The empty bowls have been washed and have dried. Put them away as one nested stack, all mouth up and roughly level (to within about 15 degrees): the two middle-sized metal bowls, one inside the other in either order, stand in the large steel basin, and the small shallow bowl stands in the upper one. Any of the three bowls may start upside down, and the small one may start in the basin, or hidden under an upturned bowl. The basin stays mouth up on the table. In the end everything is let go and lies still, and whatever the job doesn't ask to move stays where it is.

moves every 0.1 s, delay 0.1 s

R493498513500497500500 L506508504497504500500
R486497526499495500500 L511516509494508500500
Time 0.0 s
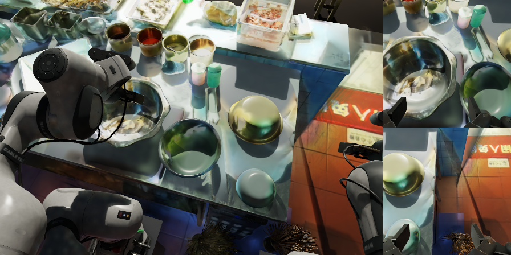C560 R620668324512589544596500472089e570614183 L449665371514588545596500470089e426614223

R485496528499494500500 L512517509494509499500
R481498538499493500500 L516520514492511499500
R480500544498492501500 L519520518491513498500
R477502550498491501500 L522521522490514498500
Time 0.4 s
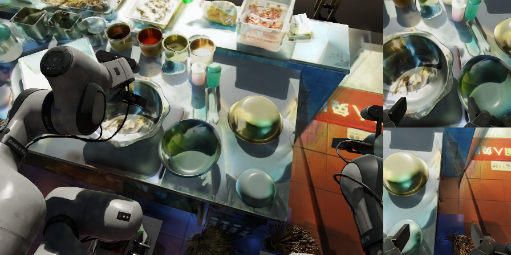C560 R615668331511589545598499479089e573610187 L452672372517591537592498462089e424609229

R482501541498494501500 L517515520492511498500
R482503543498493501500 L517516522492511498494
R482504545498493500500 L518517523492512498494
R478505549499491500500 L520519524491514498500
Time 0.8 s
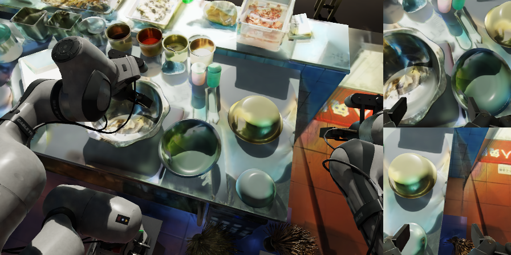C560 R610670341508590543599499485089e578602196 L456678375522594527587493452083e422601240

R482504541499493501500 L517515521493511499500
R481506543499492501500 L518517522492511499493
R481507545499492501500 L519518523491512499493
R478508549499490500500 L520521524490514499494
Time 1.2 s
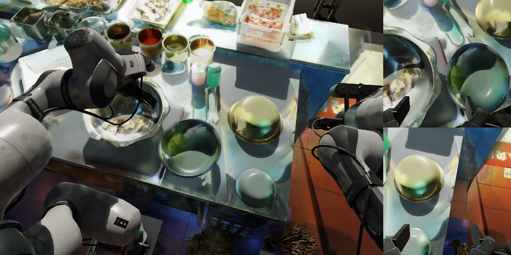C560 R604673351505590543600499491089e582596206 L461683379525595517581488443076e421594254

R482507541499492500500 L516516520492511499500
R481508543498491500495 L516518520491511499492
R480509545498491500495 L517518519490512499492
R478510550499490500500 L519520520489514499493
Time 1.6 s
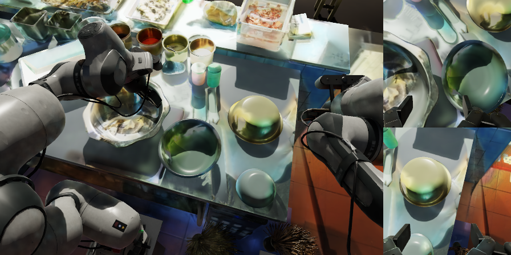C560 R599676360502591541600498499084e584591217 L465689384527596507575483436068e424590267

R482508542499492500500 L515516517491511499500
R482510544499491500500 L516518519491512499492
R481511545499491501500 L517519519490513499492
R478512550500490501500 L519521520489514499492
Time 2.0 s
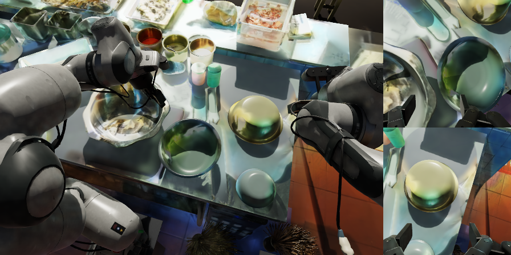C560 R594679370500592540600498506084e586588229 L469695387528596496567477429061e429588281

R482510542500492501500 L516516518491511499500
R482512543500492500494 L516518520491512500494
R482513545499491500494 L517519520490513499494
R479514549499490500500 L519521521489514499494
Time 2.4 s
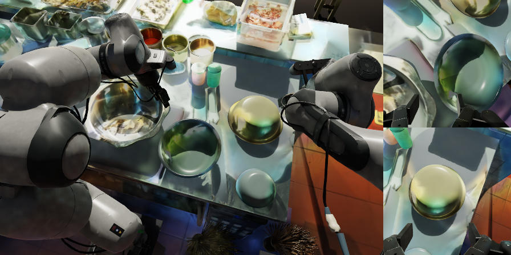C560 R588684379497592538599498513077e586587241 L473701391528595484558470424054e436588294

R483511542500492500500 L515517519492511499500
R483513543500492500500 L516519520491512499500
R482515545500491500500 L517520519491513499500
R479517548500490501500 L519521520489514499500
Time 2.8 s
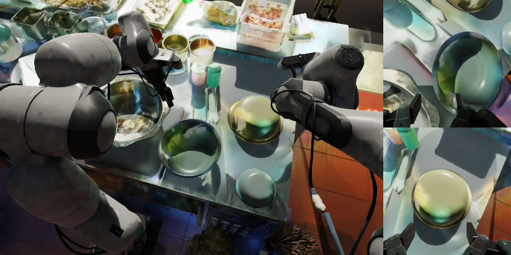C560 R583688389495593536598498521078e585588253 L477707395526593473549463421054e443591307

R483513541500492501500 L516517517492511499500
R482515543500492500495 L517520517491512499500
R481516545500491500495 L518522515491513499500
R478518549500490500500 L519524515489514498500
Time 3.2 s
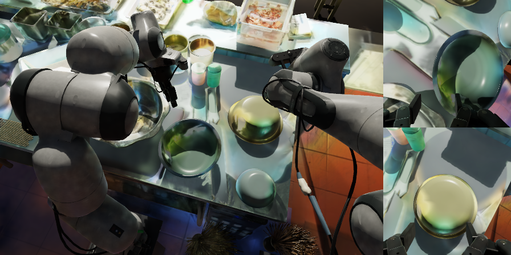C560 R578693398492594534596498528072e583591264 L481713398522590463540457419053e450597318

R481514541500492501500 L516520513491511499500
R481517542500492501500 L514521512491511498500
R481518543500491500500 L513522509491511498500
R479520546500490500500 L513523508491512497500
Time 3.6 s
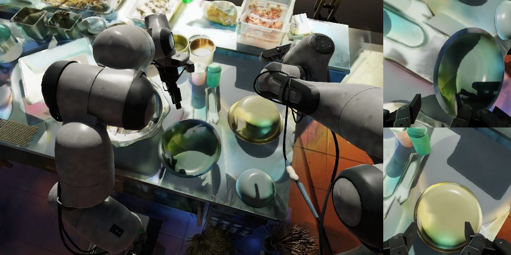C560 R573699407490594533594498535072e582594275 L485720400517587453531450419053e456604328

R482516538499492501500 L511517507493509498500
R481519539499492501500 L510518505494507498500
R481521539498491501500 L509517502495506498500
R479523542498490501500 L508518500496505498500
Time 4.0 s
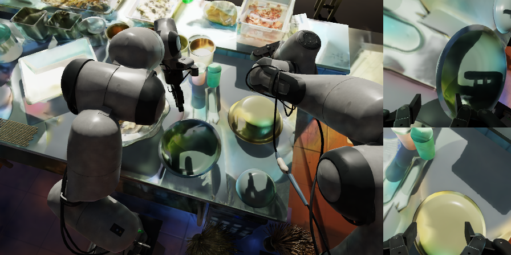C560 R568705416488594532591497541072e580600285 L488727401514584447524446420053e460610334

R483518535499492501500 L507513500497503498500
R484522536499492501500 L505507501497502498500
R484525536498491501500 L504501503498501498500
R482529538498490501500 L503497503
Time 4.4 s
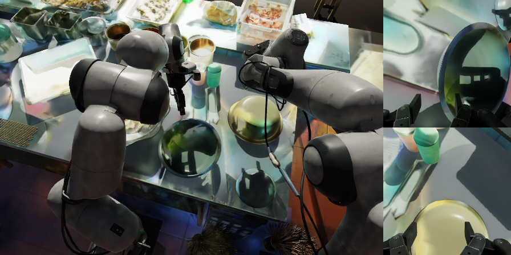C560 R564712424487595529588497548072e579607294 L489732400512583445522444420053e461613337

R485523533499492502500 L503496503
R487525532499492502500 L503496502
R489525529499492502500 L502497501
R490524527499493502500 L502499501
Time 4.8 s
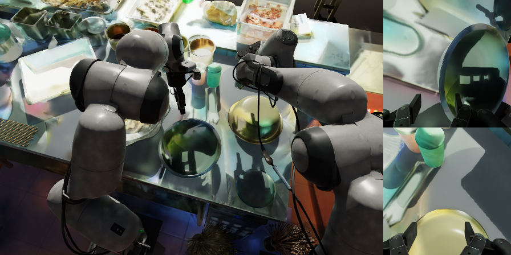C560 R560720431485595527584498554072e578615302 L489731401514582445521443421053e461613338

R490522525499493502500
R492514520499495502500
R493511517500496502500
R495509514500497501500
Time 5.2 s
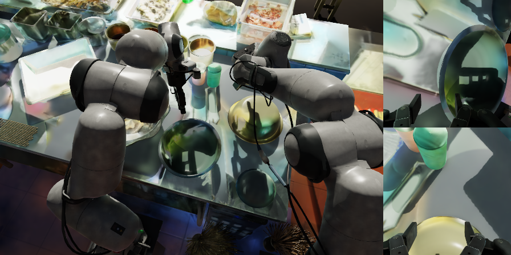C560 R558727436484595526582499557072e578621308 L489731401514582444521443421053e460614338

R495508512
R496508511
R496508511
R496508511
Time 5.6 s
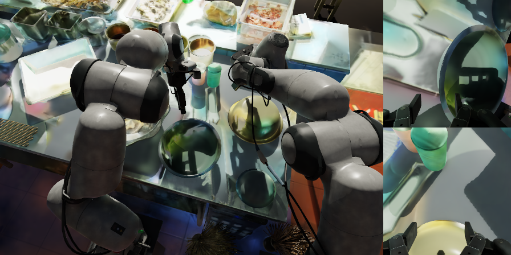C560 R557730437483595525582499557072e577624310 L489731401514582444521443421053e461614338

R496507511
R496506510
R496503509
R497501508
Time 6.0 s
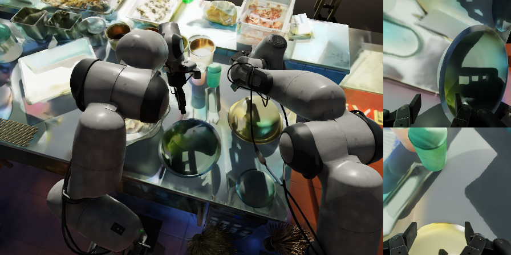C560 R556732438483595525582499558072e577626311 L489731401514582444521443421053e461614338

R498499507
R498498507
R498499505
R499500503
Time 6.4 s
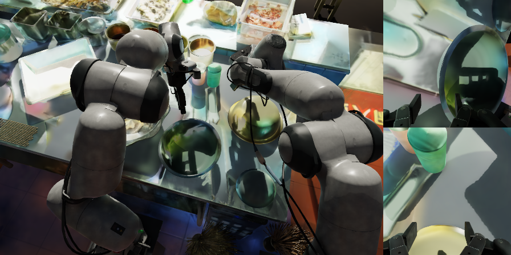C560 R556732439483595526581499558072e577627312 L489731401514582444521443421053e461614338

hold
hold
hold
hold
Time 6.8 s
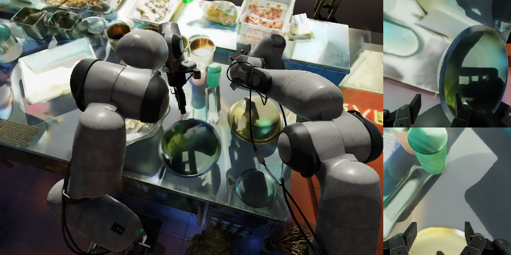C560 R556732440483595525581499559072e577628312 L489731401514582444521443421053e461614338

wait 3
R501514496 L500508492
R502528493 L501516485
R503540490 L502524479
R508545486 L504530476
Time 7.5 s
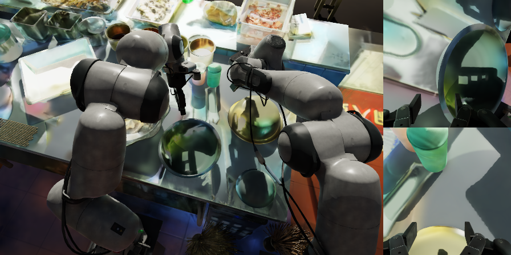C560 R556737439482596524580500559072e578629313 L489733399514581443521442422053e461614338

R511544483 L506532476
R514530480 L506527480
R515516478 L505522484
R519504471 L503515490
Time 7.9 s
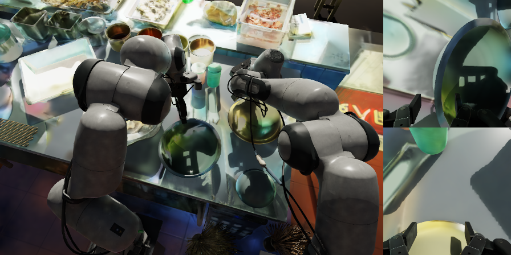C560 R560750435483596523580500559072e579631314 L490741393513581443522441422053e462614338

R523497462 L502510494
R526493454 L502507496
R529491447 L502505498502501499460
R531491444 L503504498502501499460
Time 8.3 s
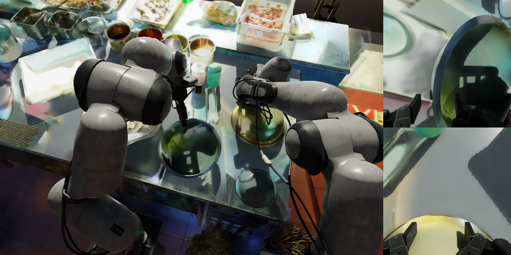C560 R566751428482595524580500559072e583626311 L490742392513581443522441422051e462614337

R531491442 L503504498502501499460
R530492441 L503504498502501499460
R530492441 L502503498502500499468
R530492442 L501502498501500499478
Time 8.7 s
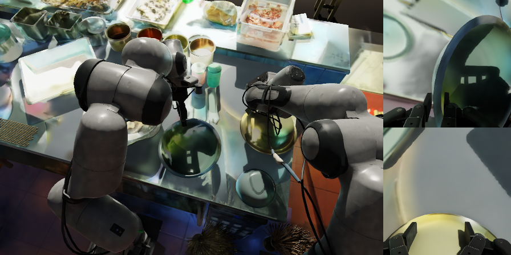C560 R575751416481595524580501560072e588619306 L491743391513582444521442421013e462614337

R525492449 L500500499501500499487
R520493457 L499502500501500500489
R513478468500502502500 L499502500501500500489
R508463476500503505500 L499502500500500500489
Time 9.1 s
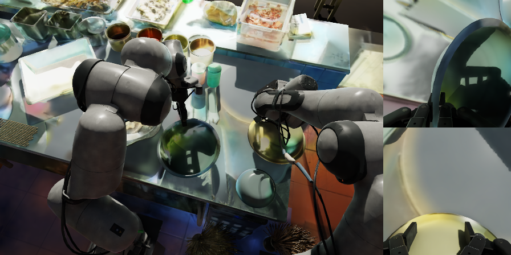C560 R582750406480595524580502559072e592613301 L491743391514582445521443421011e462613337

R505465482500503504500 L499502501
R506456481497504510500 L498491501
R506452479494505515500 L497479502
R511447477493506520500 L496463503
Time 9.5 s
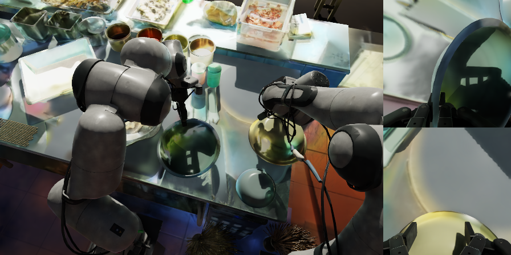C560 R583739404472593522582511556072e595608295 L491742391514582445521443420011e462612336

R517443479493507523500 L493447504
R521452480494507521500 L486439501499496501490
R521462480494506518500 L480435499498492501490
R520472481494506516500 L476436498498488502490
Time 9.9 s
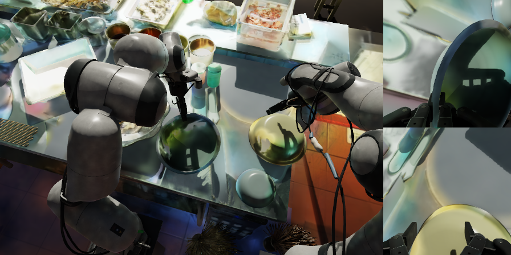C560 R590723399452586517580535549072e601604288 L490729394518584448522445419011e458607331

R512482485496504512500 L478449494497489503490
R514489484496504512506 L478451493497488503490
R518493483496505513506 L478452493496488503490
R523495481495505514500 L476448494496486503490
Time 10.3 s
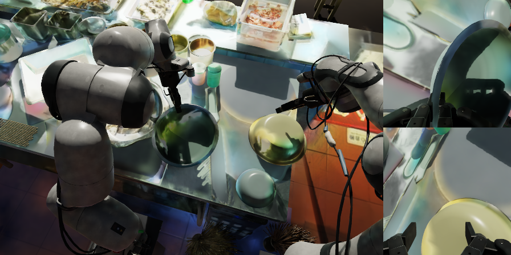C560 R594719395443580516577546545079e605603286 L485719395523584450529446421011e453602326

R521497485496505511500 L479455495496488503490
R524502486496505512500 L477454497497488503490
R524505486495505513500 L474454499497487503490
R526507484494505515500 L471452501497486503490
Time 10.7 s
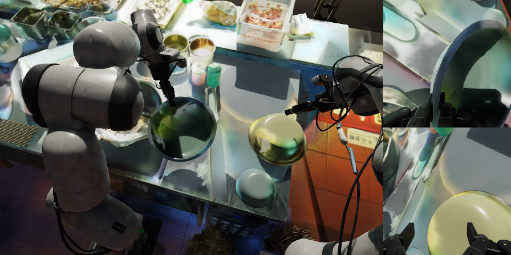C560 R601718390434573515572557540079e610605285 L479709396528584454538446425011e448598321

R522507488495505512500 L475458499497489503490
R524508488495505512506 L470463503497488503490
R524509488495505513506 L466468507496488503490
R526509486495505514500 L460471511496486503490
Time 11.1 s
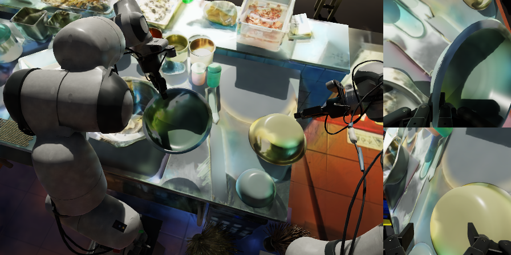C560 R608719386425565514565568535085e617608286 L471700399532585458546447429011e444596318

R522509489496504512500 L466475509496489503490
R523510489495505512500 L465480512496488503490
R523511488494505513500 L465485514496488503490
R525512487494505515500 L461488518496486502490
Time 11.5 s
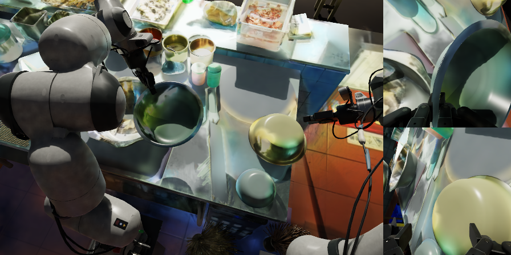C560 R615720382418555515557576530084e623613286 L460698402536585462554448434011e441595317

R521511490494505512500 L468489516496488502490
R523513490494505513500 L466492518496487502490
R523514489493505513500 L465495519496487502490
R525515488492505515500 L462497522496485501490
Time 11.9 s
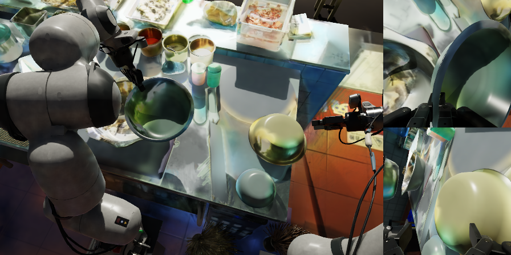C560 R622723378412545516547584526084e631620287 L449698405539586466562449440011e439596319

R521514491493505512500 L469496520497487501490
R521516491492505513505 L466497519497487501490
R521518491491505513505 L464498519497486502490
R522519490491505515500 L459498520497485502490
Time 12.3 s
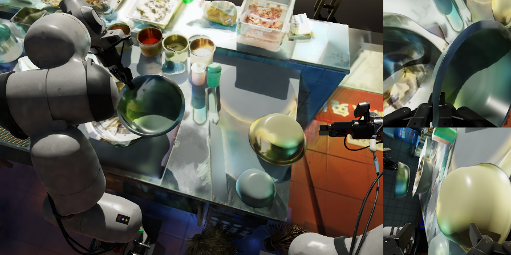C560 R628726374408534517537590521089e638628287 L438700409542586471568449448011e437597321

R519517493491505512500 L467497518497487501490
R517522493491505513500 L465498516498487501490
R515526494491505514500 L463499515498486501490
R514529494490505515500 L458500515498485501490
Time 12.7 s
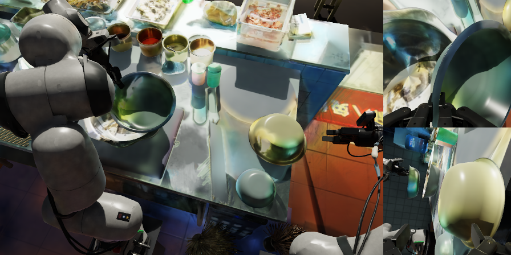C560 R633731371405523520526595516089e644638287 L426702411545586477574450456011e434598324

R512526495491504513500 L465498513497487501490
R508530497491504514500 L464499512497487501490
R505531499491504514500 L466500512497488501490
R502531500491503513500 L468501512497488501490
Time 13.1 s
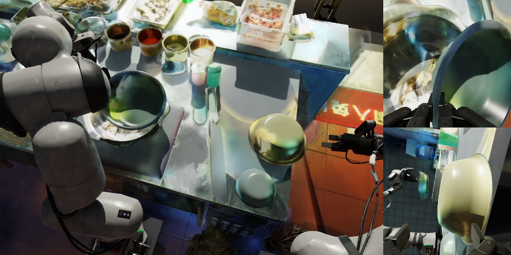C560 R636738369403511523514598511089e649649287 L415704412546587482579450464011e431600325

R500529500491503512500 L471500511497489501490
R499526501492502510500 L477501511497491501490
R498523503492501508500 L483500511497493501490
R498519503493501506500 L488499511497494500490
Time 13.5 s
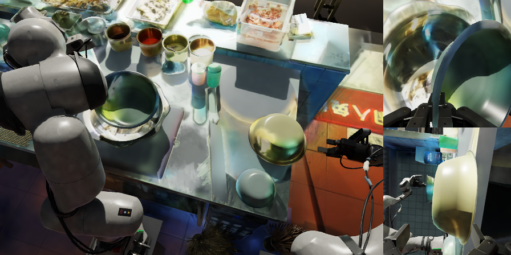C560 R636745368403502526504600507089e651659287 L407707413547587485582451471011e429601327

R497516504493501505500 L490498511497495500490
R497513503494500505500 L491498511497495500490
R496512503494500504500 L491497510498496500490
R496512503494500504500 L491497510498496500490
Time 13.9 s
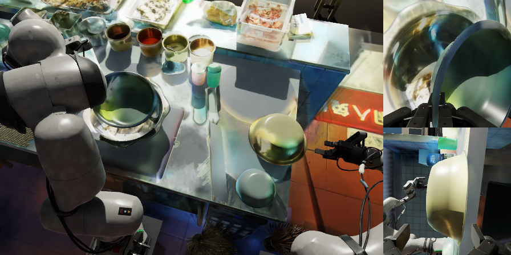C560 R635749369404499526500600506089e652665287 L405709414547587486583451473011e429602329

R496513503493501504500 L491496510498496500490
R497511502493500504500 L493495509498497500490
R497508502494500503500 L495494508498497500490
R498505502494500502500 L497492508498498499490
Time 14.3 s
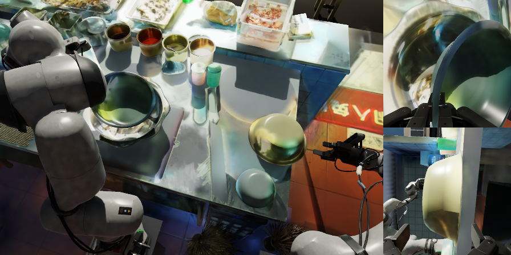C560 R635751369404497527498600505089e652667287 L403711414547587487584451474011e428603330

R498504502494500502500 L498492508498498499490
R498503502494500502500 L498491507498498499490
R498503501495500502500 L498491507497498499490
R498503501496499501500 L499492505497499499490
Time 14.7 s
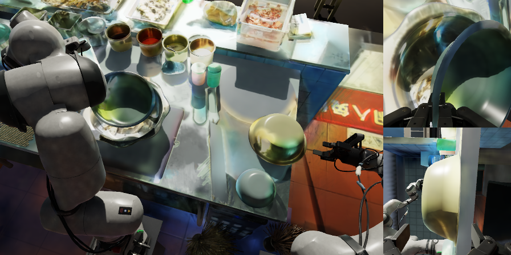C560 R635751369404497527497600503089e652668287 L402710415547587488584451475011e428603331

R498503501497499501500 L500493503
R498502501 L500496501
R498502501
R498501501
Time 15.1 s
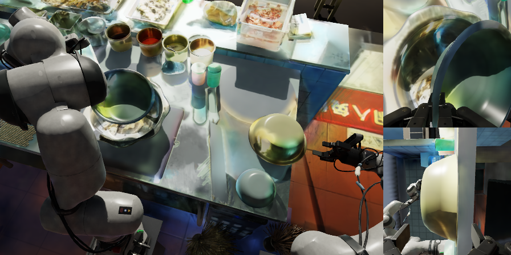C560 R634752369404496527496600500089e652669287 L402708417548587486583450476011e428604332

hold
hold
hold
hold
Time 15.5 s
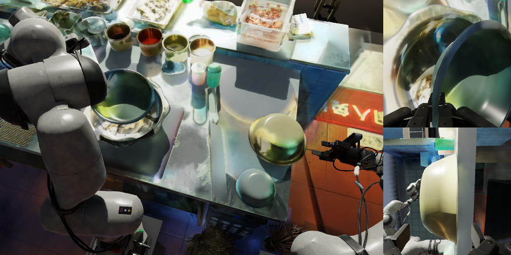C560 R634752370404496527496600501089e651669288 L402709416548587486583450477011e428605332

R501500498
R501500498
R501500498
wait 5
L501515498500497501490
L501530497499494501490
L501542497498491502490
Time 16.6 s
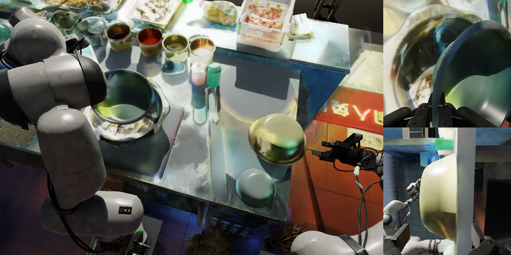C560 R634752369404496527496600500089e651669288 L402710416548586486584450478011e428605333

L501550499498493502490
L501550501499496502490
L501543503
L500537503
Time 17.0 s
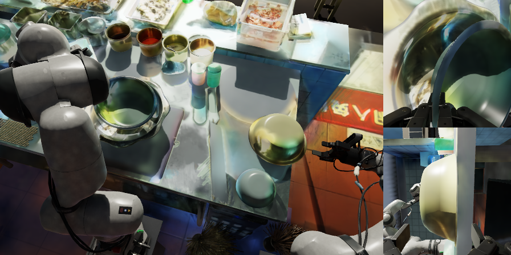C560 R634752369404496527496600500089e651669288 L403723415549586487585450485011e428607335

L498531503
L497526503
L497522503
L497519503
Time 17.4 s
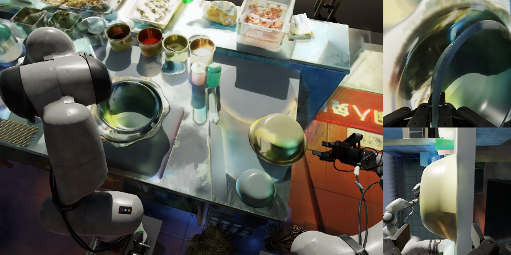C560 R634752369404496527496600500089e651669288 L403730415548586487585450486011e428610338

L498517503
L498517503
L498516502
L498516502
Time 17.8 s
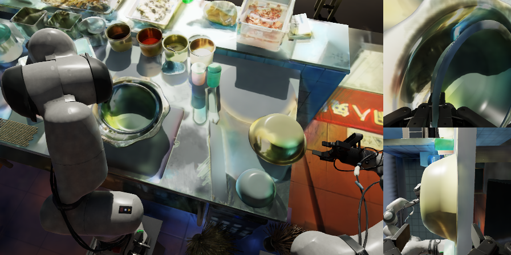C560 R634752369404496527496600500089e651669288 L403733415549586487585450486011e428611340

L498515502
L498512502
L498510502
L498508502
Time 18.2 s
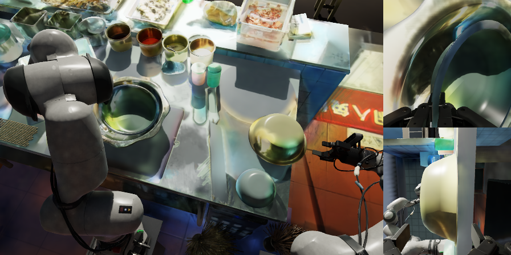C560 R634752369404496527497600501089e651669288 L403735415549586487585450486011e428612341

L498507502
L499506501
L499504500
L500502500
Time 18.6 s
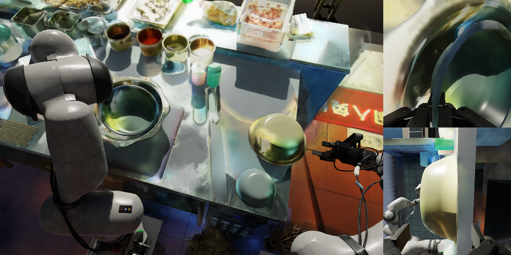C560 R634752369404497527497600501089e651669288 L402737415548587488586451484011e427613341

hold
hold
hold
R487500508 L501499500500499500523
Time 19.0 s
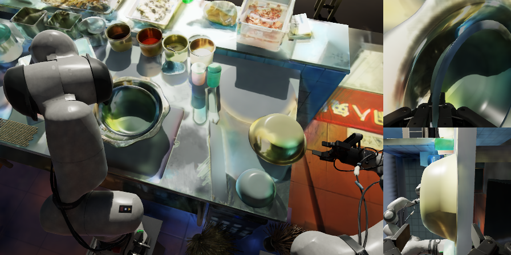C560 R634752369404497527497600501089e651669288 L402737415548587488586451484011e427613341

R475499517 L502498500500499500523
R468499523 L503498499500500500523
R463499524 L500494499499500500514
R462499522 L498491499499500500505
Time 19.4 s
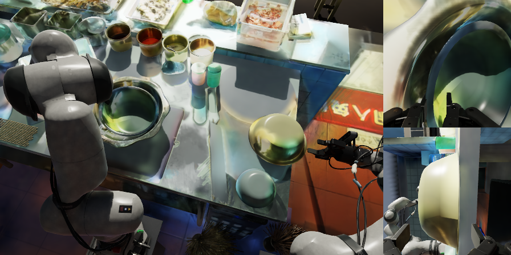C560 R627752373403495525495600501089e649667290 L403737416548587488585451484034e427613341

R470497516 L493482501
R479495511499503498500 L489475502
R489492507500503498500 L483464502
R497490504500503498500 L478457502
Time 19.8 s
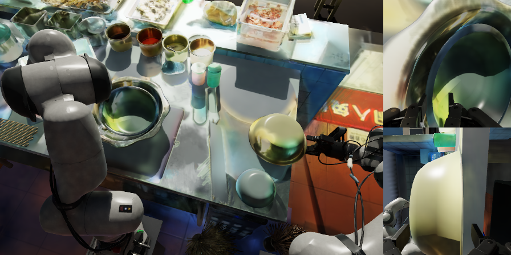C560 R618751376403496525496600501089e647664293 L401732417549587490585450483034e426611340

R500492504500503499500 L480464500497500501500
R501489504499503499500 L479463497497500503500
R501487504499503499500 L479463493497500504500
R501486504 L479461491497500504500
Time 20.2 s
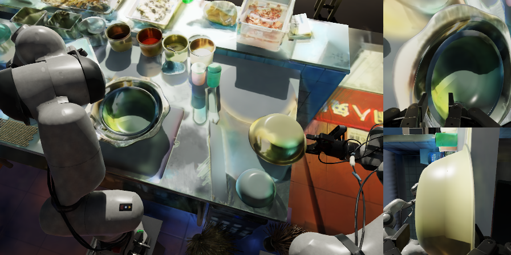C560 R618748376403496525496600501089e647660293 L395721418549587492585450482034e424609336

R501476505 L474451487500500507506
R500466505500503500500 L469443482503499509506
R498456506500503501489 L465438474505499511518
R496450506500502501489 L464437466506499511513
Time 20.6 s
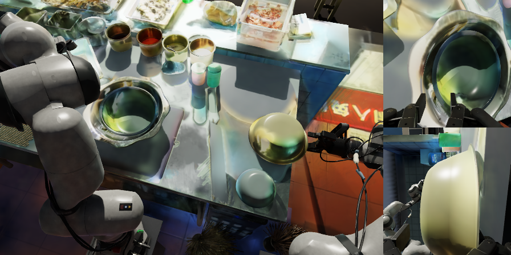C560 R618741377403497525497600502086e646654292 L386707417543590496588457479042e424603329

R491447506499502502476 L465441459507498511528
R487447505498502502484 L466445457508498511519
R482449506498502503470 L467449456508499512530
R478452506498502503480 L467451456508499512523
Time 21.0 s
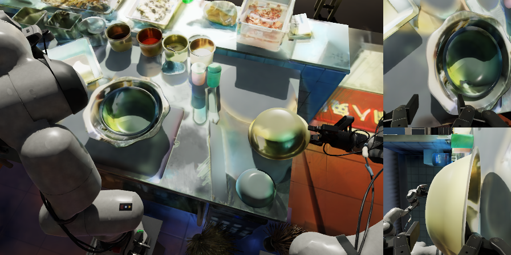C560 R615727378403495525496600504058e644644291 L374688406533594504592468477069e424595313

R478462507497502502471 L471457461508499511520
R480470507497502501481 L475462465507499509511
R482477507497502501484 L477467468506499508505
R484483508497502501475 L476472470506499508500
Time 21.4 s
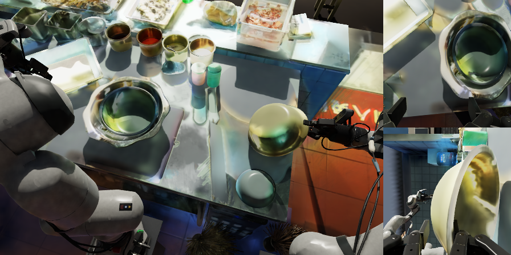C560 R608717379403493525494600504029e641636289 L365674396525596513594479474089e424590297

R485487509497502501484 L473474470506499509500
R488491509497502500486 L475479473505500508500
R489495509497502500482 L479497477503500506500
R491498509497502499486 L482514481502500505500
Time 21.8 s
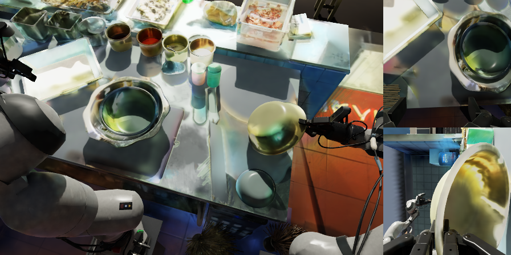C560 R604714379404492525493600504013e640633289 L359665389519596520596487474089e424588287

R494500508497502499487 L487519488500500504500
R496503508497502498487 L492517492499500503500
R495495509496501497490 L495510495
R492485510496500496490 L495506496
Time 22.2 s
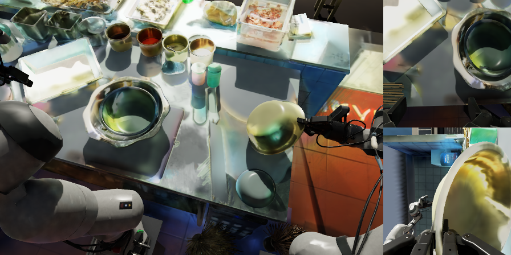C560 R603713380404490526491600504012e639631289 L357669387517596521596488474089e424588284

R486474513496498492490 L495504496
R482467515495495489490 L495504496
R482467513495495490490 L496503497
R480469511495494490490 L497502498
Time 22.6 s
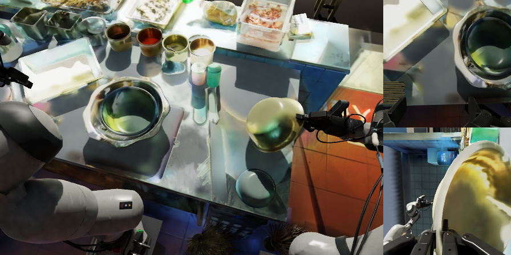C560 R599706383403497523497600503011e635626288 L356670386516597520596490474089e424588284

R481475508495494490490
R484481506495495491490
R487485505496495492490
R489488504496496493490
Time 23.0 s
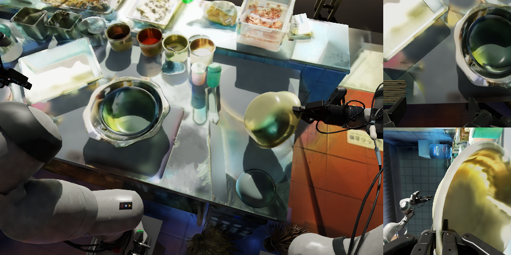C560 R594699384402505517505600501011e630620288 L355670386515597520596490474089e424588284

R491490504496497494490
R492491505496498495490
R493491505497498495490
R493491505497498495490
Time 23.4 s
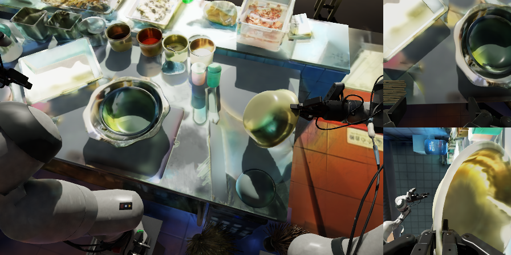C560 R592697385401509515509600501011e627617288 L355670386515597520596490474089e424588284

R493491505497498495490
R495493505497498496490
R497495505497499497490
R498497505497499498490
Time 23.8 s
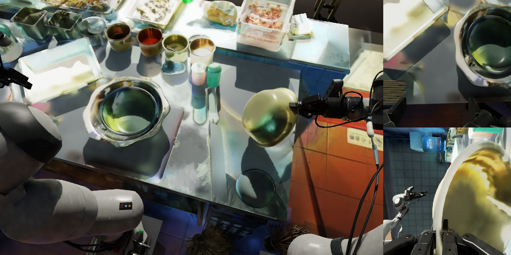C560 R591695385401511513511599501011e626616288 L355670386515597520596490474089e424588284

R499498505497500498490
R500499505497500498490
R500499505497500498490
R500498504
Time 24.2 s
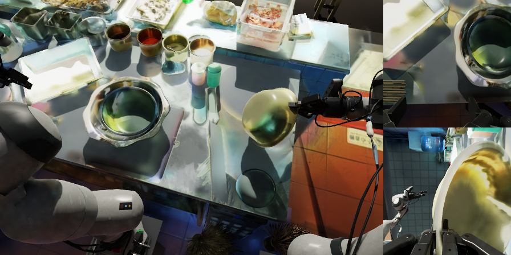C560 R590696385402512513512599499011e626616288 L355670386515597520596490474089e424588284

R501496503
R503496502
R504497501
R504499501
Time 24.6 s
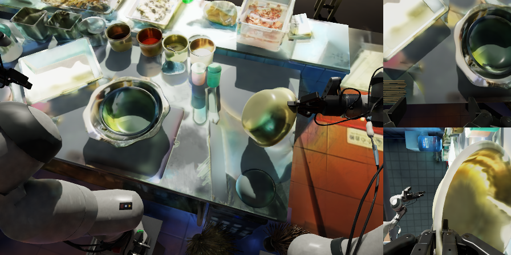C560 R590695386402514512513599498011e626615287 L355670386515597520596490474089e424588284

hold
hold
hold
R498501500
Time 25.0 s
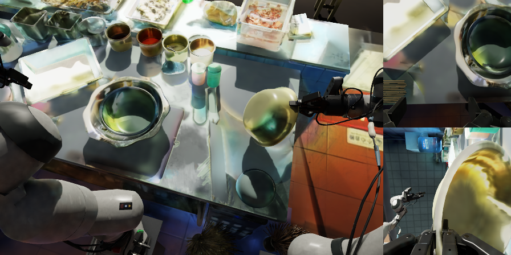C560 R590695386402513513513599498011e626615287 L355670386515597520596490474089e424588284

hold
hold
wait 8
R482486505500495493490
R465473510499490487490
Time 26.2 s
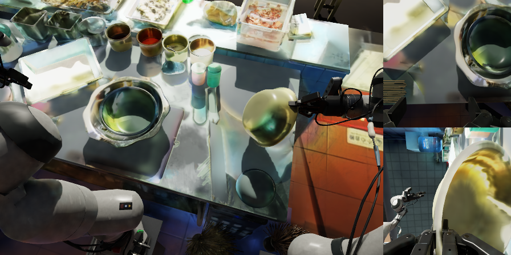C560 R590695386402513512513599498011e625615287 L355670386515597520596490474089e424588284

R453469512499487483490
R448468512499487480490
R451473510499489480490
R468483505499493485490
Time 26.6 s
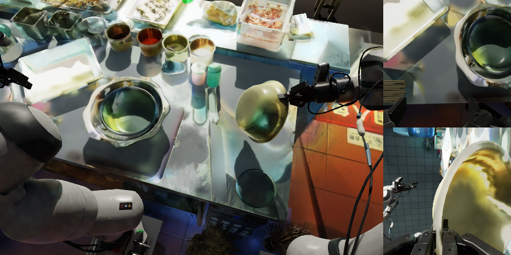C560 R575686389404528498528596501011e618612289 L355670386515597520596490474089e424588284

R472488504500494486490
R472491504500494486490
R466491506500493485490
R472492506500495488490
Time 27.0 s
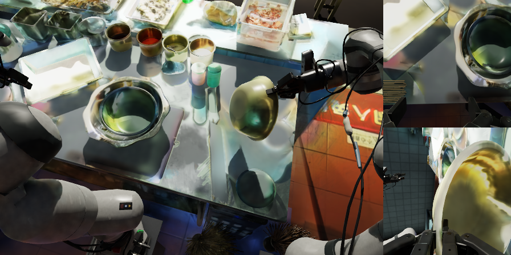C560 R565683390409539490539592505011e611608289 L355670386515597520596490474089e424588284

R467492506501495487490
R465492505502494486490
R461493505503493484490
R470493505502495487490
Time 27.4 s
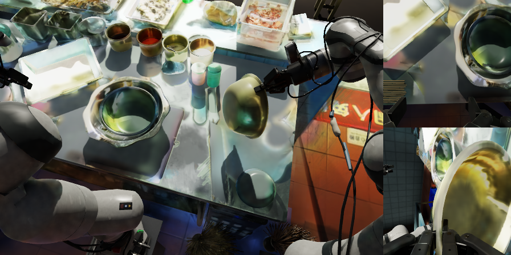C560 R554681391415549483548587510011e605607291 L356670386515597520596490474089e424588284

R468494505503495487490
R467495504504494486490
R462496504504493485490
R470496504504495488490
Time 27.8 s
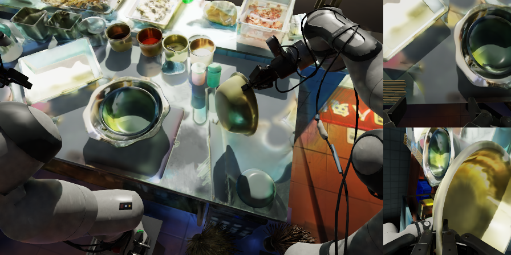C560 R543680391423560477557580517011e600606292 L355670386515597520596490474089e424588284

R467496504504495488490
R466497504505494487490
R462498504506493485490
R470498504505495488490
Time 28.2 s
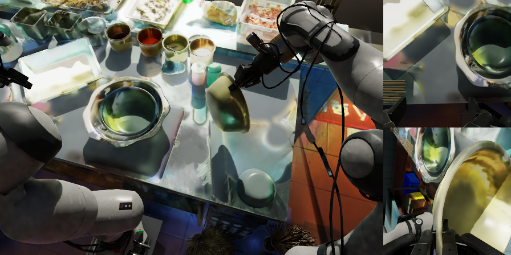C560 R532679390433569474564572525011e594606293 L355670386515597520596490474089e424588284

R467498504506495488490
R466499504507494488490
R462500504507493487490
R456500503508492486490
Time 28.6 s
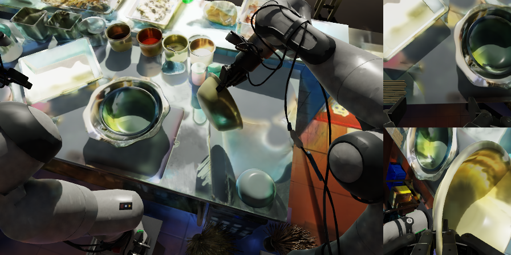C560 R522679389443578472570563534011e588606294 L355670386515597520596490474089e424588284

R452501503509492486490
R453502505509492487490
R453503505510491487490
R454504505510491487490
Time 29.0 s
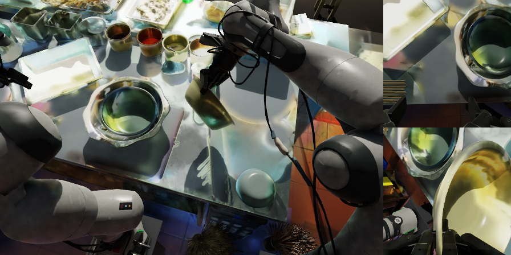C560 R507679387458587474573549547011e580607295 L355670386515597520596490474089e424588284

R456505506510491488490
R455506506511491488490
R454506506512491488490
R458506506512492489490
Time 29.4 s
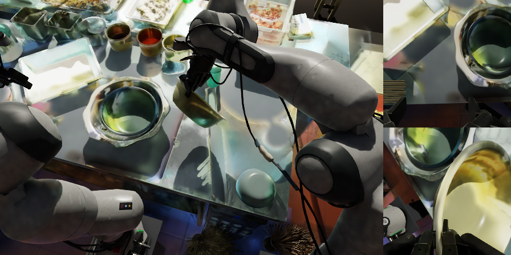C560 R494681385473594479573535559011e572609296 L355670386515597520596490474089e424588284

R457506505513491489490
R457507505514490489490
R462506506513491490490
R460508505514491490490
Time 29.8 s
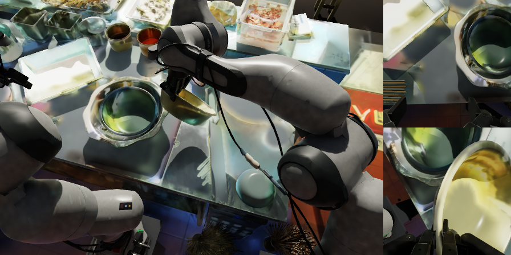C560 R482683383486598487569519570011e563611296 L355670386515597520596490474089e424588284

R459509505515490489490
R465508506513491491490
R462509505515490491490
R460510506516489491490
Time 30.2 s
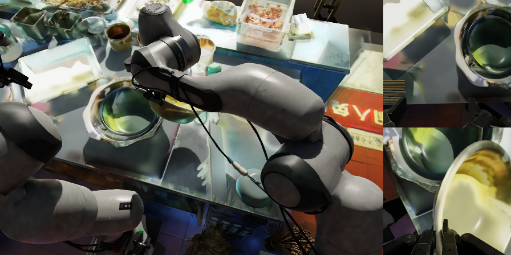C560 R471686381496600498562504578011e555614295 L355670386515597520596490474089e424588284

R468508507514491492490
R464509506516490492490
R462511506518489491490
R470508508515491493490
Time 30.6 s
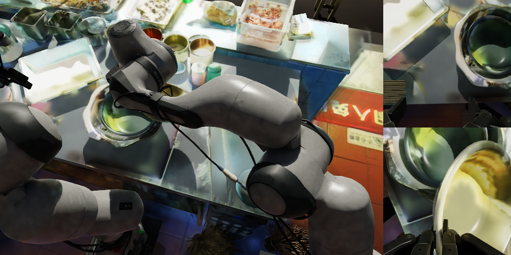C560 R461690380505599512553487584011e548617293 L355670386515597520596490474089e424588284

R467510506517490493490
R465512507519488493490
R462516509522486492490
R459520506523484491490
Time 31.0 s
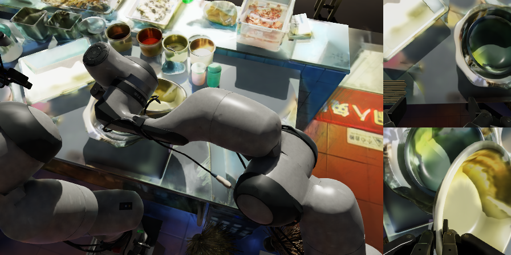C560 R451694380510595529543470585011e541620291 L355670386515597520596490474089e424588284

R459523506521483492490
R462522508518483494490
R471517510514485496490
R478514512510487498490
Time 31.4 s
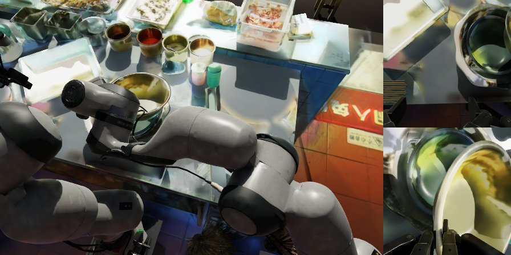C560 R438702380509588547526452584011e534624289 L355670386515597520596490474089e424588284

R484511512507488499490
R486509512505489499490
R488508510504489499490
R489506508504490499490
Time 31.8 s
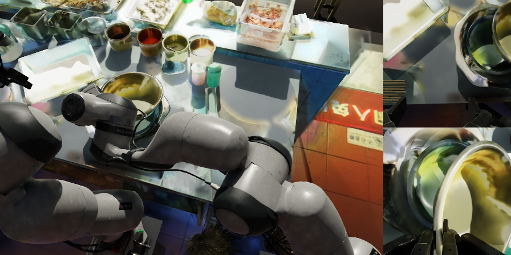C560 R434706382506586550520450584011e533627289 L355670386515597520596490474089e424588284

R489504508504490499490
R490504507503491499490
R490503507503491499490
R490503507503491499490
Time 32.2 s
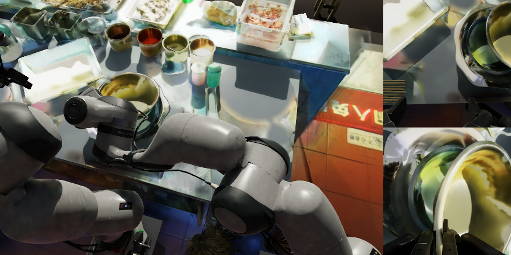C560 R432709382503586551516449585011e532628290 L355670386515597520596490474089e424588284

R491502508503492499490
R493500507503493499490
R495498507503495499490
R495496507503495499490
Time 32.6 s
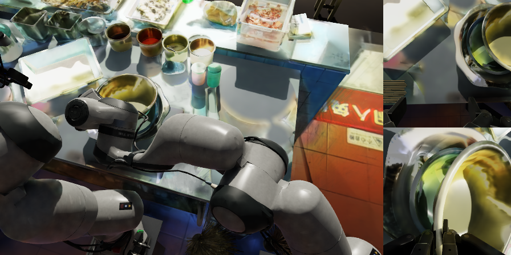C560 R431710382502586551514449585011e532629290 L355670386515597520596490474089e424588284

R496495507503495499490
R495495507503496499490
R496496506503497499490
R497497503
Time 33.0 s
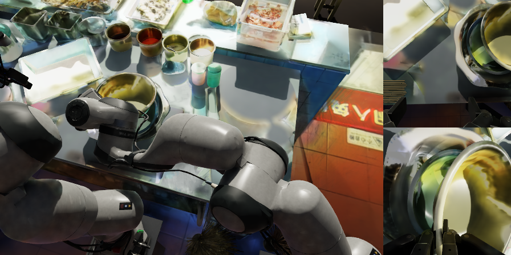C560 R431709384501585553511448584011e532629290 L355670386515597520596490474089e424588284

R497499501
hold
hold
hold
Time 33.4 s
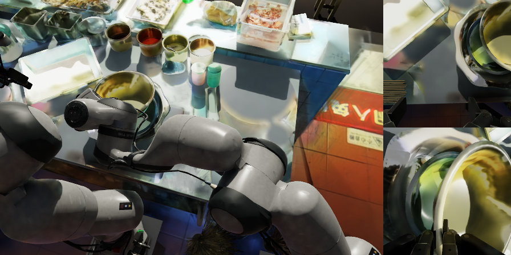C560 R430709384501584554510446584011e531629290 L355670386515597520596490474089e424588284

hold
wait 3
R500515501
R499530501
R498532502
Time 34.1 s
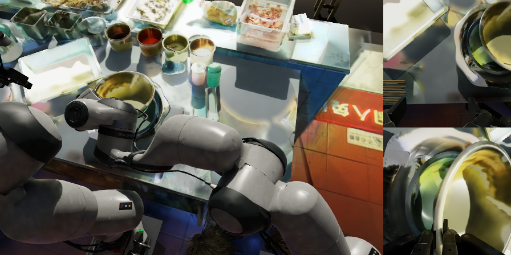C560 R430713385501584554509447584011e530631291 L355670386515597520596490474089e424588284

R498539501
R498538500
R498532500
R498528500
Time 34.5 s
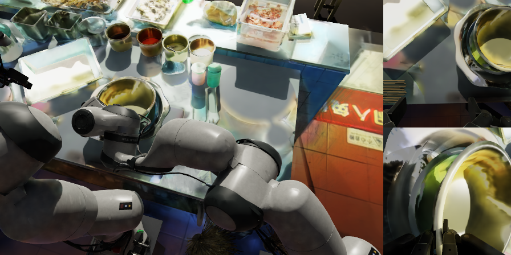C560 R430723385501585553507447584011e529635292 L355670386515597520596490474089e424588284

R499523500501502502490
R499518500501502502490
R499514500501502502490
R500512500500503502490
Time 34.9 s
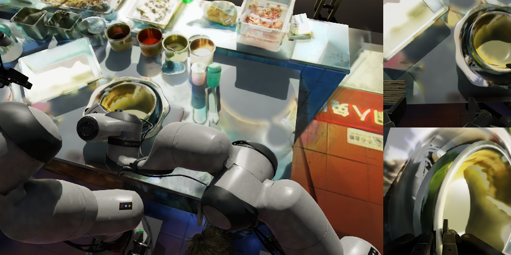C560 R430730385501585553507447584011e528638293 L355670386515597520596490474089e424588284

R500510500500503502490
R500509500500503502490
R499509500501503502490
R499509500
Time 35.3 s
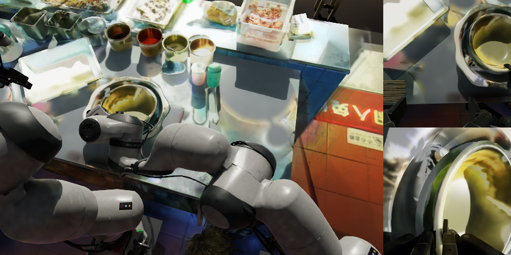C560 R429733385500585553508447585011e527639293 L355670386515597520596490474089e424588284

R500508500
R500506500
R501504501
R501502501
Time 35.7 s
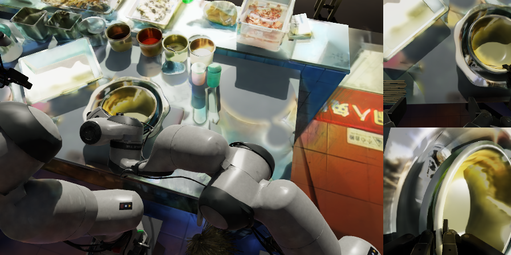C560 R429735384500585553508447584011e527640293 L355670386515597520596490474089e424588284

hold
hold
R501499504500502501519
R502497507500502501519
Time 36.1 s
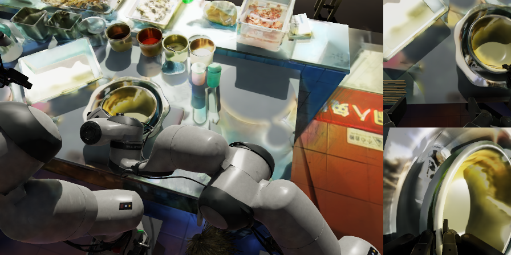C560 R429735385500584554509447584011e527640293 L355670386515597520596490474089e424588284

R502493504500501500519
R502492500500501500510
R502487491
R503481485
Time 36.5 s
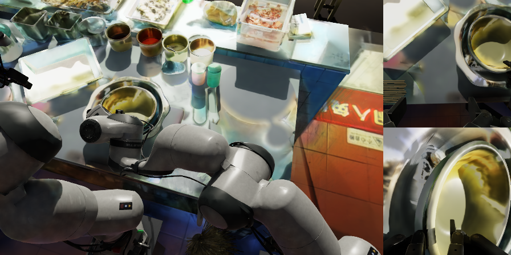C560 R429733386500584555510446583030e527640293 L355670386515597520596490474089e424588284

R503468476
R506459469
R523464464495501499500
R540472461493501499500
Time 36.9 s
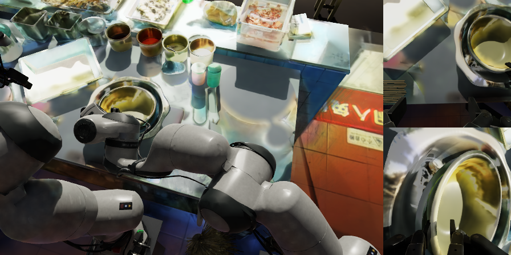C560 R425723383497583556510444582030e529634291 L355670386515597520596490474089e424588284

R554482462491500500500
R562491462489500501500
R566496461488499502500
R567499459488498502500
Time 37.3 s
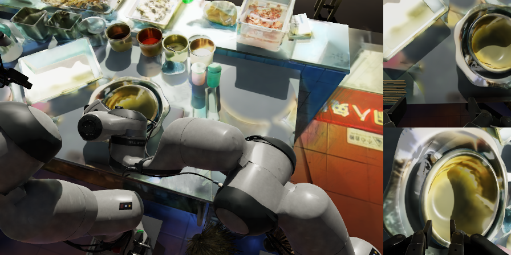C560 R436717379496585552511448585030e536622289 L355670386515597520596490474089e424588284

R553500462490497501500
R552501462491497501500
R553502461491496501500
R557503461490496501500
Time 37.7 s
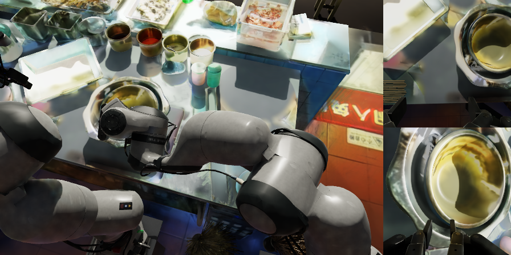C560 R448717375493588547511454588030e546613287 L355670386515597520596490474089e424588284

R548502466491496501500
R550502466491497501505
R551504465491496501505
R556505463491496502500
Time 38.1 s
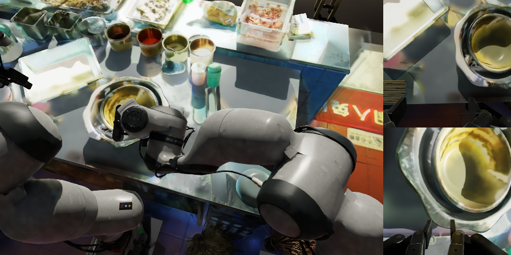C560 R459717372490590542510459591035e553606284 L355670386515597520596490474089e424588284

R547504467493496501500
R549504467493497501500
R550505465492496501500
R554506463491496502500
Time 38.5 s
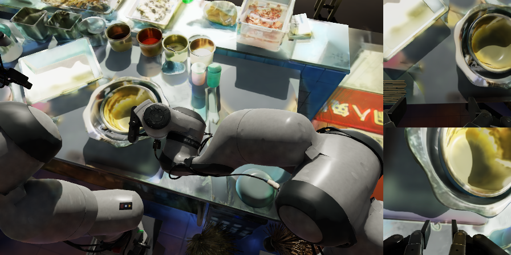C560 R471718368487592536509465593035e560601281 L355670386515597520596490474089e424588284

R545505467493497501500
R547505467494497501508
R548505464494496501508
R553506461493496501505
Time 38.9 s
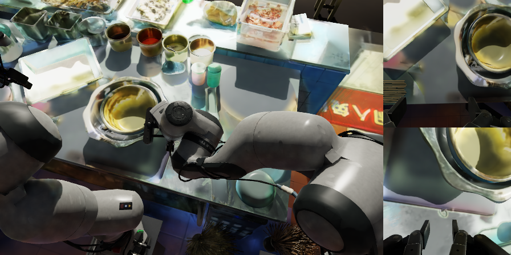C560 R481719364483594530508471595043e566597277 L355670386515597520596490474089e424588284

R545505466495497500500
R547505465495497500500
R547506462494497501500
R552507459493496501500
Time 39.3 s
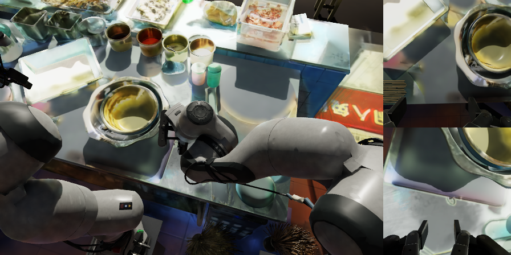C560 R491720360480595524507477597042e570594271 L355670386515597520596490474089e424588284

R544506465496497500500
R546506464496497500506
R547508461496497500506
R552509458495496500505
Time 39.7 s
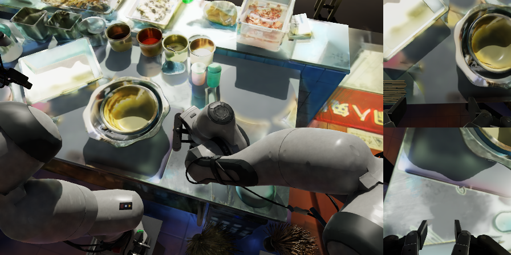C560 R501721354476595519505482598049e572591264 L355670386515597520596490474089e424588284

R545508464496497499500
R546508462495497499500
R548508459494497499500
R553509456493496500500
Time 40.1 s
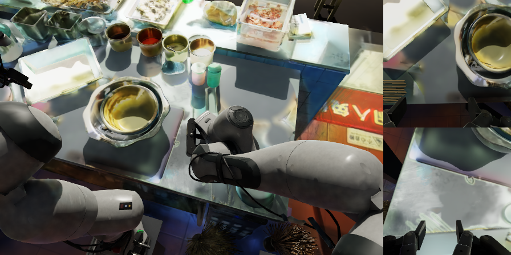C560 R511722348473595515503485599049e572589257 L355670386515597520596490474089e424588284

R544507462494497499500
R543509460494497500500
R542510457493497501500
R546513452492497502500
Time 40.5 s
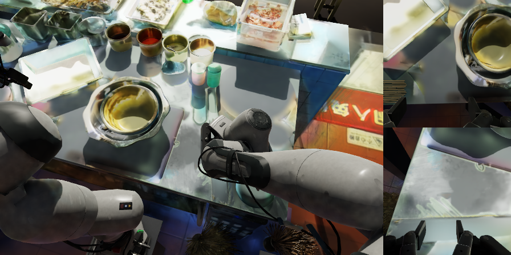C560 R522724343472596510501490600049e574588251 L355670386515597520596490474089e424588284

R537511459494497501500
R533514460494497501500
R528516460494497502500
R526518460494497502500
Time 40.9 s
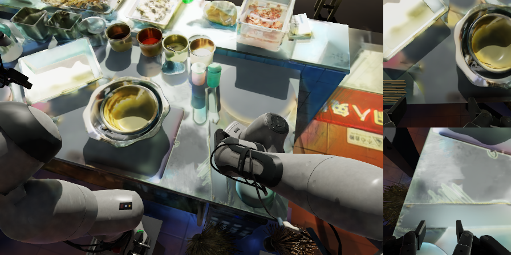C560 R531727337471595505499495600049e575588248 L355670386515597520596490474089e424588284

R525517463495498502500
R518513468496498501500
R513513471497498501500
R509513473497499501500
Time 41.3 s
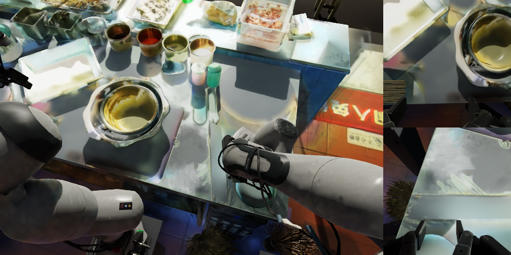C560 R537731333470595502498498600049e576588248 L355670386515597520596490474089e424588284

R508514475
R508514477
R508515478
R508517479
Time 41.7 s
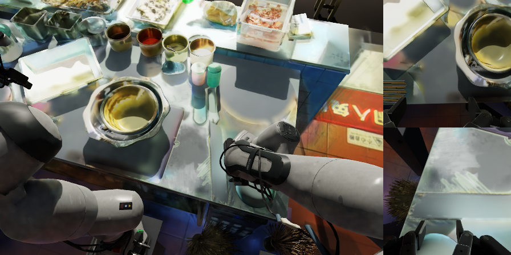C560 R537732331469595501498499600049e576588248 L355670386515597520596490474089e424588284

R508518480
R508517482
R507514483
R507511484
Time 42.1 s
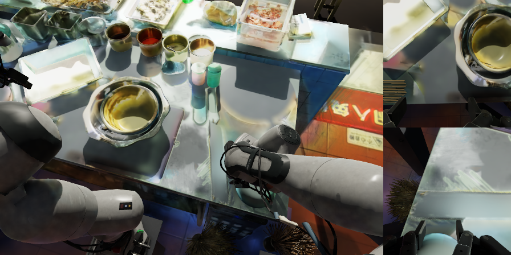C560 R538735329469595500498499600049e576588249 L355670386515597520596490474089e424588284

R506510485
R506509485
R506509485
R505508486
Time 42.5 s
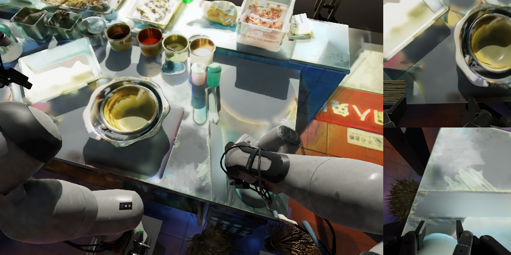C560 R539736328469595500498500600049e576588250 L355670386515597520596490474089e424588284

R504505490
R502501495
hold
R499497501
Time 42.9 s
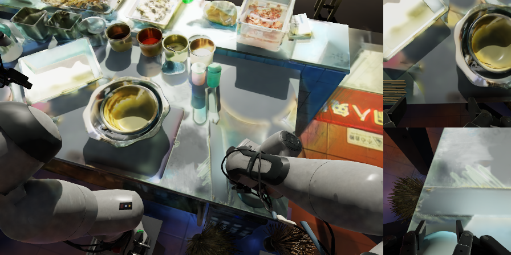C560 R540738325469595499498500600049e576588249 L355670386515597520596490474089e424588284

R499497501
R499497501
R499497501
R499498500
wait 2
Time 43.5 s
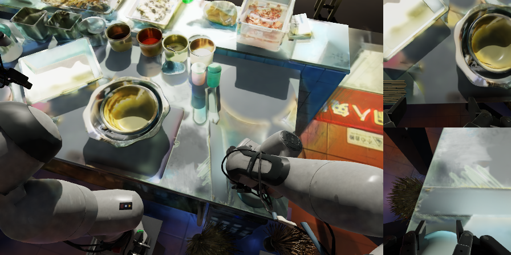C560 R540737326469595500498499600049e576588249 L355670386515597520596490474089e424588284

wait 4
R503515499
R505530499
R508544499
R506540500
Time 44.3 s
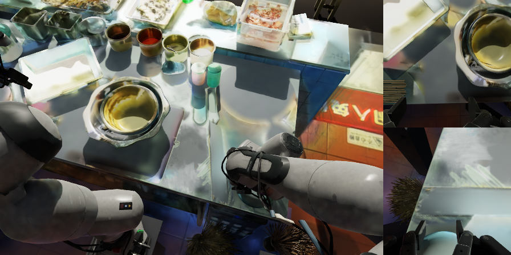C560 R541741325468595501499499600049e575588252 L355670386515597520596490474089e424588284

R511543502
R515542505
R519533509
R524525510
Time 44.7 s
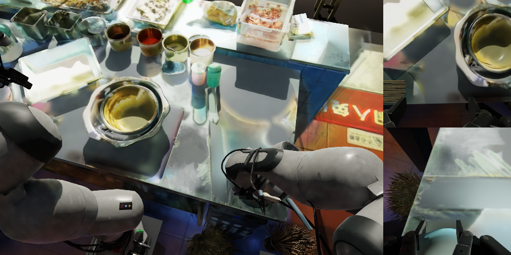C560 R545751323469595500498500600049e575590263 L355670386515597520596490474089e424588284

R534516512
R543510512
R548506511
R551505507
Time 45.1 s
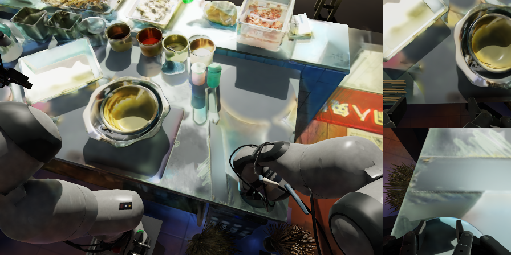C560 R555753325470595501499499600049e578592267 L355670386515597520596490474089e424588284

R552505503
R552505500
R543504499
R535503498
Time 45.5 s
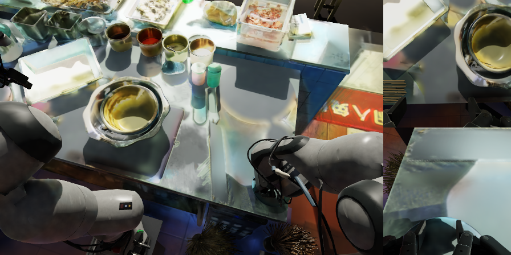C560 R569754327470595501500498600049e582592268 L355670386515597520596490474089e424588284

R522491498496501503500
R513479498494504505500
R509468499491510508500
R508462501489515510500
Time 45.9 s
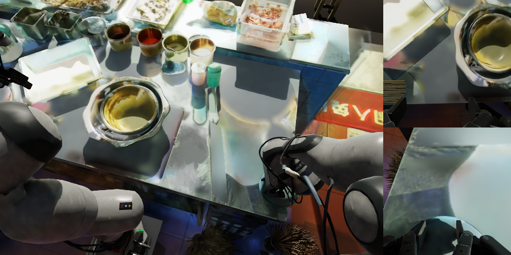C560 R574751325466594498502503600049e584591265 L355670386515597520596490474089e424588284

R510459501487518511500
R512460501486520511500
R516462499485520511500
R519465498485520511500
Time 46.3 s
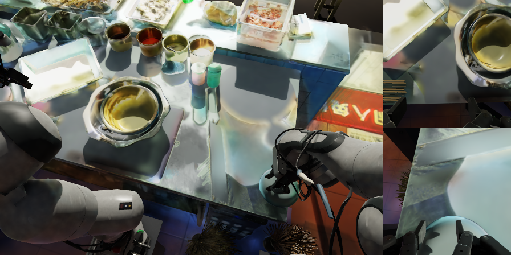C560 R575740326455589494519516597049e585589257 L355670386515597520596490474089e424588284

R524469497484520511506
R529473496484521511506
R534480495483521511507
R538487494483520511500
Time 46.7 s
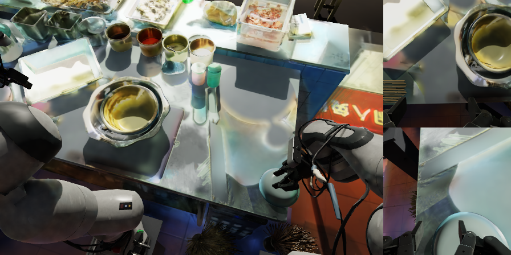C560 R580731325443582493536532588056e588588254 L355670386515597520596490474089e424588284

R541494493482520511505
R542501493482519511500
R543507493481519511506
R544510493481519512500
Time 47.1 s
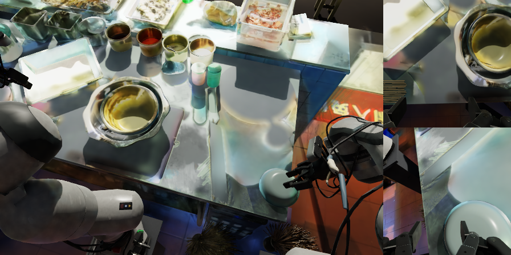C560 R589728323433574496548547574061e592589256 L355670386515597520596490474089e424588284

R544511493481519512506
R544512493481519513500
R544513493481519513500
R543513493481519513500
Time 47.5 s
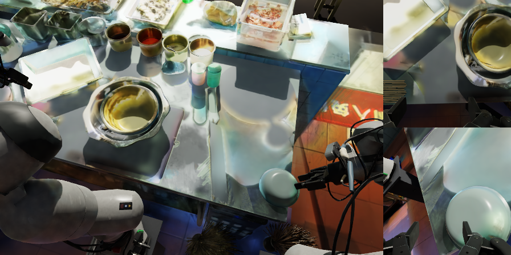C560 R599730321425566500555563555067e600592263 L355670386515597520596490474089e424588284

R543514494481520514500
R542515495482520514500
R541519495482520514500
R539522495482520514500
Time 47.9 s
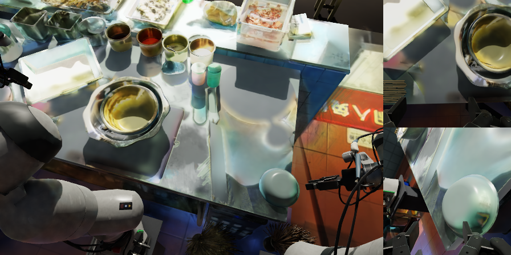C560 R609732319418557506556576534067e608597270 L355670386515597520596490474089e424588284

R533528496482520514500
R528533497482520514500
R520536498482519514500
R513535498484517513500
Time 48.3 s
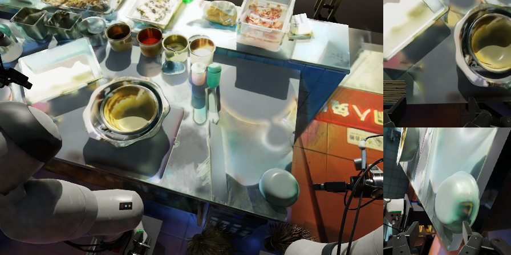C560 R615738319414549516551585512067e617603277 L355670386515597520596490474089e424588284

R509531498486514511500
R508522497489509508500
R507518497492506507500
R507514498493505506500
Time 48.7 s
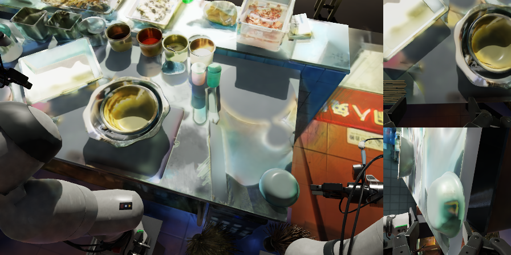C560 R615746320413544522545589498067e623609282 L355670386515597520596490474089e424588284

R506514498494505505500
R505514497494505505500
R504515497494504505500
R504515497494504505500
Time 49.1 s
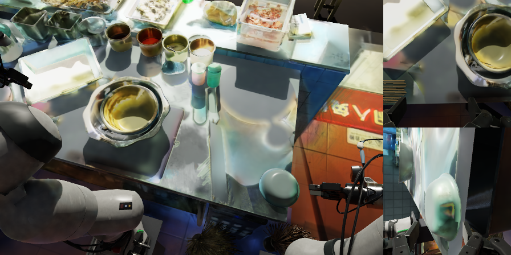C560 R614748320413543524543590495067e624611283 L355670386515597520596490474089e424588284

R505515497494503504500
R506512496495503504500
R506510496496502503500
R507508496496501503500
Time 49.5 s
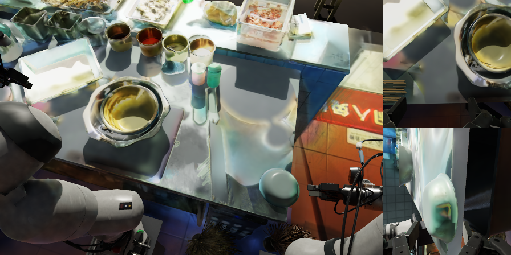C560 R614750320413542525541591492067e625613285 L355670386515597520596490474089e424588284

R507507496496501502500
R507506497496501502500
R506506496496501502500
R505506496497500502500
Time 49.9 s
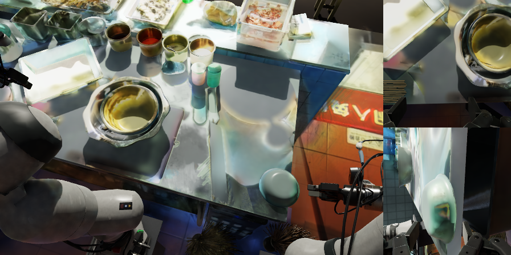C560 R615750321413542525541591490067e626613285 L355670386515597520596490474089e424588284

R504505496
R502503496
R500501497
R499499498
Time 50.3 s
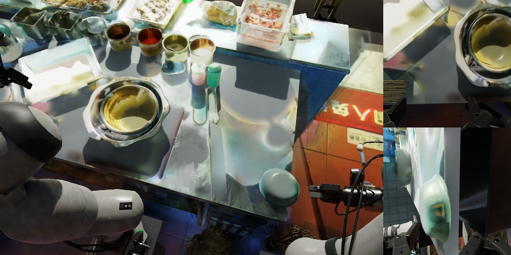C560 R616752320412541525539591488067e627615285 L355670386515597520596490474089e424588284

R499498499
R499497499
R500498499
R499498500
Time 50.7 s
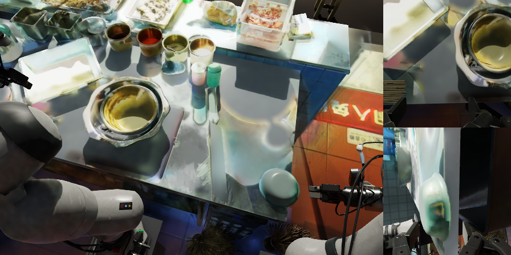C560 R616752320412541524539591489067e627615286 L355670386515597520596490474089e424588284

R500498500
R500498500
R500498500
R500498500
R500498500
R485502503
R471506507
R471507507
R468511509
R469514510500502497500
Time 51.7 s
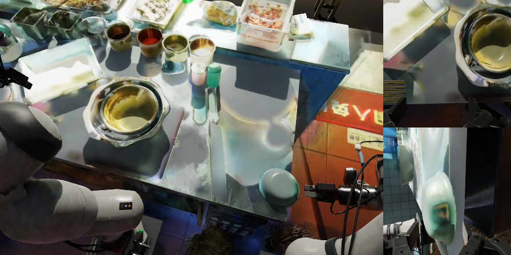C560 R609752321411539523537592489067e626615286 L355670386515597520596490474089e424588284

R472512509500502497500
R475509508501502497500
R482500505501502497500
R489492504501502496500
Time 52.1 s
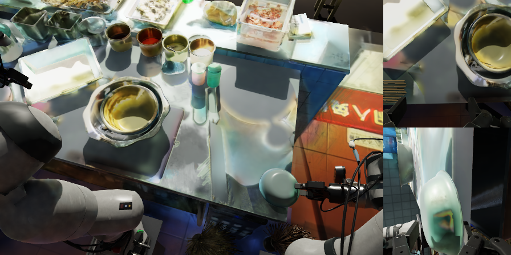C560 R602753323410538522536592488067e624614287 L355670386515597520596490474089e424588284

R493479503502502497500
R494469503502502498500
R491460503501502500495
R488453502501502503495
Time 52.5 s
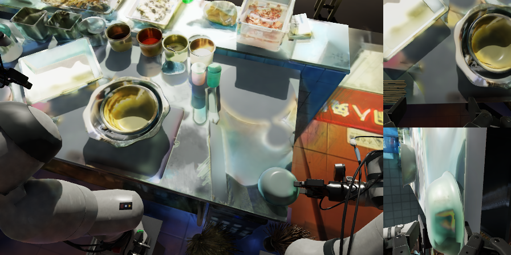C560 R601747324411538524537592490066e621610284 L355670386515597520596490474089e424588284

R482450501501501504490
R478449501501501505494
R472453502501501505487
R467456504502501505493
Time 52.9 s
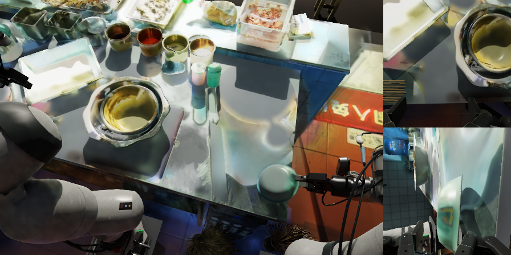C560 R596732326409533525531595491053e616603278 L355670386515597520596490474089e424588284

R463463506502500505486
R461468509502501506492
R463477510502502506484
R466484511502502506490
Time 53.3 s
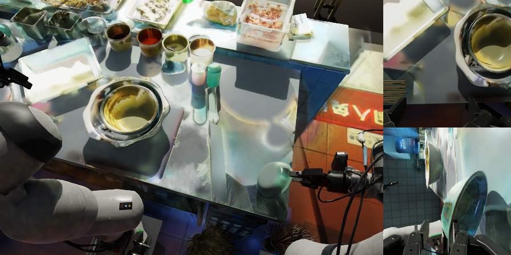C560 R587722327407526524526596494037e611598273 L355670386515597520596490474089e424588284

R473492509501503504483
R480497508500503503490
R485501507500503501481
R489504506500503500488
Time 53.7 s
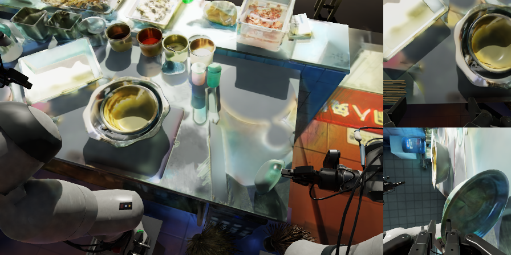C560 R581720328406523524522597494017e609597273 L355670386515597520596490474089e424588284

R491505506500502500483
R492507506500502499491
R490497509500501499492
R488487511500501498492
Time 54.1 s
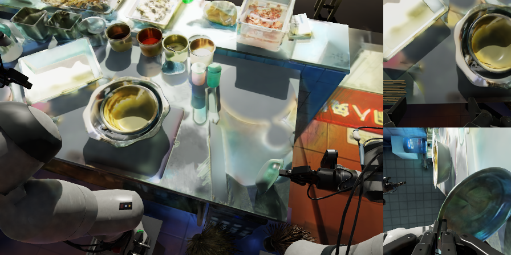C560 R579720328405522524521598494007e608597272 L355670386515597520596490474089e424588284

R483476515500496496493
R479467517499491493493
R471460521499485490493
R466457523499481486493
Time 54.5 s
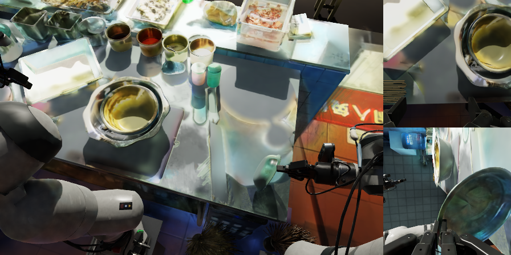C560 R574713332405525517525597495007e603594269 L355670386515597520596490474089e424588284

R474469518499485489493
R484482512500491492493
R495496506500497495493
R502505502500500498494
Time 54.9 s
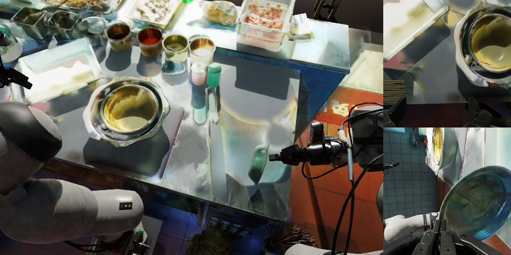C560 R567703336406533504533594499000e596591263 L355670386515597520596490474089e424588284

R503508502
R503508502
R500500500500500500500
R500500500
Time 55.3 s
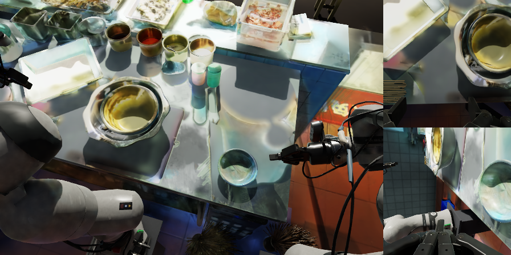C560 R568704336406534504534594498000e595591263 L355670386515597520596490474089e424588284

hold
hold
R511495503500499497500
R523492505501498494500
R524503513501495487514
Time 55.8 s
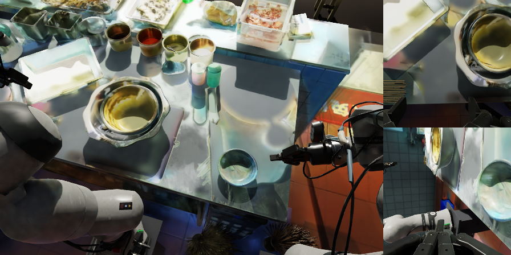C560 R571704336407537503537593499001e595591263 L355670386515597520596490474089e424588284

R520515519502493482507
R510528523502491478516
R500537525502490476508
R495542526502489475522
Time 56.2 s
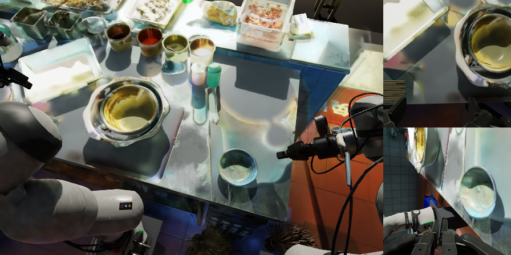C560 R576710340416554499554584504019e595591264 L355670386515597520596490474089e424588284

R493544526502489475513
R494545524502489475520
R495543522501490477512
R496533517501493483508
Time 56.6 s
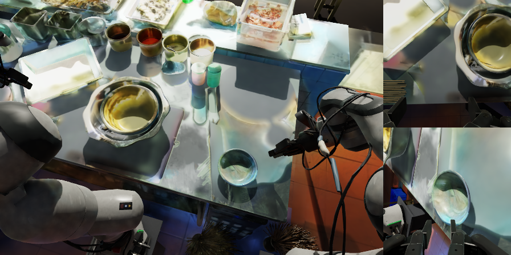C560 R575723346434574492573567513037e592592267 L355670386515597520596490474089e424588284

R495529514501494486500
R496526511501495487500
R496525509501495488500
R495520507500496490500
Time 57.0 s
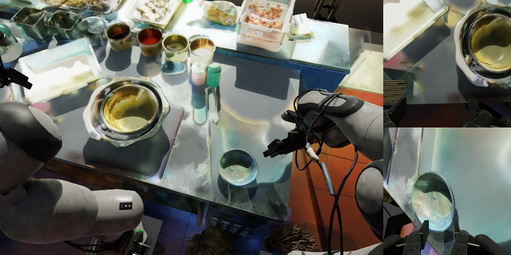C560 R575731349446583490581555519040e590593271 L355670386515597520596490474089e424588284

R494518505500497493500
R494515503500498495500
R495514503500499496500
R495514502500499496500
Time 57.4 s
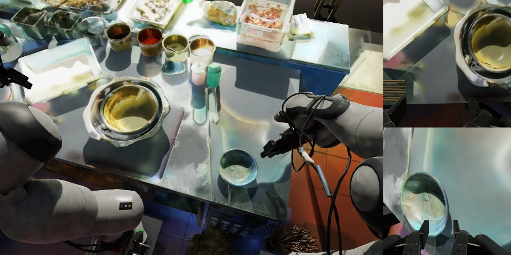C560 R574735350451586489584550521040e590594273 L355670386515597520596490474089e424588284

R494514501500499496500
R494514500500499496500
R494512499500499497500
R495509499
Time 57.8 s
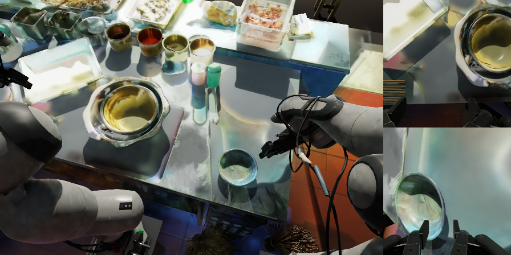C560 R573737351454588489585548522040e589594275 L355670386515597520596490474089e424588284

R496507498
R497505498
R497504498
R497504498
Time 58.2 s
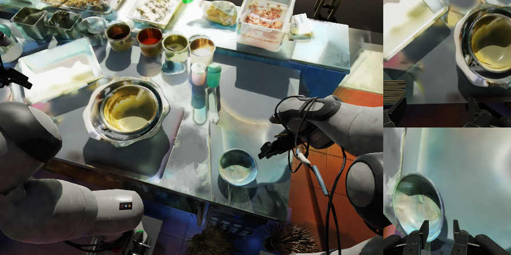C560 R573738351454588489585547522040e589595275 L355670386515597520596490474089e424588284

R497503498
R497503498
R498501499
hold
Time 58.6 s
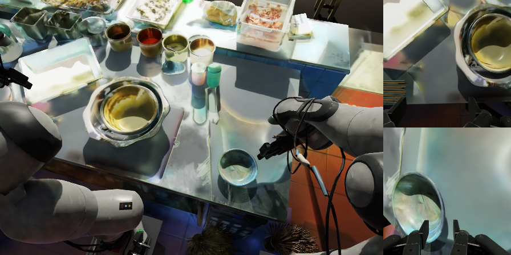C560 R572739350455589488586547522040e589595276 L355670386515597520596490474089e424588284

hold
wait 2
R494513501
R487526501
R485529500
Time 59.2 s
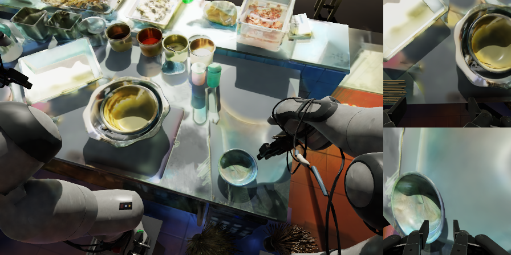C560 R571741351456589489586546523040e589595277 L355670386515597520596490474089e424588284

R482532499
R482531500
R485526501
R487521501
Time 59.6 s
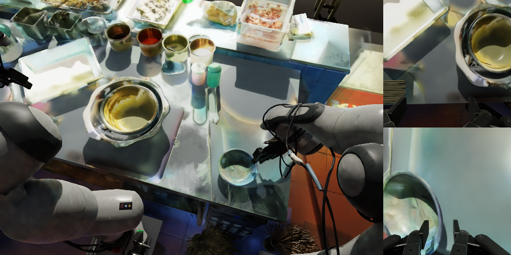C560 R567750349457589487587545521040e589598283 L355670386515597520596490474089e424588284

R491513502
R494507503502500502500
R496503504502500502460
R496501504502500503460
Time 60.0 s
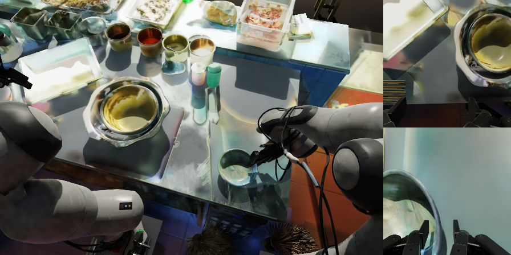C560 R565754349457589487587545521036e589600285 L355670386515597520596490474089e424588284

R496500504502500503463
R496500504502499503473
R497500504502499502483
R497501503502499502489
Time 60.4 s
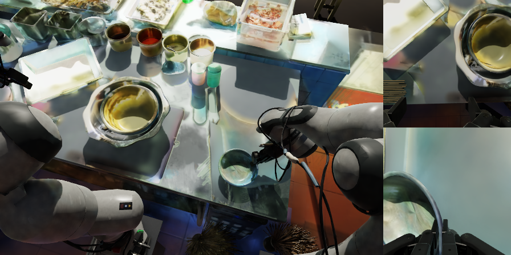C560 R565753349456589488587545521010e589600285 L355670386515597520596490474089e424588284

R499501503501499502490
R499502502501500501490
R500502502
R500502501
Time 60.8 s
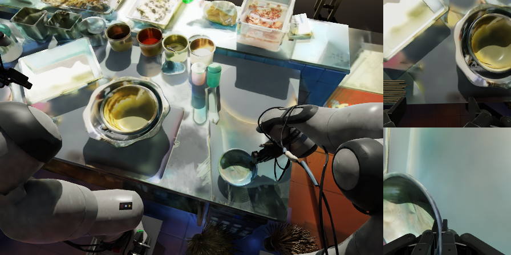C560 R564753349455589489586546522009e589600285 L355670386515597520596490474089e424588284

R501502501
R501502501
R497492503
R494482505
R486468508500503499491
R480454509500507499491
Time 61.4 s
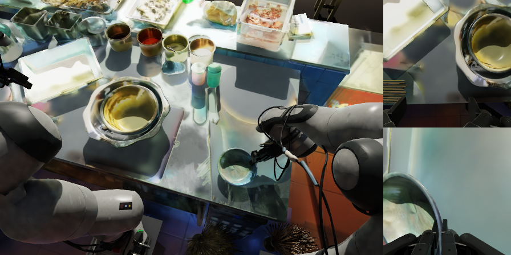C560 R563752351455589489586546523008e588599284 L355670386515597520596490474089e424588284

R467441511499511498491
R456431512499515497492
R445430514499517497492
R438433515499518497492
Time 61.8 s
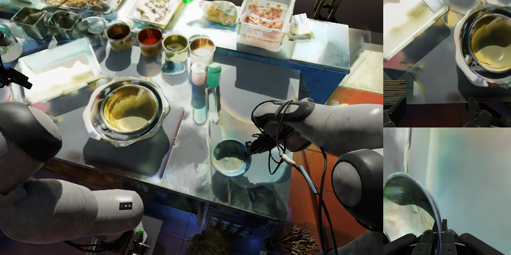C560 R553739357457590495589544513008e584596278 L355670386515597520596490474089e424588284

R443446513499517497492
R450458513499516497492
R458467514499514497492
R472476510499511497492
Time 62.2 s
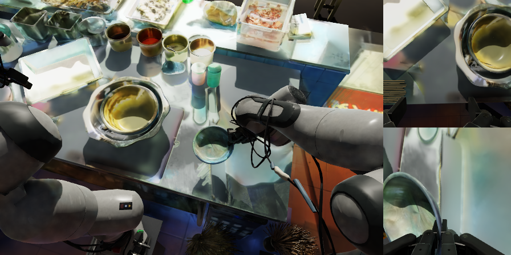C560 R535727362458591501591542499008e579593271 L355670386515597520596490474089e424588284

R473478512499511497492
R471479513499511496492
R465478516499512496492
R469481513499509497492
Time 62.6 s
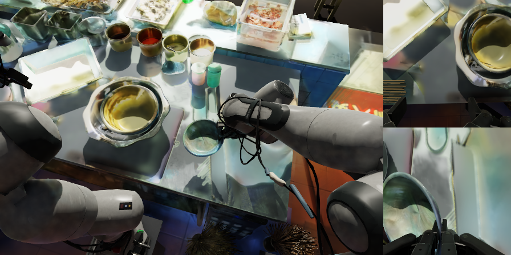C560 R526722366460592505591540490008e577593271 L355670386515597520596490474089e424588284

R467483514499509497492
R466484516499510497492
R462483519499512496492
R468485516499510497492
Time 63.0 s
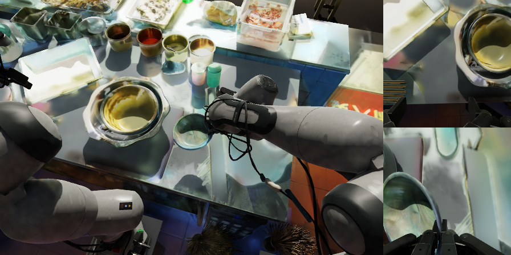C560 R515719370462592508591538482008e575594272 L355670386515597520596490474089e424588284

R466485517499510497492
R465485518499511497492
R461484521499512497492
R468486517499509498492
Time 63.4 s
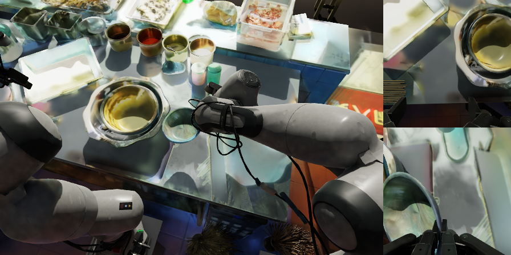C560 R504716374465593510589536474008e572595275 L355670386515597520596490474089e424588284

R467486518499510498492
R467486520499511497492
R463485523499512496492
R469486519499510497492
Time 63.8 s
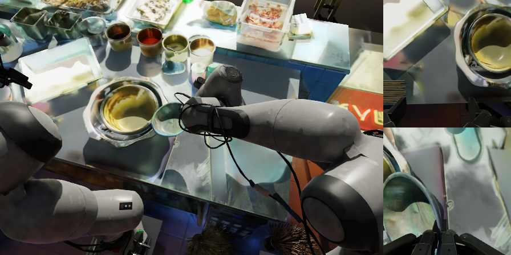C560 R493714378467594513587535466008e568598279 L355670386515597520596490474089e424588284

R467487518499510497492
R467487519498510497492
R464486521498511496492
R471486517497510496492
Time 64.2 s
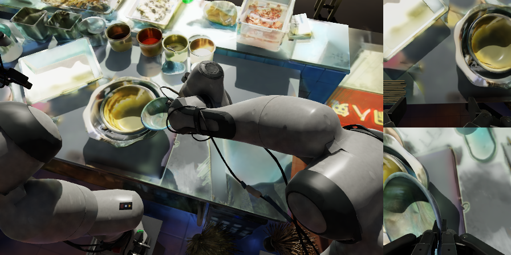C560 R482712382469594516584535459008e563602283 L355670386515597520596490474089e424588284

R470487518497510496492
R469487520497511496492
R465486523498512496492
R471487520498510496492
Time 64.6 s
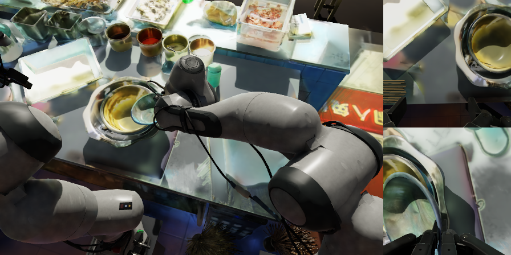C560 R471711386472595516581533451008e557607287 L355670386515597520596490474089e424588284

R469488520498510496492
R468489522498511495492
R464489525498512495492
R471489522499511496492
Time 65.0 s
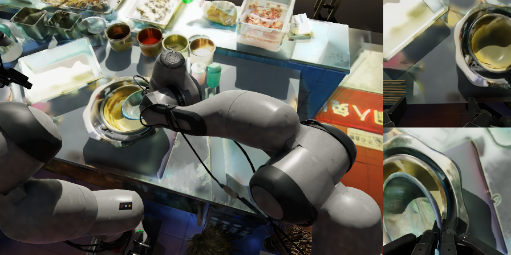C560 R460711390474595516577530444008e550613291 L355670386515597520596490474089e424588284

R471492523499511496492
R474494523499511496492
R476494523499511496492
R478494522500510496492
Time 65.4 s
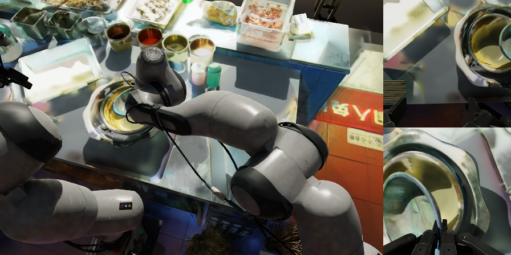C560 R449712393477596517573528438008e543622295 L355670386515597520596490474089e424588284

R486492518500508496492
R491493516500507496492
R495493515500507496492
R498493514500507497492
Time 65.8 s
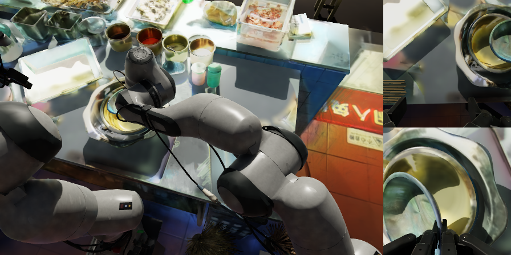C560 R443715396478596516571527435008e538630297 L355670386515597520596490474089e424588284

R499493513501507497492
R500493511501506497492
R500492510501506496492
R500491510500506496492
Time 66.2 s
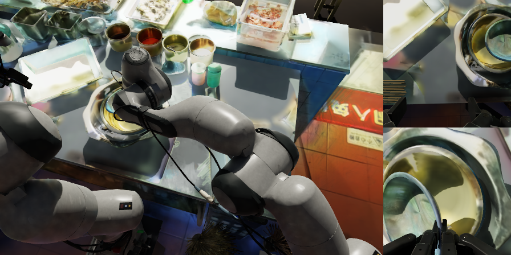C560 R441717397479596517570527433008e536635299 L355670386515597520596490474089e424588284

R501490510500506496492
R504488510501505497492
R506487509501505497492
R508485508501505497492
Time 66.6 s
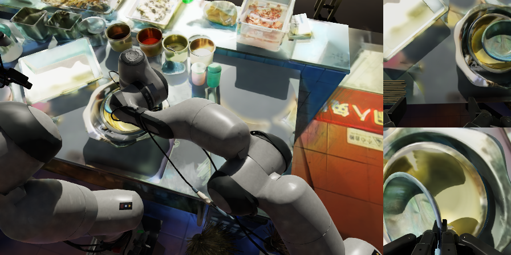C560 R439719398480596517569526433008e534639299 L355670386515597520596490474089e424588284

R509484507501505497492
R509484506501504497492
R510484506501504497492
R508486504501503497492
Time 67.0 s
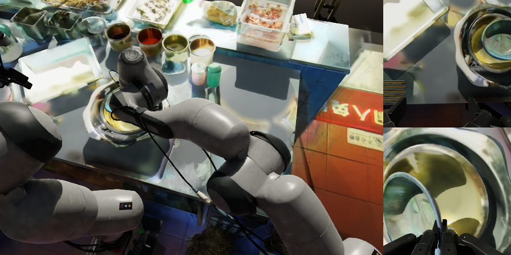C560 R440717399481597518568526431008e534639300 L355670386515597520596490474089e424588284

R506490502500502498492
R504494500
R502498499
R501500498
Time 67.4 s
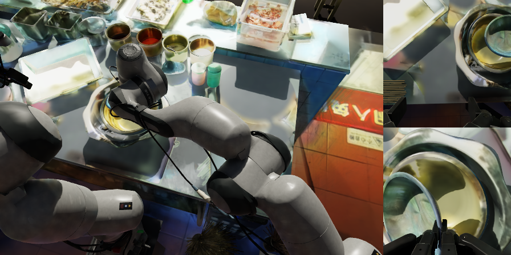C560 R441714400483597518567525430008e534639300 L355670386515597520596490474089e424588284

R501501498
hold
hold
hold
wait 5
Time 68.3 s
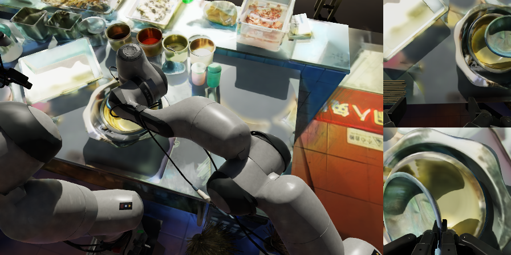C560 R441715400483597518567525430008e534639299 L355670386515597520596490474089e424588284

hold
R500498500
hold
hold
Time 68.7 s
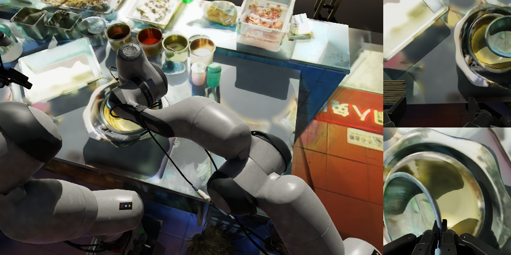C560 R441715399483597518567525430008e534639299 L355670386515597520596490474089e424588284

hold
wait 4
R498515501499501501492
R498530499497502501492
R497531499497502501492
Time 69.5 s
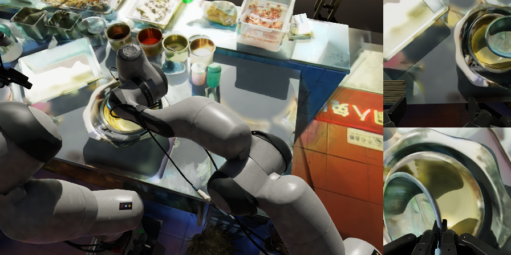C560 R442716399484597517567524430008e534639299 L355670386515597520596490474089e424588284

R496538501497502502492
R495539503498502503492
R495536503499502503492
R495533503499502503492
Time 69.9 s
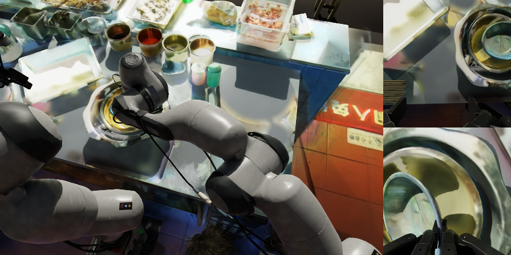C560 R442727399484597516567522429008e533642300 L355670386515597520596490474089e424588284

R495528502499501503492
R495524502499501503492
R495520502499501502492
R495517502499501502492
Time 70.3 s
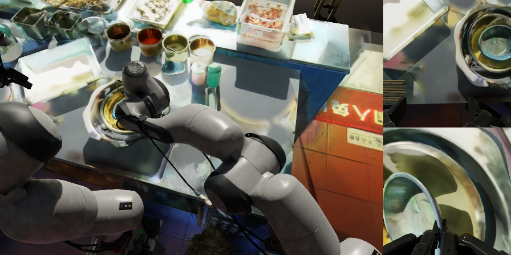C560 R442734399484597516567523429008e533645301 L355670386515597520596490474089e424588284

R495515503499501502492
R494514503499501503492
R494514503499501503492
R494513503499501503492
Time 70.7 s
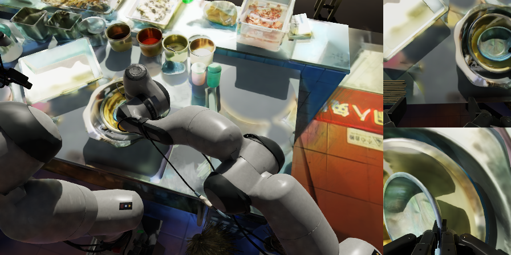C560 R442737398484597516567522429008e533646301 L355670386515597520596490474089e424588284

R495512503
R495509503
R495507503
R494505503
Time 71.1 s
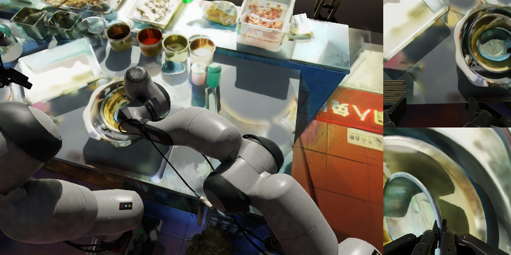C560 R442739398484597516567523429008e533647302 L355670386515597520596490474089e424588284

R494505503
R495504503
R495503503
R496501503
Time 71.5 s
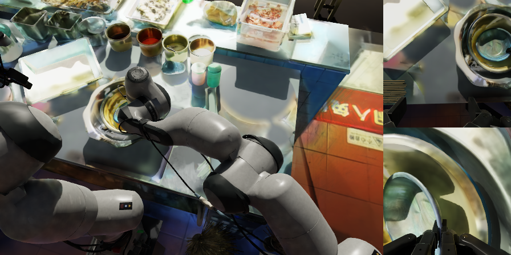C560 R442740399483597515566523428008e532648302 L355670386515597520596490474089e424588284

R496500502
R497499501
hold
hold
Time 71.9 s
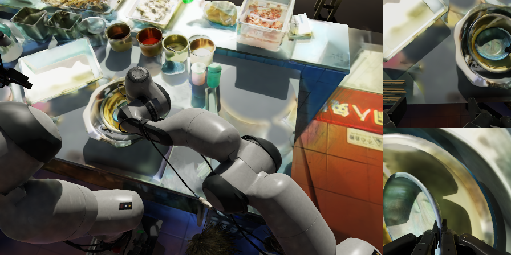C560 R441740400482597516565524428008e532650302 L355670386515597520596490474089e424588284

R501500498
R502500498
R502500498
R502500498
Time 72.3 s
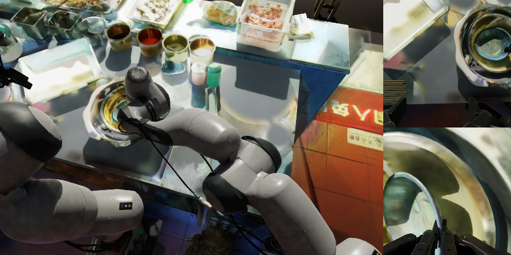C560 R440740400481597516566524429008e532650302 L355670386515597520596490474089e424588284

R502500498
R502500498
R502500498
R501499499
hold
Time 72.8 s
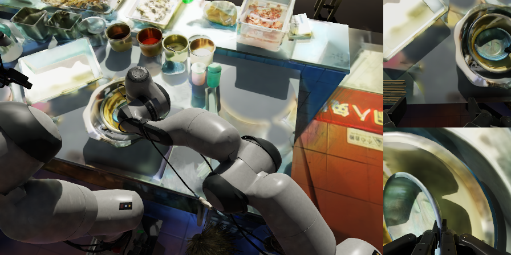C560 R441740399482597515566523429008e532650302 L355670386515597520596490474089e424588284

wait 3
R499498501500500499520
R498498503500500499520
R498494503500500500520
R498492502501500500517
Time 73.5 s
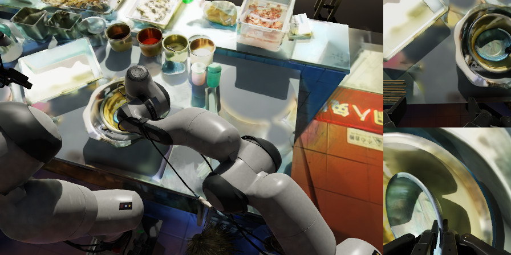C560 R441739399482597515566523428020e532650302 L355670386515597520596490474089e424588284

R500487500501500500508
R503480497
R507467493
R511456489
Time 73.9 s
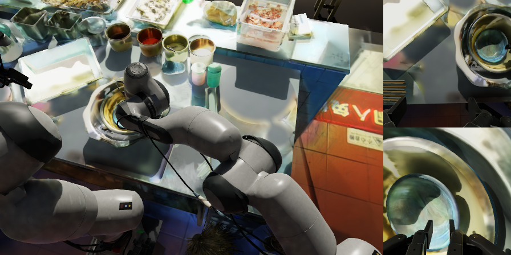C560 R440734400481597516566525429028e533647302 L355670386515597520596490474089e424588284

R515443485
R518433483
R519428482498501498530
R519427481498501498530
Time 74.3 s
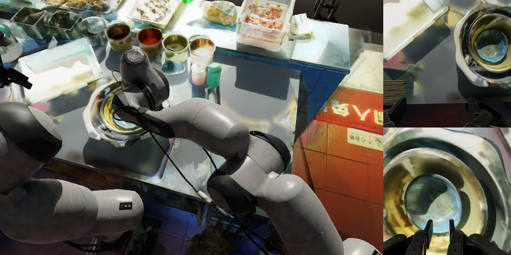C560 R442714399481597517566525429031e535638299 L355670386515597520596490474089e424588284

R517440483498501499540
R514454486498501499540
R511477490498501499540
R508494493499501499531
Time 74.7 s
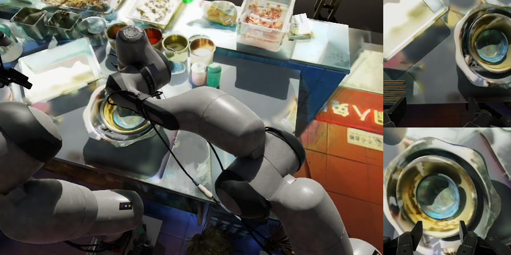C560 R444695396481597516566524429067e538629296 L355670386515597520596490474089e424588284

R506504495499501499522
R505508496499501499513
R505506496
R504505497
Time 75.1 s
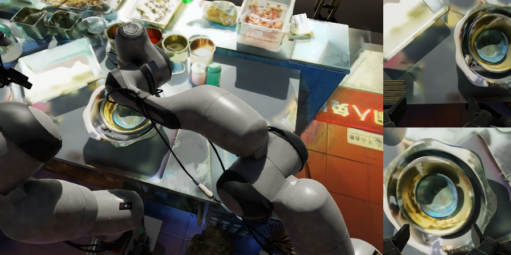C560 R445696395482597515566524429089e539628296 L355670386515597520596490474089e424588284

R504503498
R502501499
R501499500
hold
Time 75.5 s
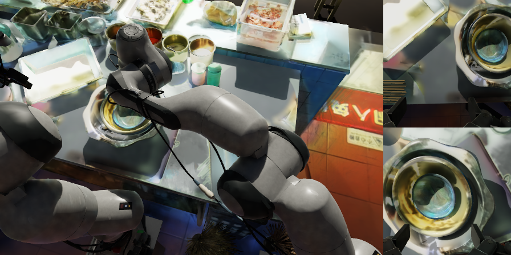C560 R446697395483597514566522429089e539627296 L355670386515597520596490474089e424588284

hold
hold
hold
hold
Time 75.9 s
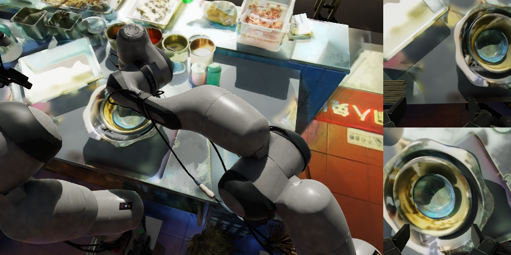C560 R446696395482597515566523428089e539626295 L355670386515597520596490474089e424588284

hold
hold
hold
hold
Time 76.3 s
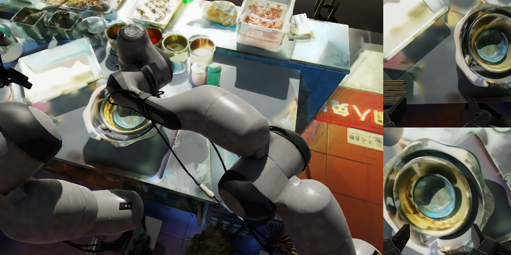C560 R446696395482597515566523428089e539626295 L355670386515597520596490474089e424588284

hold
hold
hold
hold
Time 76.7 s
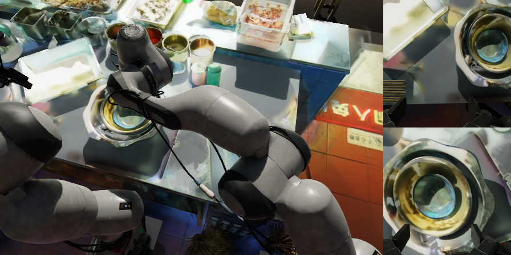C560 R446696395482597515565523428089e539626295 L355670386515597520596490474089e424588284

hold
hold
hold
hold
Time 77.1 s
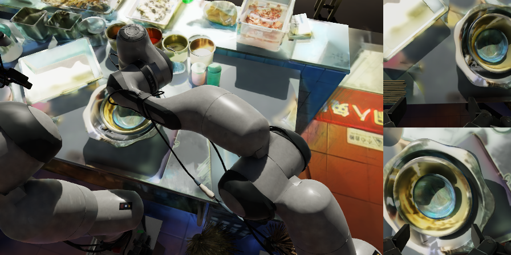C560 R446696395482597515565523428089e539626295 L355670386515597520596490474089e424588284

hold
hold
hold
hold
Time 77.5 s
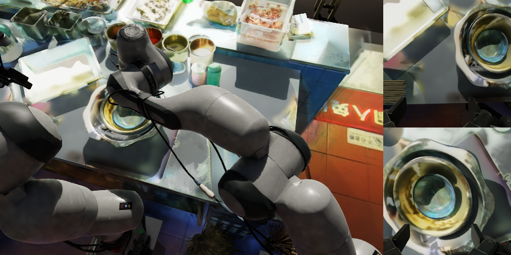C560 R446696395482597515565523428089e539626295 L355670386515597520596490474089e424588284

done
